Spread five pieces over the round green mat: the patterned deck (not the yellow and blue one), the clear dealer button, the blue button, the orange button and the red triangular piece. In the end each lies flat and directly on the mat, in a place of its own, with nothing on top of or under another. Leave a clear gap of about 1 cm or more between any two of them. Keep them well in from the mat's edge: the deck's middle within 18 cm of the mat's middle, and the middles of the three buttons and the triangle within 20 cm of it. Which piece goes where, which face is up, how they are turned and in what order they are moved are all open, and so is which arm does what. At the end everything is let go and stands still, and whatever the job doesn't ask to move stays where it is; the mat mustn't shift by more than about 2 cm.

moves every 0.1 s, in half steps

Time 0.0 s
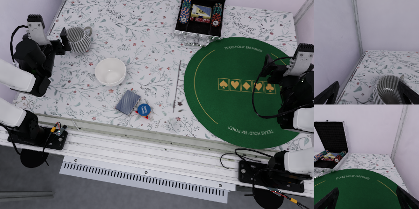C566 R605641355510509599599495491095 L401644390496504600600505504095

R484500493494496497500
R467500488490492496500
R443498479484486491500
R423494471481482488500
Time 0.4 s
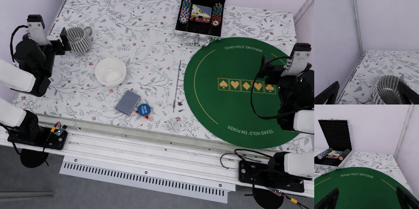C566 R600640353504512599600493496095 L401644390496504600600505504095

R418506467473482485500
R422520463468484484500
R428532463461486483500
R431532466461486483500
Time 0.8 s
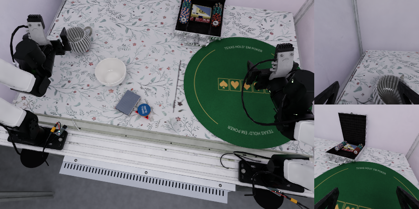C566 R586639348493523597599487510095 L401644390496504600600505504095

R431522468463486481500
R431508471468486481500
R431504471470486480500
R432504470470488480500
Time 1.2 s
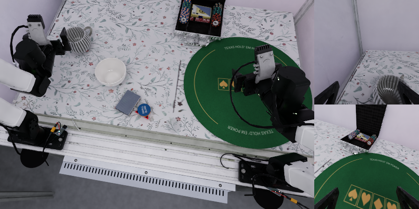C566 R573640343484538591595483524095 L401644390496504600600505504095

R434504468471488481500
R434500468471488481500
R435498470474488481500
R434496471474490484500
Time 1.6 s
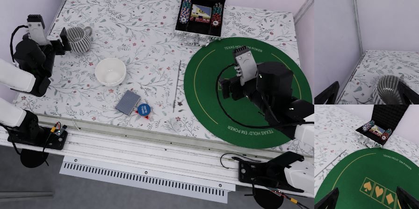C566 R560640338477551583590478538095 L401644390496504600600505504095

R434500471473490483500
R435502470471490484500
R435500470471490484500
R434498471473492485500
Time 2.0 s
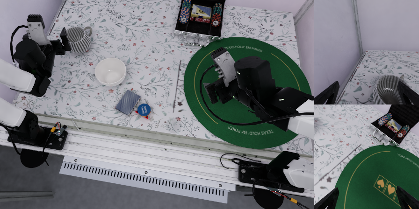C566 R547639334473564572583478551095 L401644390496504600600505504095

R432498470474490484500
R432498470474490484500
R432498470474490484500
R432496470474490484500
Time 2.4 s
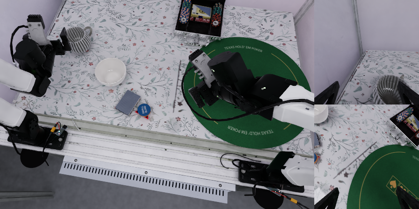C566 R534639330472575560576479562095 L401644390496504600600505504095

R431498468474488484500
R431498466474488484500
R429500464473486485500
R427500461470484485500
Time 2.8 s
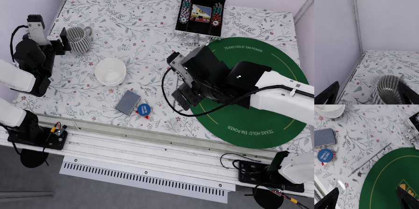C566 R521639327473583549568481571095 L401644390496504600600505504095

R428500460470484485500
R428500457470484485500
R428500454468482484500
R429502453468482484500
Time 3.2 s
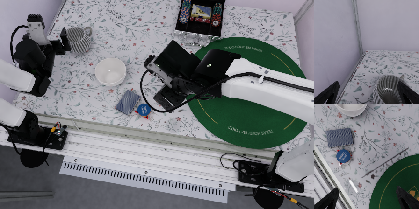C566 R508638323474590535560487579095 L401644390496504600600505504095

R435504455470484483500
R448508456473486483500
R472508463480490487500
R482508467481492488500
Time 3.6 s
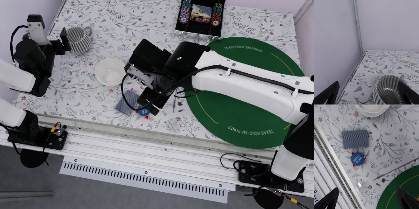C566 R498640320477594523553493584095 L401644390496504600600505504095

R486508471483492489500
R484502479488494492500
R484508479488494492500
R488508478488492492500
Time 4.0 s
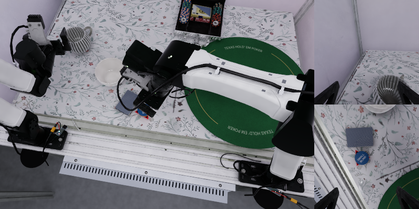C566 R495641318479596518551495586095 L401644390496504600600505504095

R489504482491494495500
R492506485493494493500
R494506483494494495500
R491508486494492495500
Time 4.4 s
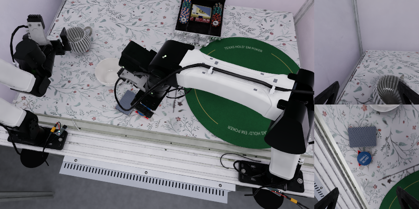C566 R493642317480597515550497586095 L401644390496504600600505504095

R494510486494492495500
R495512487491492495500
R497510489493492496500
R497506489493494496500
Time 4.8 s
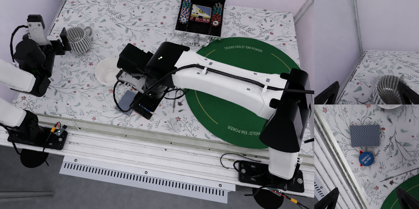C566 R493645317481597512548499588095 L401644390496504600600505504095

R500500492496494496500
R501498493
R501496493
R501496493
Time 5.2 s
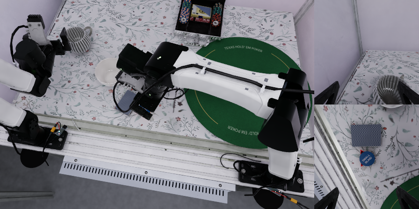C566 R492645317481598511547499588095 L401644390496504600600505504095

R500498494
R501500496
R501502496
R501502496
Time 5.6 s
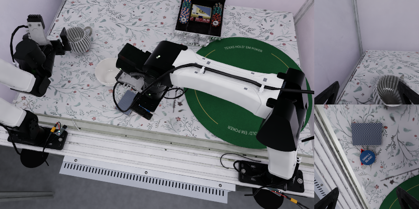C566 R493644316483598510546499589095 L401644390496504600600505504095

hold
hold
hold
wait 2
R489526509498502496495
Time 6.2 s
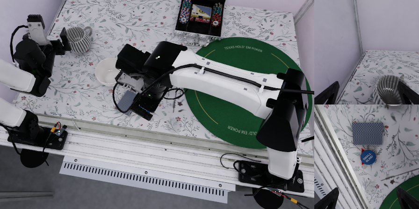C566 R493645316483598510546499589095 L401644390496504600600505504095

R479554516497502492495
R472570521494502489490
R478580518492502485490
R484568515493502488490
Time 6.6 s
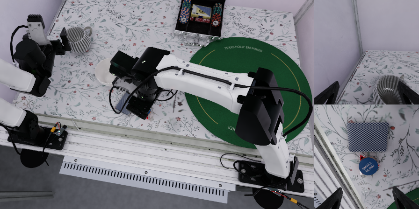C566 R488656318489599506546500589081 L401644390496504600600505504095

R489552512495502490490
R493542510497502492490
R499526507497502494490
R500522506498502496492
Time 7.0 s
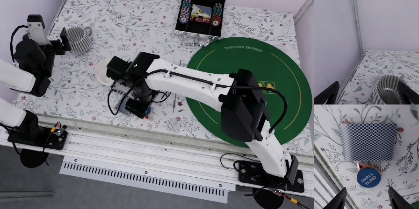C566 R486663320492600504546500589067 L401644390496504600600505504095

R504520504500500497495
R504518504
R503524506
R504528504
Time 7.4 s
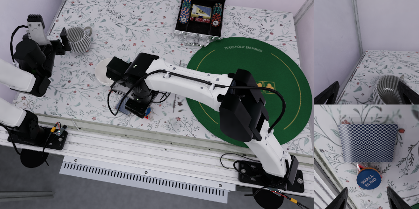C566 R486664320492600505546500589064 L401644390496504600600505504095

R506532503
R509534503
R506532503
R506528503
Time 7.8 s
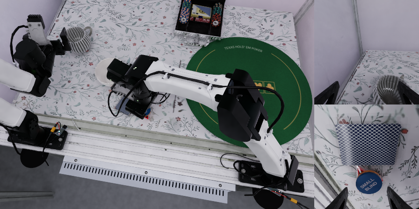C566 R486666320492600504546500589064 L401644390496504600600505504095

R506526503
R509524503
R510522501
R510520501
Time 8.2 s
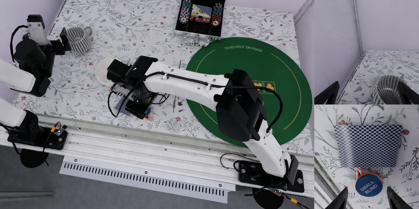C566 R485667320492600505546500589064 L401644390496504600600505504095

R510518501
R510518501
R510518501
R507514501
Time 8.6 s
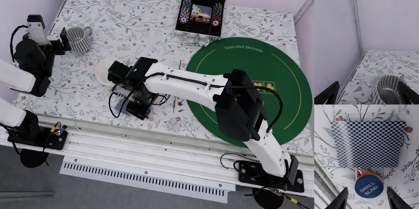C566 R486668320493600504546500589064 L401644390496504600600505504095

R506508503
R502504504
hold
hold
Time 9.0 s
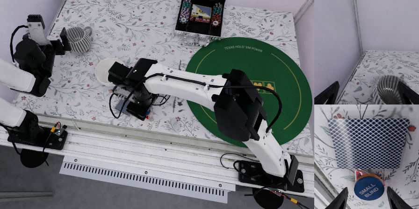C566 R486669320493600504546500589064 L401644390496504600600505504095

hold
R500500500499502499495
R500500500500502500495
R500498500500502500490
R500494500500500500490
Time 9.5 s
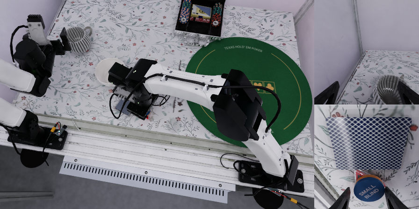C566 R486670320494600504546500589054 L401644390496504600600505504095

R500494500500500500490
R500494500500500500490
R500494500500502500490
R500494500500500500490
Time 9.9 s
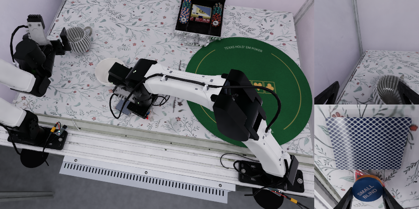C566 R486670320494600504546500589048 L401644390496504600600505504095

R500494500500500500495
R500494500500500500495
R499478499499500501495
R497460500500500503505
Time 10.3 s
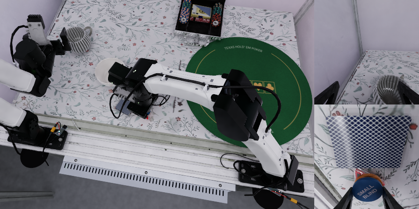C566 R486669320494600503546500589048 L401644390496504600600505504095

R509438505500502503500
R521422506501504501500
R550432511500508500500
R573436522501512501500
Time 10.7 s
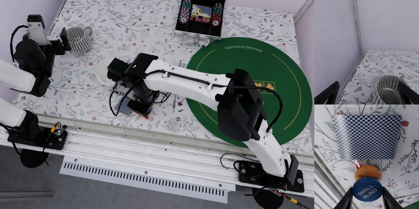C566 R489664320496600502547500588048 L401644390496504600600505504095

R590446530503514506500
R597460534503514506500
R589474534504512507500
R580482534506510508500
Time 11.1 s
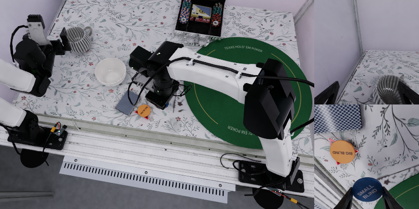C566 R505660324498600502554500584048 L401644390496504600600505504095

R576484533506510508500
R578482534507510510500
R578480534507510510500
R579482533507510510500
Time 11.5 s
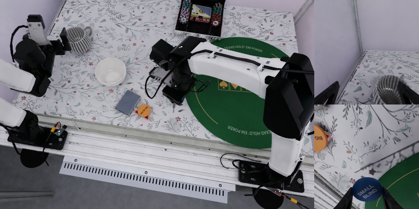C566 R518659328498600502560500580048 L401644390496504600600505504095

R579484533507508510500
R580486531506508508500
R580488531506508508500
R582488530507508507500
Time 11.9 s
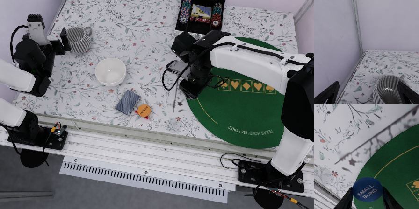C566 R532659332497600502566500575048 L401644390496504600600505504095

R580494528507508507500
R580500526507508507500
R570514525507506507500
R559526522507504507500
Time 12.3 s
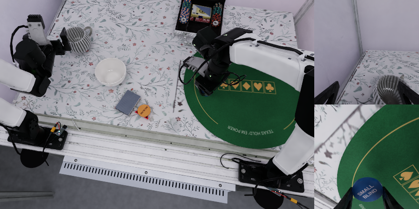C566 R545660336497600502571500570048 L401644390496504600600505504095

R534520516507502507500
R517522514507500507500
R506522511507500507500
R504520507507500507500
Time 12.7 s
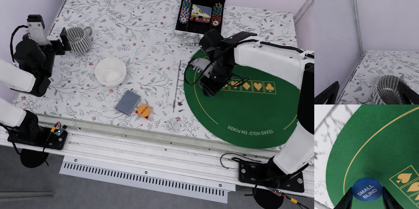C566 R548664337497600503572500570048 L401644390496504600600505504095

R506524505504502504500
R506526505504502504500
R503522506
R506524503
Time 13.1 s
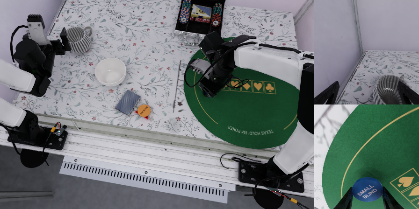C566 R548666338496600505572499569048 L401644390496504600600505504095

R504526501
R506528500
R507532498
R507532498
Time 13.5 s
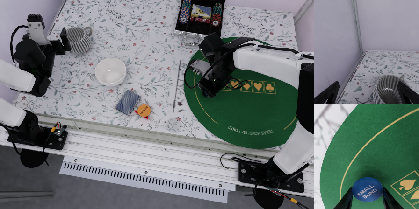C566 R548668338495600506572499569048 L401644390496504600600505504095

R507532498
R507526498
R507522498
R507518498
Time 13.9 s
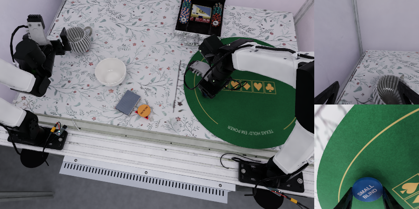C566 R548670338495600506572499569048 L401644390496504600600505504095

R507518498
R507518496
R507518496
R507514496
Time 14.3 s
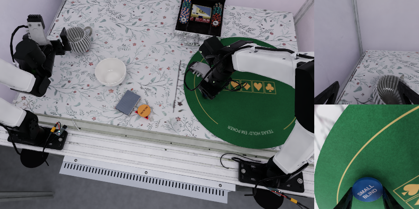C566 R548671337495600506572499569048 L401644390496504600600505504095

R504508498
hold
hold
hold
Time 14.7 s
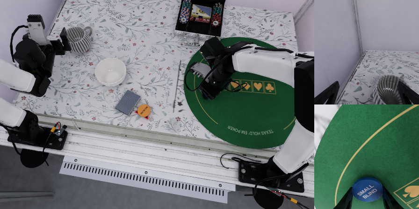C566 R549672338495600506573500569048 L401644390496504600600505504095

hold
hold
R501498499500500500516
R500498500500500500516
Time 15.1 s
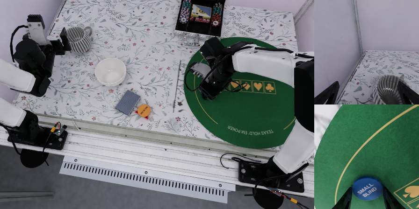C566 R549672338495600506573500569056 L401644390496504600600505504095

R500498500500500500512
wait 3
R500480500
R500462500
R491430497500498500505
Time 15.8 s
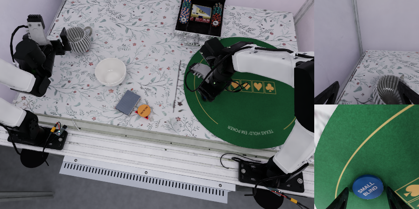C566 R549672337496600504573500569063 L401644390496504600600505504095

R480398501501496501505
R452398496506492503500
R430414484506488503500
R417448466500486500500
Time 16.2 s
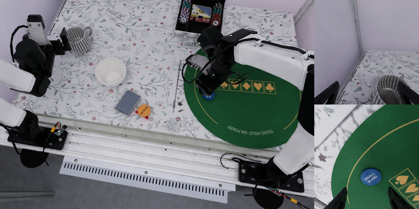C566 R543660337494600506569500572067 L401644390496504600600505504095

R409470459499488499500
R410480468499492499500
R411492472499494499500
R411498472497494497500
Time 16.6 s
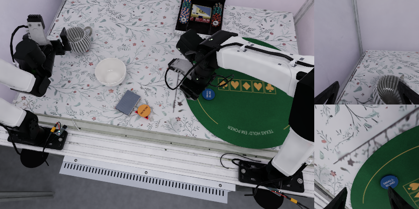C566 R529658332493600505563500578067 L401644390496504600600505504095

R411496472500494497500
R410492473500494497500
R410492473500496497500
R410494473500496497500
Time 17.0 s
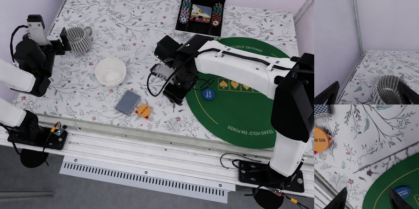C566 R515658329492600505557501582067 L401644390496504600600505504095

R411496472500496497500
R414496469500494497500
R414494469500494497500
R418498470500494497500
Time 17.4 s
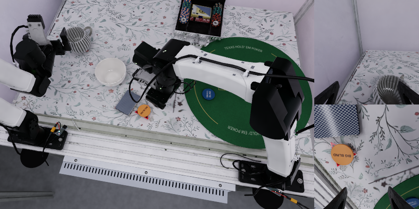C566 R501658325491600504552501585067 L401644390496504600600505504095

R425500471500494497500
R451502476
R462504479500498494500
R467504483
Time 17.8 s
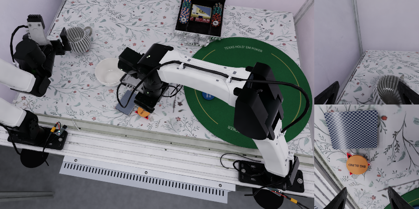C566 R493659322492600503549501587067 L401644390496504600600505504095

R471502487
R473508485501500496500
R477510484
R480506489
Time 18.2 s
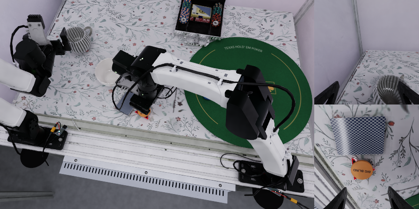C566 R490661321493600502548501588067 L401644390496504600600505504095

R483506489501500499500
R484506491
R483508492503500500500
R481512491
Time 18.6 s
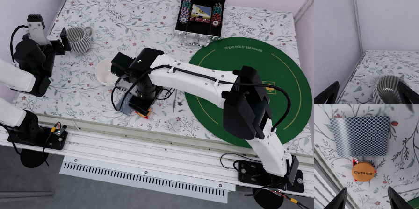C566 R489662321493600502548501588067 L401644390496504600600505504095

R481512491503498500500
R480514492
R483512495
R483510495
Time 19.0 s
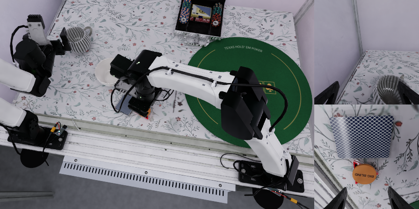C566 R489663321494600502547501588067 L401644390496504600600505504095

R486506495
R486504495
R487504493
R487504493
R489504495
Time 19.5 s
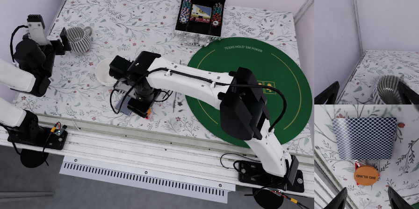C566 R488664320493600502547501589067 L401644390496504600600505504095

R491502497
R496498504
R499494507
R499494507
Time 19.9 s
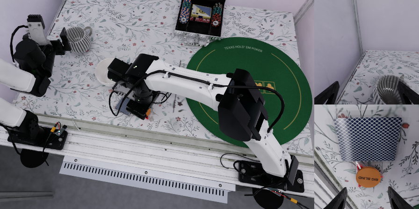C566 R487665319494600502547501588067 L401644390496504600600505504095

R497494506
R499496504
hold
hold
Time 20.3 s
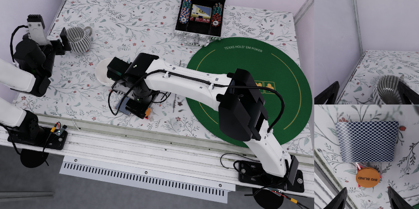C566 R486664320493600503547500588067 L401644390496504600600505504095

hold
R501510501
R501518501
R501522501
R503528500
R506532497
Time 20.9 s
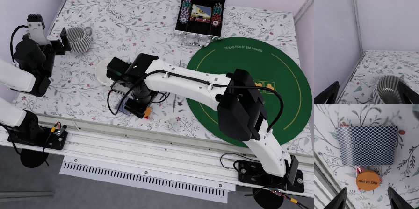C566 R485665320491600504547500588067 L401644390496504600600505504095

R508534494
R508534494
R510530495
R510526495
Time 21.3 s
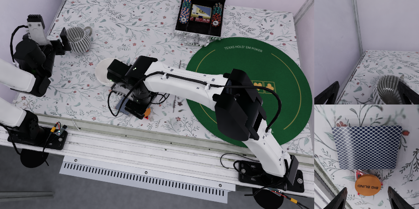C566 R485668321492600504547500588067 L401644390496504600600505504095

R511524494
R511522494
R511520494
R511520494
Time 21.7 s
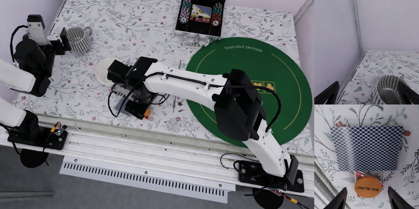C566 R485668321491600505547500588067 L401644390496504600600505504095

R511518494
R512518493
R511516494
R507510496
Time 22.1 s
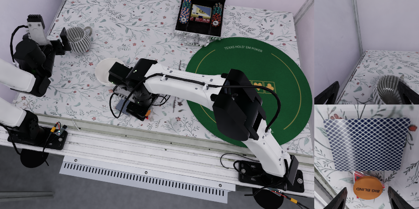C566 R486670320493600503547500588067 L401644390496504600600505504095

hold
hold
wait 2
R500498500500498500495
R500498500500498500495
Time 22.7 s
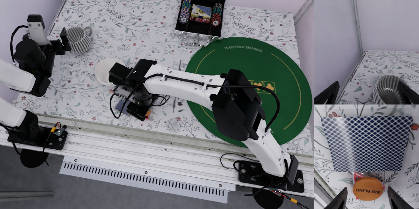C566 R486671320493600503547500588065 L401644390496504600600505504095

R500498500500498500490
R500498500500500500490
R500498500500500500490
R500498500500500500490
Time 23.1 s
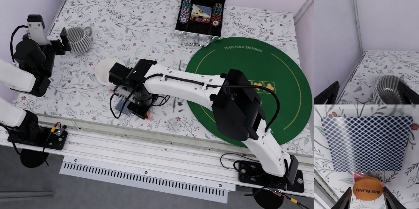C566 R486671320493600503547500588051 L401644390496504600600505504095

R500498500500500500490
R499498499500498500490
R500498500500500500490
R500498500500500500495
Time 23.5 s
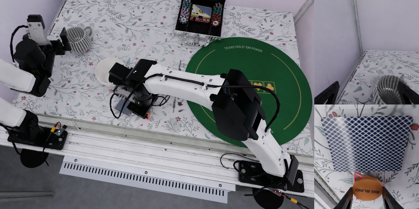C566 R486671320493600503547500588048 L401644390496504600600505504095

R500498500500500500495
R500480500500500500495
R500462500500500500505
R508434500
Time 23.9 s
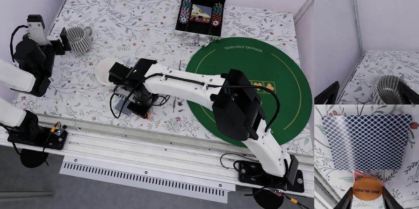C566 R487669320494600503547500588048 L401644390496504600600505504095

R517410499501502501500
R544418497501506501500
R569424496503508503500
R588432500503512506500
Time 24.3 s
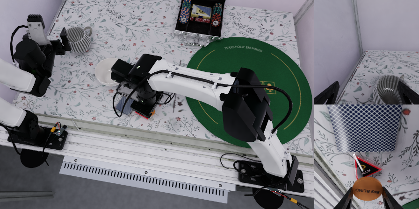C566 R493664317497600501548500588048 L401644390496504600600505504095

R594444508504514507500
R585460514507514510500
R580472511507512510500
R577476509507512510500
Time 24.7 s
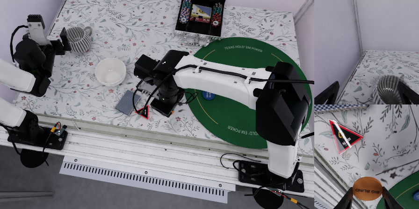C566 R509661317499600500554500584048 L401644390496504600600505504095

R574474512509510511500
R575472513509512511500
R578474513509510511500
R578476510509510511500
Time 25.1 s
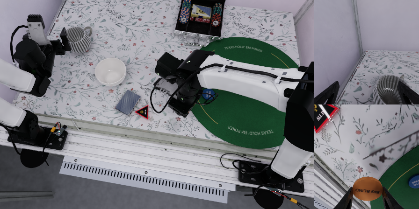C566 R522659317498600501559500581048 L401644390496504600600505504095

R580480509507510510500
R578482507507510510500
R578482507506510508500
R579484506506510508500
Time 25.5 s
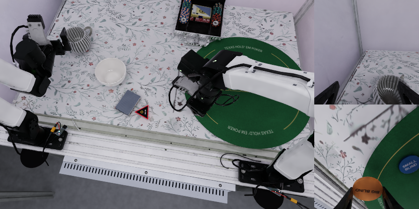C566 R536659317497600502564500577048 L401644390496504600600505504095

R581486504506508508500
R582496503507508507500
R581502502506508505500
R567518502506506505500
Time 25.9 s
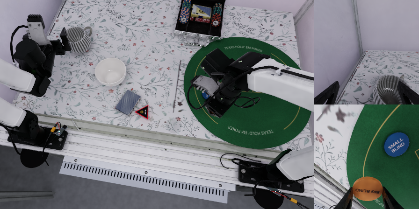C566 R550659316497600503569500573048 L401644390496504600600505504095

R553528505506506505500
R530522506506502505500
R513522509507502507500
R503520514509502508500
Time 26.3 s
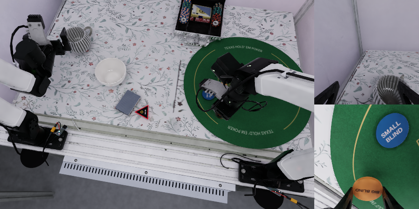C566 R556664316497600503570500572048 L401644390496504600600505504095

R502518510507502507500
R502518510506504505500
R497518509506504505500
R499516507503504506500
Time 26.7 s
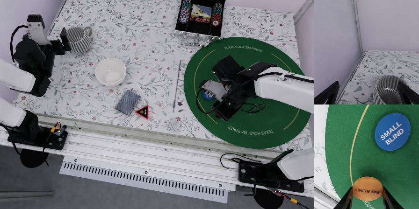C566 R557667316496600505570499571048 L401644390496504600600505504095

R500518506
R500518506
R500520503
R500520500
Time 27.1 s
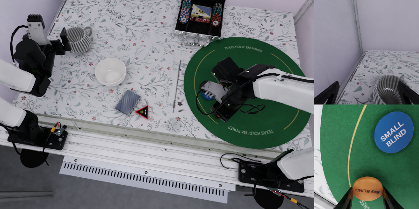C566 R557669317496600505570499571048 L401644390496504600600505504095

R499520501
R499520501
R499516501
R499510501
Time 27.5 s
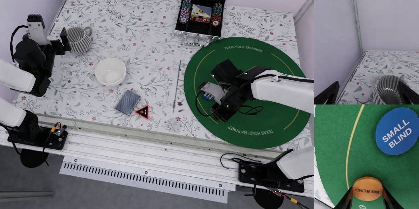C566 R557671317496600505570499571048 L401644390496504600600505504095

R499506501
R499504501
R500504500
R500504500
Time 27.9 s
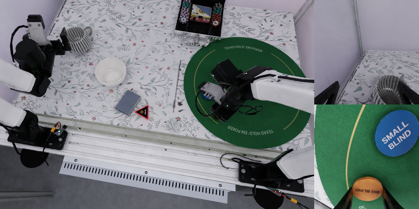C566 R556671317495600506570499571048 L401644390496504600600505504095

R501504499
R501504499
hold
hold
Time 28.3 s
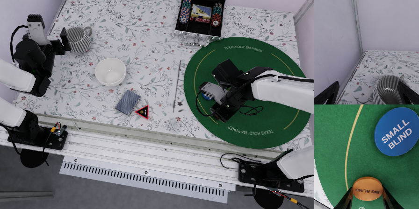C566 R557672317495600505571500570048 L401644390496504600600505504095

hold
hold
hold
R500500500501500499516
R500500500501500499516
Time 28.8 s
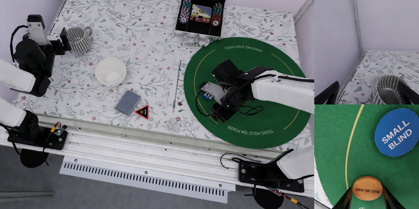C566 R557672317494600505571500570056 L401644390496504600600505504095

R500500500501500499512
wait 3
R500482500
R499464499
R492432500500498500515
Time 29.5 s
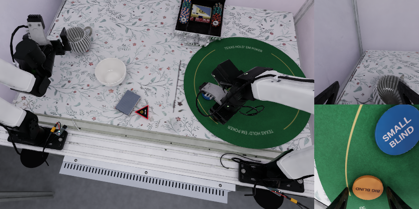C566 R557671316495600504571501570065 L401644390496504600600505504095

R483398503501496501515
R455398510504494504510
R435418502503490503500
R420454491497488497500
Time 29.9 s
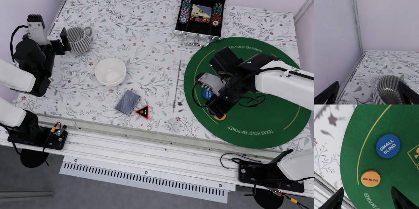C566 R552660319492599508570500572078 L401644390496504600600505504095

R418476491496490496500
R416488499496492496500
R417490501497494497500
R414486504500494497500
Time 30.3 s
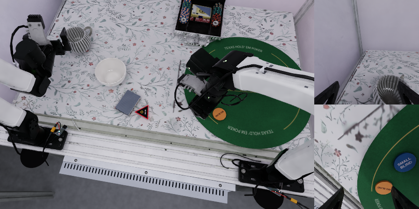C566 R538659318493600505564501577078 L401644390496504600600505504095

R411484507501494499500
R412486506501492499500
R415486506501492499500
R414488504501492499500
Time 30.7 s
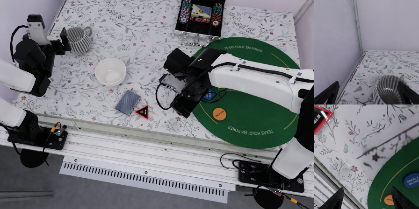C566 R524658319493600504561501580078 L401644390496504600600505504095

R414488504501492499500
R412488503500492497500
R415488503501492496500
R415488503501490496500
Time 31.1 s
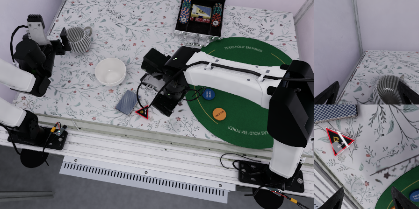C566 R509659321492600504557501582078 L401644390496504600600505504095

R418490500501490496500
R424494500501490496500
R433498498500492494500
R460498496500494494500
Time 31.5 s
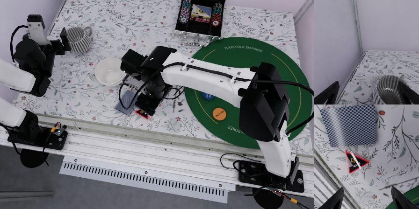C566 R495659322491600504552501585078 L401644390496504600600505504095

R472500495500496494500
R477502495500496494500
R477496498
R479502496
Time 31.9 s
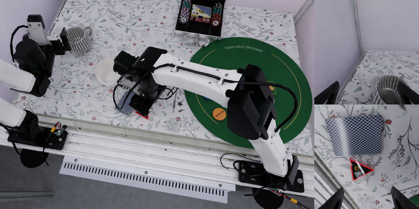C566 R491661322492600503551501586078 L401644390496504600600505504095

R484504493501496499500
R487500496
R486502498
R483502501503496500500
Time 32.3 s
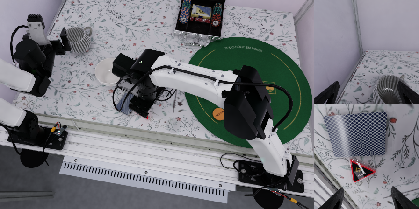C566 R490663321494600502551501586078 L401644390496504600600505504095

R482506499503494500500
R480506501504494501500
R484504499504494501500
R484502502504494504500
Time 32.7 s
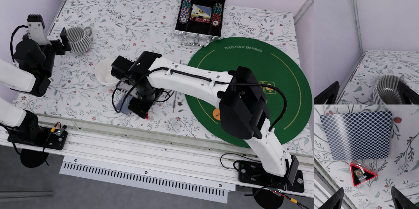C566 R489665321494600502550501586078 L401644390496504600600505504095

R484500502506494503500
R489500500504494501500
R493500499503494500500
R493502499503494500500
R493500499
R493500499
R494500497
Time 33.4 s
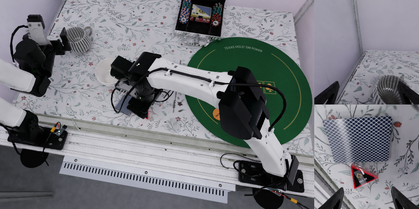C566 R488666321494600503550501587078 L401644390496504600600505504095

R496500499
R496496502
R497496503
R497496503
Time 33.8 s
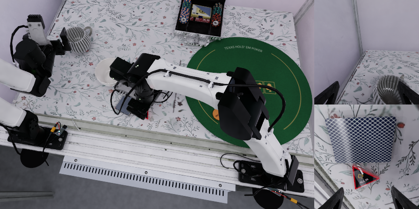C566 R488666321494600503548500588078 L401644390496504600600505504095

R497496503
R497496503
R497496503
hold
hold
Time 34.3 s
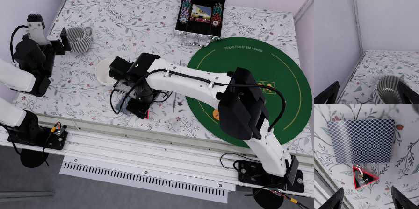C566 R487666321493600504548500588078 L401644390496504600600505504095

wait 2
R500512500
R500522500
R500526500
R503528500
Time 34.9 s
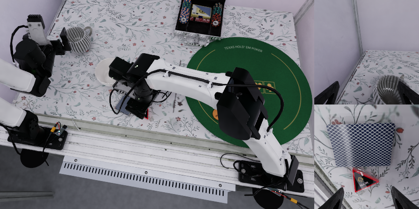C566 R487666322492600504548500588078 L401644390496504600600505504095

R506530497
R508532494
R510534495
R511532494
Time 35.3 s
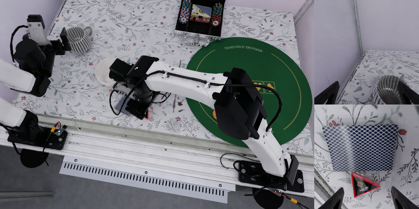C566 R486669322492600505548500588078 L401644390496504600600505504095

R511528494
R511524494
R510520495
R511520494
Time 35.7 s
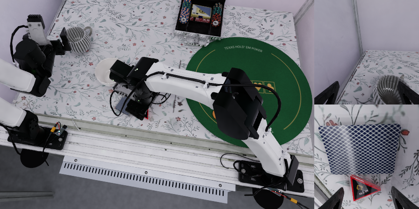C566 R486670322491600505548500588078 L401644390496504600600505504095

R511518494
R512518493
R512518493
R512516493
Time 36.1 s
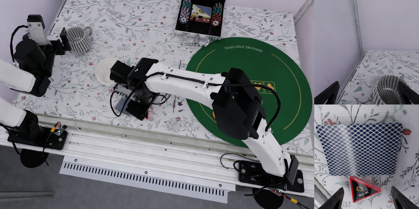C566 R486671322492600504548500588078 L401644390496504600600505504095

R511512494
R506506497
hold
hold
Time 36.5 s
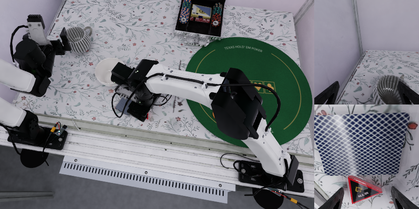C566 R487673321493600504548500588078 L401644390496504600600505504095

hold
R500500500500502500495
R500500500500502500495
R500500500500500500490
R500500500500500500490
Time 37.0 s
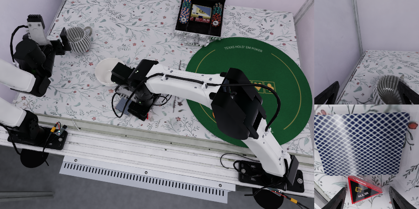C566 R487673321493600504548500588069 L401644390496504600600505504095

R500500500500500500490
R500500500500500500490
R500500500500500500490
R500500500500500500490
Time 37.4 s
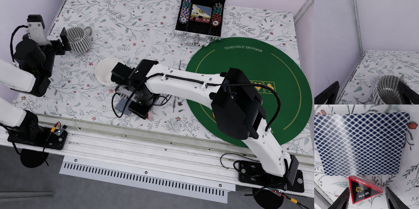C566 R487673321493600504548500588058 L401644390496504600600505504095

R500500500500500500490
R500500500500500500495
R500500500500500500495
R500482500500500500495
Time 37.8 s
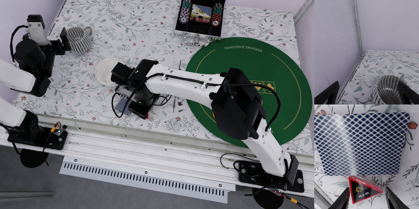C566 R487673321493600504548500588058 L401644390496504600600505504095

R500464500500500500505
R507430504500498500500
R513398509500496500500
R533398526501492501500
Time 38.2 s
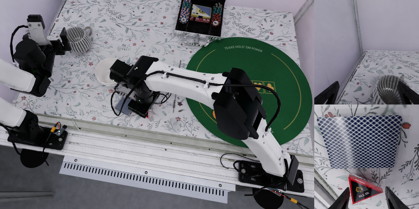C566 R487668321494600503547500588058 L401644390496504600600505504095

R555410535501486501500
R581430548501484501500
R591440555500484503500
R590448554502482504500
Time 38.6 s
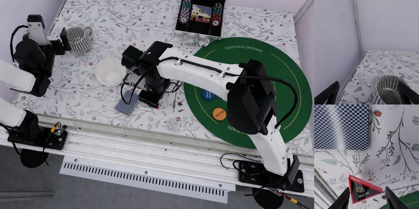C566 R498663328497600502543500590058 L401644390496504600600505504095

R578454551502480507500
R572458549503478508500
R568458553505478510500
R567456554505478513500
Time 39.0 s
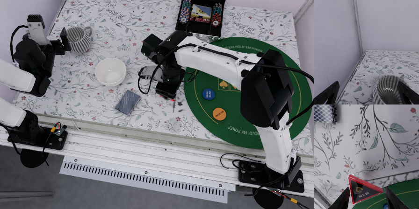C566 R512663336498600500537501593058 L401644390496504600600505504095

R566456556505478513500
R567456554505478513500
R565458553505478513500
R567460552506476511500
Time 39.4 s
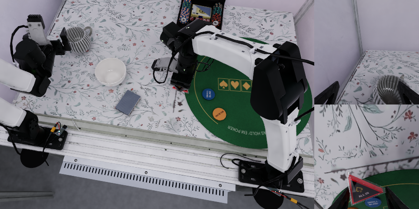C566 R523662344497600499531502595058 L401644390496504600600505504095

R568460550506476511500
R568460550506476511500
R568460550506476511500
R568464550506478511500
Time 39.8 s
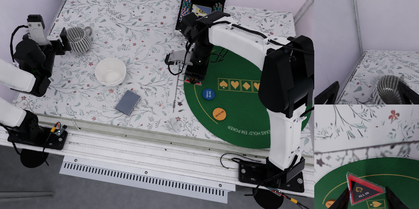C566 R534662351496600499524502597058 L401644390496504600600505504095

R567468552506478511500
R558482546505478510500
R548494542505478510500
R526496530505482510500
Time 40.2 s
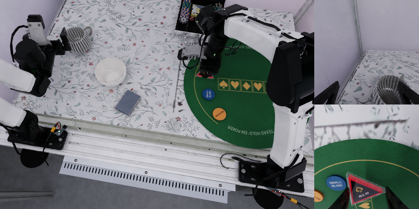C566 R545662358495600499518502598058 L401644390496504600600505504095

R512510522503484508500
R503522514502486507500
R500524508499490507500
R503526506497492506500
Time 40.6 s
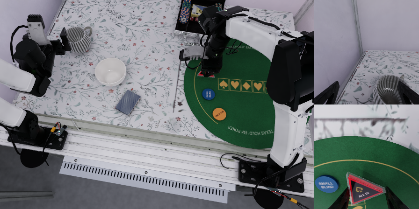C566 R547665360494600500511500599058 L401644390496504600600505504095

R503524506499496507500
R502516504499496507500
R501514501499498507500
R500512503499498507500
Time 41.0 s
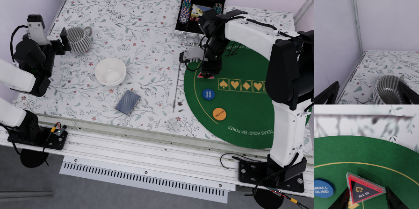C566 R547668360494600500509500600058 L401644390496504600600505504095

R499514501
R500514500
R501516501
R501516501
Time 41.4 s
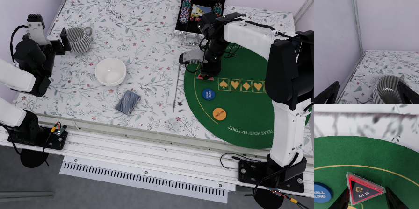C566 R547670360493600501509500600058 L401644390496504600600505504095

R501510501
R501506501
hold
hold
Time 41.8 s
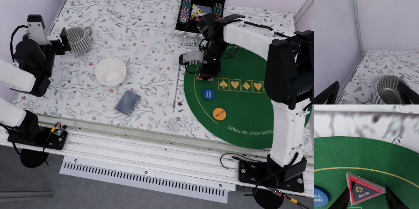C566 R547672361493600501509500600058 L401644390496504600600505504095

hold
hold
hold
hold
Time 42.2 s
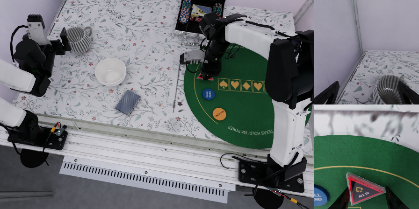C566 R548672361491600501509500600058 L401644390496504600600505504095

R497500497
R497500497
hold
hold
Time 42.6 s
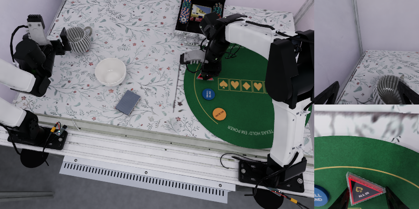C566 R548672361490600500509501600058 L401644390496504600600505504095

hold
hold
R500498497500500497515
R500498497500500497515
R500498497500500497512
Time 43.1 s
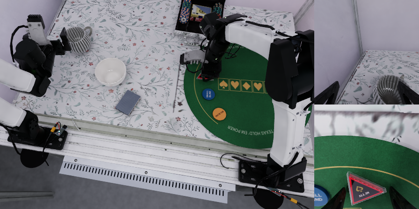C566 R548672361490600500509501600072 L401644390496504600600505504095

hold
hold
hold
R500480503
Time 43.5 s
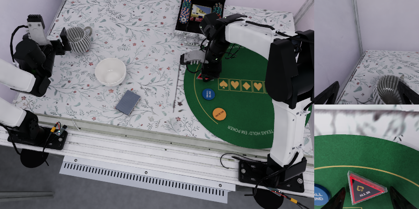C566 R548672360491600499509502600073 L401644390496504600600505504095

R502464504
R493432502501502501522
R484404502504504504522
R460410490506508505513
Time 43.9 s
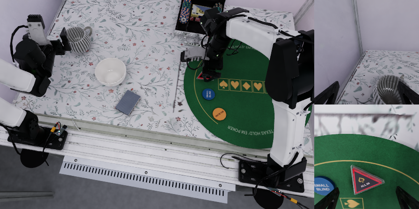C566 R548667361492600498510503599094 L401644390496504600600505504095

R438420475506512508500
R418436465507514510500
R408444463509514511500
R407452468510518512500
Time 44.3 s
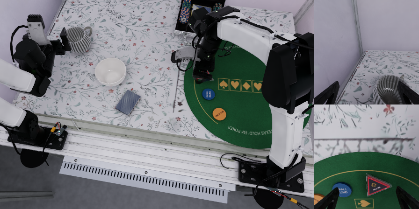C566 R538662355492600498513503599094 L401644390496504600600505504095

R410458470510520515500
R408460472510520515500
R406462475512520517500
R404464473512520517500
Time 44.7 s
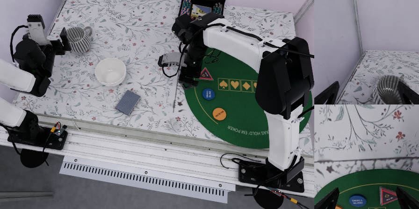C566 R526662349491600499518503598094 L401644390496504600600505504095

R403464475512520519500
R400464478512522519500
R400464481512522519500
R397462481512520519500
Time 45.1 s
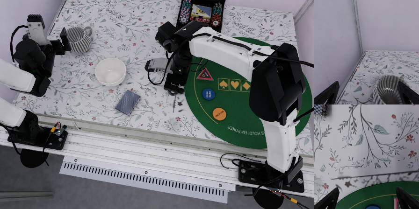C566 R514661342489599501525502597094 L401644390496504600600505504095

R396466482512520519500
R396472482512520519500
R399484482509520517500
R400490481508520515500
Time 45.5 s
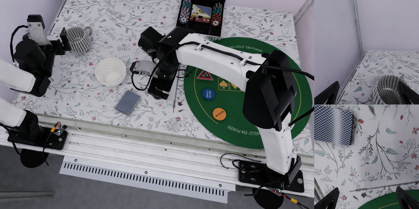C566 R501658337484599505530500595094 L401644390496504600600505504095

R400492484508520515500
R402490482508522515500
R400488481509522514500
R406492483509520514500
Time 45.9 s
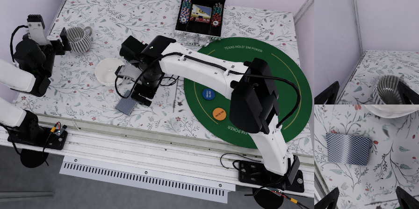C566 R488659331481598507536501593094 L401644390496504600600505504095

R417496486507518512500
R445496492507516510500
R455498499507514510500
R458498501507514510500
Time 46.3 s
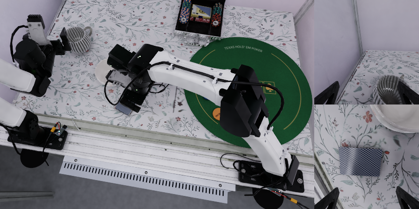C566 R481661328480598508541500591094 L401644390496504600600505504095

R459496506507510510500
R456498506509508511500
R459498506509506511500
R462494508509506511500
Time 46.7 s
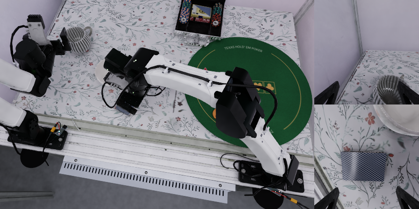C566 R479663327481598509543500590094 L401644390496504600600505504095

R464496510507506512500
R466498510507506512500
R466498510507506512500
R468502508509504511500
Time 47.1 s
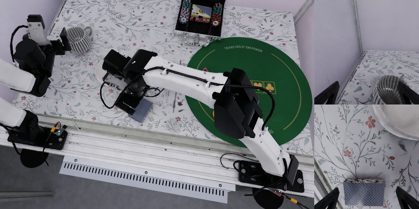C566 R477663327479597510545500589094 L401644390496504600600505504095

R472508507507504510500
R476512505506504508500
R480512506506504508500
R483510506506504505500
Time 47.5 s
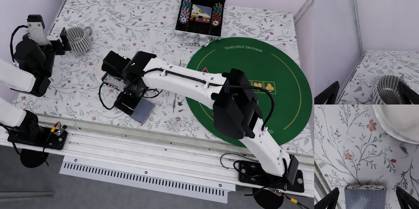C566 R476664327478597511545500589094 L401644390496504600600505504095

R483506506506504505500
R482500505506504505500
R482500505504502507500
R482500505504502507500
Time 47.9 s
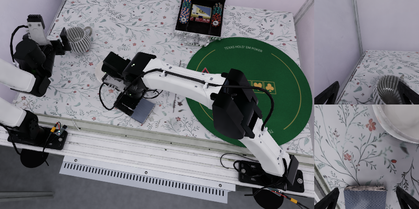C566 R475665327478597512546500589094 L401644390496504600600505504095

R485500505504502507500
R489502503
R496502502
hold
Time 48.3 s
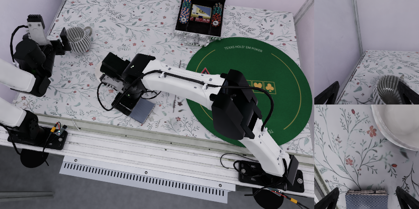C566 R474665327475596514547500588094 L401644390496504600600505504095

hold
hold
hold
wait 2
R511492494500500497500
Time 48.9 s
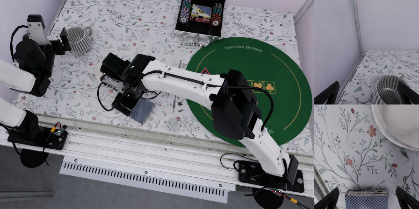C566 R474666327475596514547500588094 L401644390496504600600505504095

R522484488
R537482478497502494500
R542470473
R529448481502502504500
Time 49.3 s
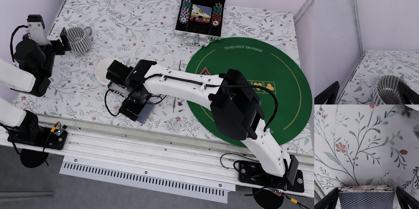C566 R480671324483598510548500588094 L401644390496504600600505504095

R519440485504502507500
R508446491505502510500
R511460488504502507500
R508468491503500506500
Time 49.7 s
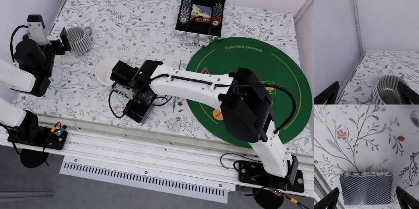C566 R485669321484598509549500587094 L401644390496504600600505504095

R504468493504500507500
R501464496504500507500
R503462494504500507500
R503462494504500507500
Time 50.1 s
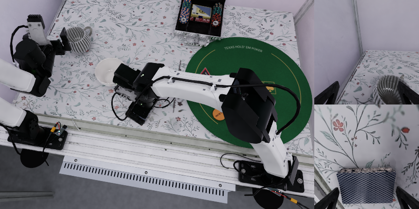C566 R487670320485599509549500587094 L401644390496504600600505504095

R503464494506500508500
R500464497505500510500
R494462500505500510500
R489460503505500510500
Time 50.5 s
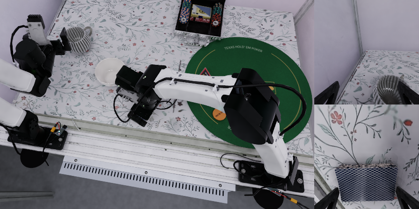C566 R488671319486599509549499587094 L401644390496504600600505504095

R489460503505500510500
R489460503505500510500
R489460503505500510500
R490462502503500508500
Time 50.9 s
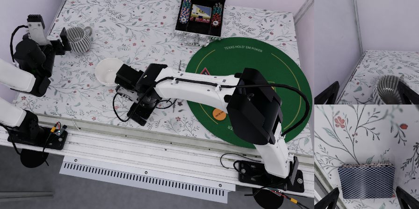C566 R487668319483598510549499587094 L401644390496504600600505504095

R493474502503500506500
R497490500
hold
R499504499
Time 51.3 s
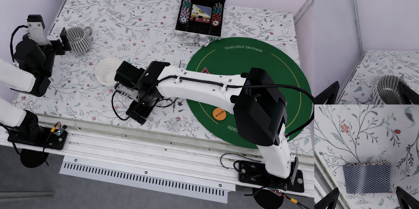C566 R487665319481598511549499587094 L401644390496504600600505504095

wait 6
R500512503
R499520504
R499522504
R499528504
R499534504
R499536504
R501542501
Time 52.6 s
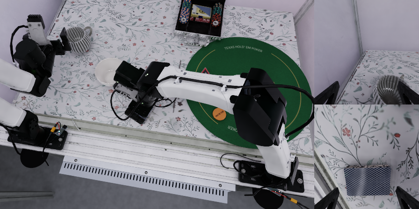C566 R486665320480597512549499587094 L401644390496504600600505504095

R503546503
R504544501
R506544500
R506540500
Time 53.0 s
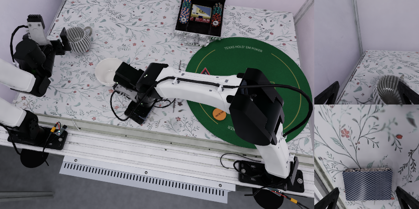C566 R485667320479597512549499587094 L401644390496504600600505504095

R507538498
R510538498497500494500
R510536498497500494500
R511536497497500494500
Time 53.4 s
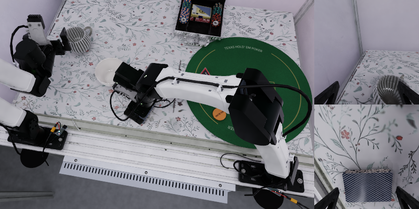C566 R485667321479597512549499587094 L401644390496504600600505504095

R511536497496500493500
R511534497496500493500
R508524497
R506508500
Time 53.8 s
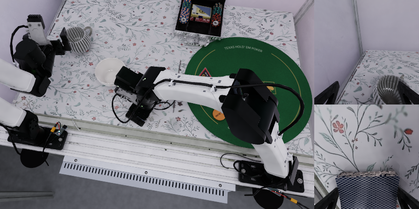C566 R486672320482598511549499587094 L401644390496504600600505504095

hold
R500494503
R499494501
R497494500
R499494499
R499494499
R500494500
R499494501
R499494501
R500494500
R500494500501500501495
R500494500501500501495
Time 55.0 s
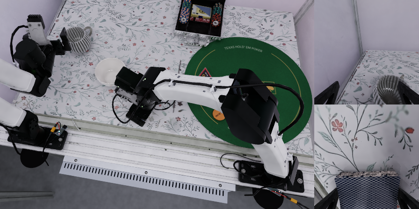C566 R486672320482598510549499587091 L401644390496504600600505504095

R500494500501500501490
R500496500501500501490
R500496500501500501495
R500496500501500501495
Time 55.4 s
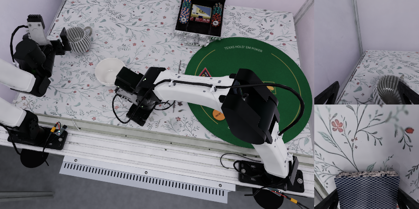C566 R486672320482598511549499587089 L401644390496504600600505504095

R500478500500500500495
R499460501500500500505
R509428503
R514398505501502501500
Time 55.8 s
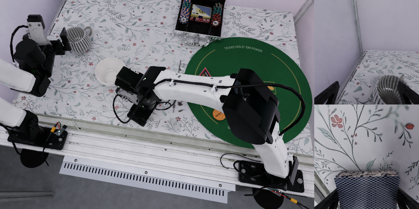C566 R487671319484598510549499587089 L401644390496504600600505504095

R534398510
R557410515503502506500
R581442519
R600476519499504499500
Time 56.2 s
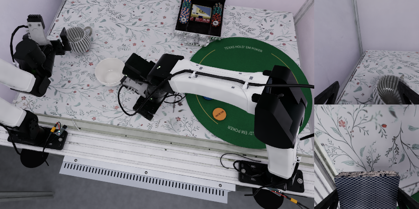C566 R495658321481597512550499586089 L401644390496504600600505504095

R598498518
R587500518499502499500
R576492522
R573486524504500507500
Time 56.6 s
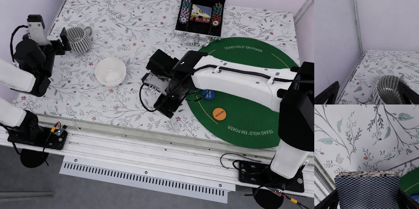C566 R511659322485598510553499585089 L401644390496504600600505504095

R576486524504500507500
R577488523503500506500
R574490523503498506500
R574494523503498506500
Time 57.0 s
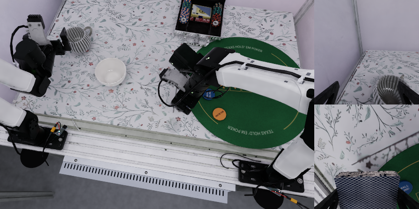C566 R525658325484598512555499583089 L401644390496504600600505504095

R577496520
R579496521
R579496521502496504500
R577496520
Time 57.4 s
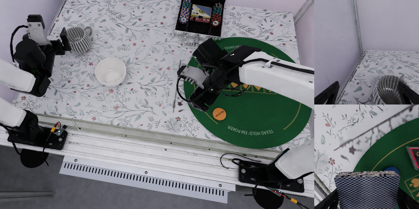C566 R539657327484598512557499582089 L401644390496504600600505504095

R576496519500496503500
R577498517500496503500
R578498516
R581500513500496503500
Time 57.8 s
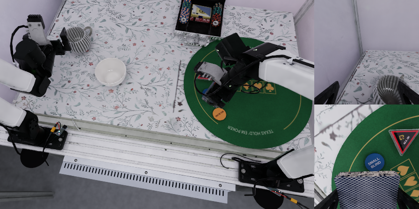C566 R553657330484598513559499581089 L401644390496504600600505504095

R582500511
R582500511497496503500
R581506510497494503500
R578514507497494503500
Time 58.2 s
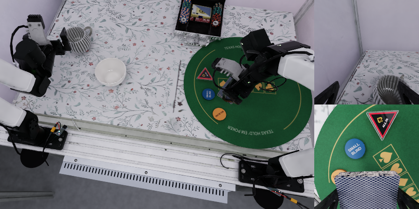C566 R567657333484598515561498579089 L401644390496504600600505504095

R568530501496494502500
R554536501497494503500
R530530506499492504500
R514532508500492506500
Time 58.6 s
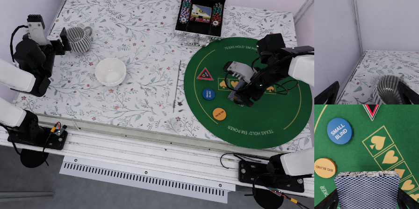C566 R576661332484598514561498579089 L401644390496504600600505504095

R505538510499494504500
R502538507496496504500
R500540506496498504500
R500536506
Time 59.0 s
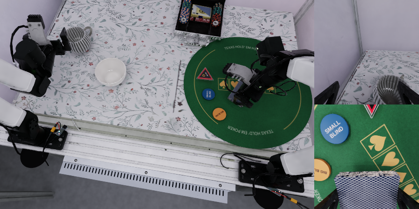C566 R577664333484598515560498580089 L401644390496504600600505504095

R499530504
R499530504496500504500
R499530504496500504500
R499532501494500503500
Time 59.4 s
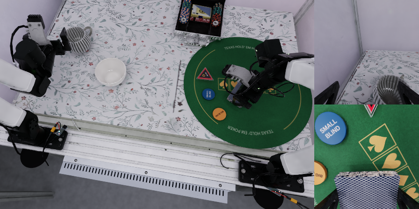C566 R577667333484597516559497580089 L401644390496504600600505504095

R500532500493500504500
R499530501493500504500
R499530501494500503500
R497526500494500503500
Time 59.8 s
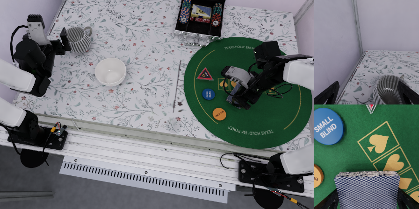C566 R577669334484597515560497580089 L401644390496504600600505504095

R499522499494500503500
R499518499494500503500
R499516499494500503500
R499516499493500504500
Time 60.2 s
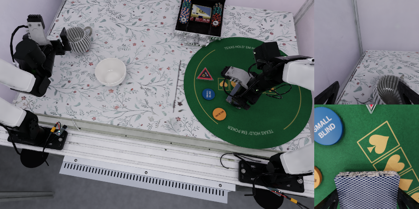C566 R577670334483597516559497580089 L401644390496504600600505504095

R499516499493500504500
R499514499494500503500
R499506501
hold
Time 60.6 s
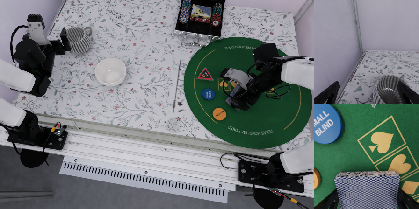C566 R577672333483598513560500580089 L401644390496504600600505504095

hold
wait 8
R499500501500498500514
R499500501500500500506
R500500500500500500505
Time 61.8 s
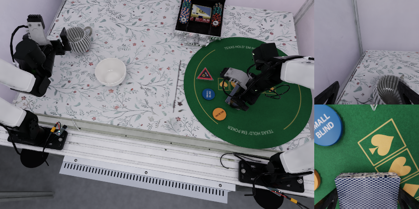C566 R576672334481597513559501581094 L401644390496504600600505504095

R503498500
R503498497
R503498497
R503480497
R503462497
R496430493499500499495
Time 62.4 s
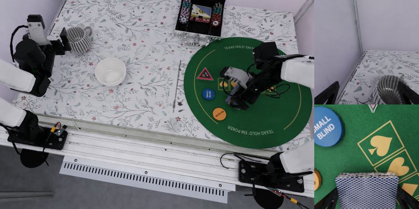C566 R576670334481597513559501581094 L401644390496504600600505504095

R488404489498500496495
R465410473497500494490
R446430458494502492490
R429466439487502491490
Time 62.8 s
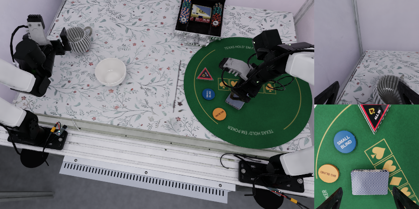C566 R570659334481597514557499582081 L401644390496504600600505504095

R429484436485506489494
R433488446490510488500
R433486454494512489500
R432484458497512489500
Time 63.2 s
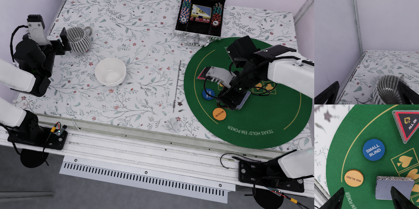C566 R557658326484598508554502584077 L401644390496504600600505504095

R434484460497514489500
R434488460497514489500
R434494460495514487500
R435500458494514486500
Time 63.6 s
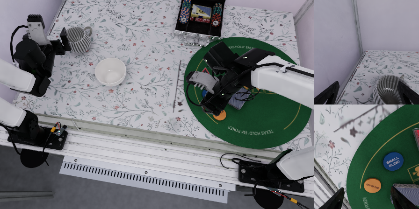C566 R543657320486599507554502584077 L401644390496504600600505504095

R435500458494512486500
R436498460494512486500
R436496460497512486500
R436498460497512486500
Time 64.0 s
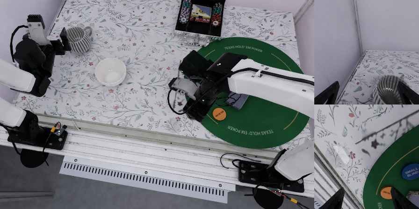C566 R530657315489599504555503584077 L401644390496504600600505504095

R438500458495512485500
R445502462495512485500
R454506468498512484500
R477504475500510486500
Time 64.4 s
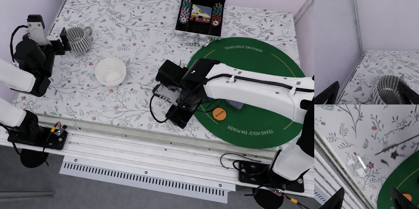C566 R518658310492600501556503583077 L401644390496504600600505504095

R485508478501510487500
R489508482501508487500
R493506488501506490500
R494510489501504490500
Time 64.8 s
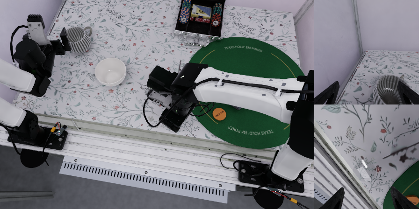C566 R515660307494600500557503582077 L401644390496504600600505504095

R497510489501504490500
R500508492503504491500
R498510490503504491500
R501510493504504493500
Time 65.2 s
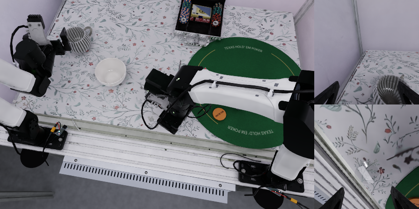C566 R514662306496600499557503582077 L401644390496504600600505504095

R500512494504504493500
R500512497504502493500
R500514497504502493500
R501514499504502496500
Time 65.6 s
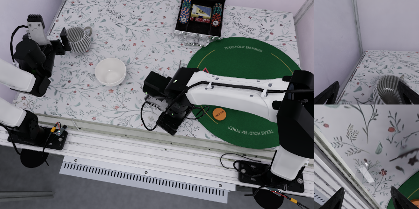C566 R513664306498600498558503582077 L401644390496504600600505504095

R500508500504502496500
R501504499506502497500
R506504497504502496500
R506504497505502494500
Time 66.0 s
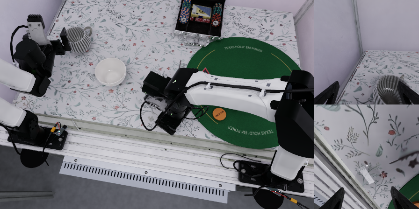C566 R512664306497600499558503582077 L401644390496504600600505504095

R507504496504502493500
R508504497504502493500
R508504497503502494500
R510502498
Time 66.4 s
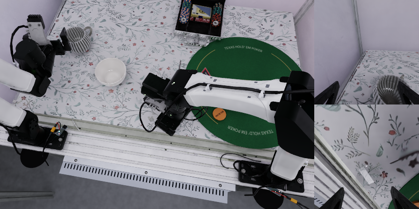C566 R512664306497600500558501582077 L401644390496504600600505504095

R510502498
R508502497
R507502496
R507502496
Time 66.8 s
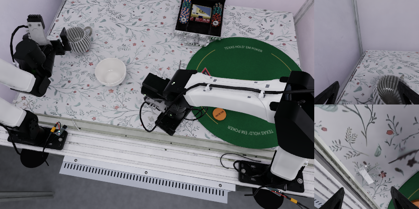C566 R513664306498600501559500581077 L401644390496504600600505504095

R507502496
R506502497
R503502497
hold
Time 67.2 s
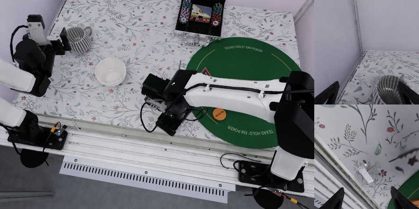C566 R513665306499600500559500581077 L401644390496504600600505504095

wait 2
R501512501
R503526503
R502534504
R493538507
R488530510503500506500
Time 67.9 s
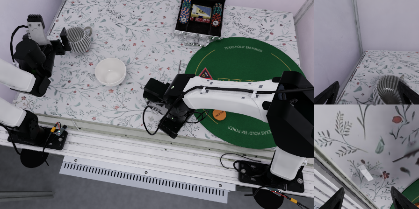C566 R515669305502600499559500581077 L401644390496504600600505504095

R486524512504500507500
R486516512504500507500
R486510512504500507500
R486506512503500506495
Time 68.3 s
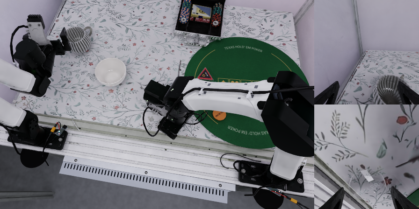C566 R515672305502600499559500581076 L401644390496504600600505504095

R488504510503500506495
R489502509503500506490
R489502509503500506490
R489500509503500506490
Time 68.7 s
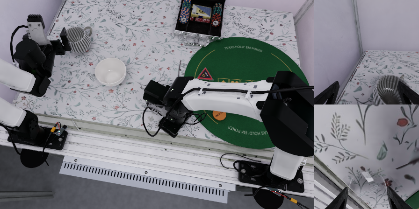C566 R514672305501600500559500581063 L401644390496504600600505504095

R492500509502500504490
R495500506501500501490
R496500504501500501490
R497500503501500501490
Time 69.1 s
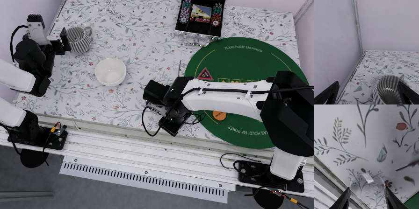C566 R514672306500600500559500581056 L401644390496504600600505504095

R497500503501500501495
R497500503501500501495
R497482503501500501495
R497464503501500501505
R503432508501502501500
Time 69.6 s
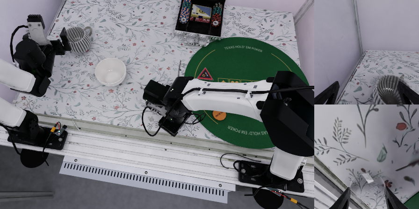C566 R514672306500600500559500581056 L401644390496504600600505504095

R509398514501506501500
R527398533501510501500
R550406549501514501500
R571432561500516500500
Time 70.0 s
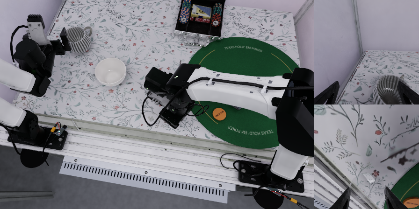C566 R516663311499600501563500578056 L401644390496504600600505504095

R579450562499516499500
R573460560500512500500
R568464559501510501500
R567464557503510503500
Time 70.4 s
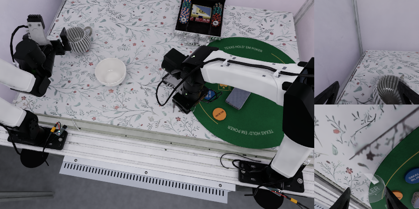C566 R527662322501600499570500571056 L401644390496504600600505504095

R568464559503510503500
R568464559503510503500
R567464560503510503500
R566466561503510503500
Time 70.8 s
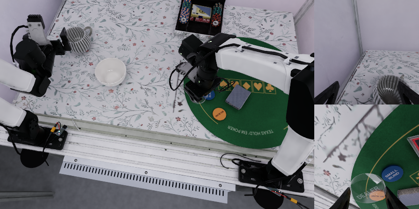C566 R536661330501600499575500566056 L401644390496504600600505504095

R563466564503510503500
R563472564501510501500
R564478563500510500500
R566486559497510500500
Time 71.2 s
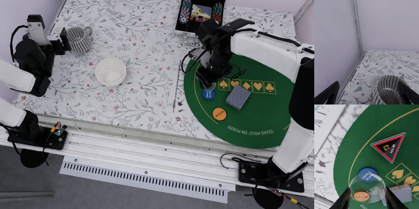C566 R547659343499600502581500559056 L401644390496504600600505504095

R566488556496510499500
R567486557496510499500
R564486557497510500500
R566490556497510500500
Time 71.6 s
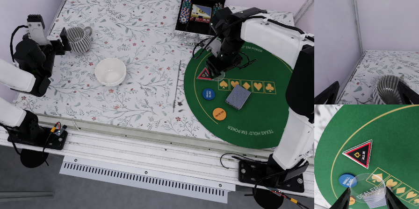C566 R557659353499600502585500552056 L401644390496504600600505504095

R565494553497512500500
R560506548496510499500
R551516539496510499500
R533512523496506499500
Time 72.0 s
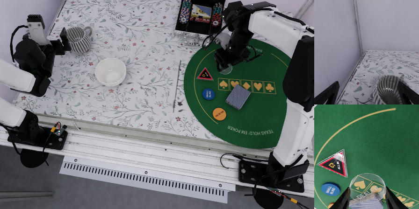C566 R565663362499600501589500546056 L401644390496504600600505504095

R522514515497504500500
R515512514501504501500
R509506514
R509510511
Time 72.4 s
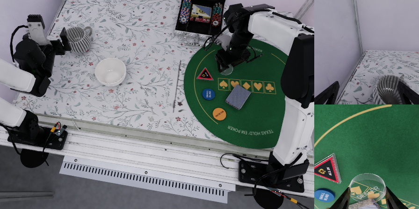C566 R567665363500600500589500545056 L401644390496504600600505504095

R509514505
R508514500
R508518497
R508516497
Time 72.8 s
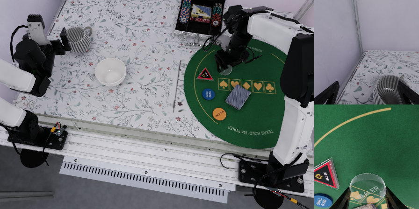C566 R567668364499600502590500545056 L401644390496504600600505504095

R510516495
R508516494
R508516494
R507516496
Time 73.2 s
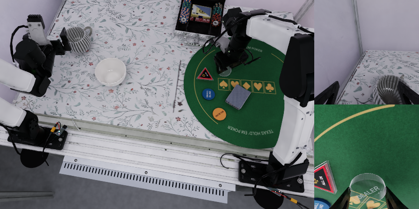C566 R567670364499600502590500545056 L401644390496504600600505504095

R508512497
R507506496
R508502494
R508500494
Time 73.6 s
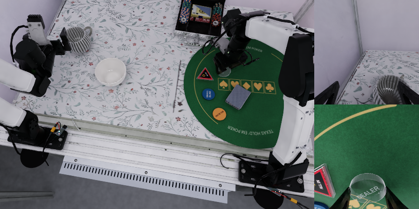C566 R567671364499600502590500545056 L401644390496504600600505504095

R510500493
R508498494
R507498493
R507500493
R507500493
R507498493
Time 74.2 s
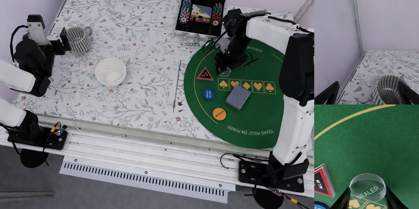C566 R567671364498600502590501544056 L401644390496504600600505504095

R507500493
R507500493
R507500493
R505500494
R504500496
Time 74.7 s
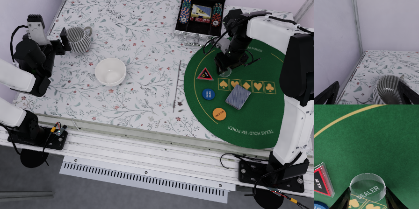C566 R567671364498600502590501544056 L401644390496504600600505504095

R503498497499502499516
R501498499499502499516
R500498500500502500512
R492494509
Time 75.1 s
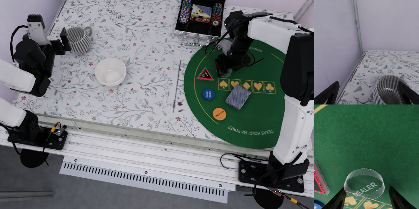C566 R569672362500600499590500543071 L401644390496504600600505504095

R488494510
R486494512
R488480510
R488466510
R489436509
R490408507
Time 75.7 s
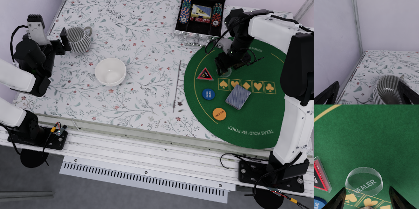C566 R569669363500600499590500543071 L401644390496504600600505504095

R493388502
R494376495
R495400490
R495432487
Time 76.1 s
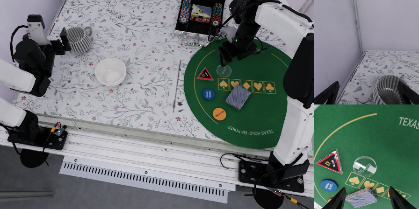C566 R569656364500600501590500543071 L401644390496504600600505504095

R497464486
R495480490
R493480496
R493480499
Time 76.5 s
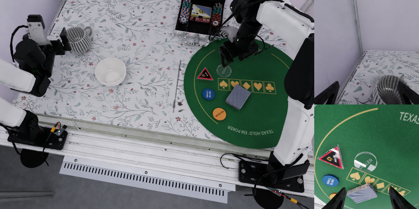C566 R569655362500600499590500543071 L401644390496504600600505504095

R493480502
R496482504
R496484504
R496490504
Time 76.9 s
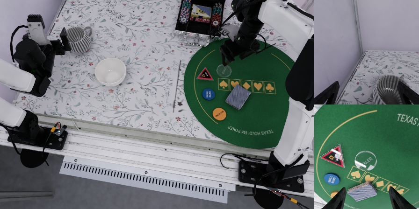C566 R569653362500600500590500543071 L401644390496504600600505504095

R497496503
hold
hold
R500504500
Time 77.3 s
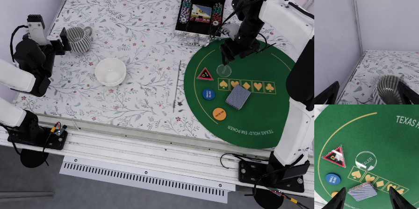C566 R569652363499600501590500543071 L401644390496504600600505504095

hold
hold
hold
hold
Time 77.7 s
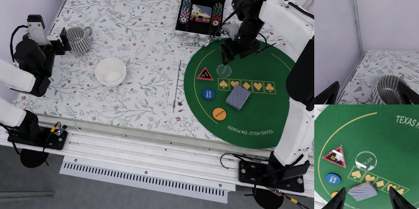C566 R569652363499600501590500543071 L401644390496504600600505504095

hold
R500504500
hold
hold
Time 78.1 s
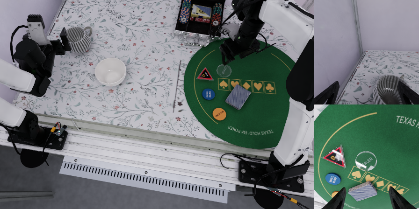C566 R569652363499600501590500543071 L401644390496504600600505504095

hold
hold
hold
hold
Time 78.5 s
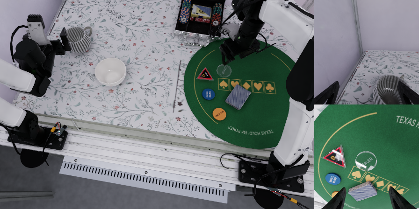C566 R569652363499600501590500543071 L401644390496504600600505504095

done
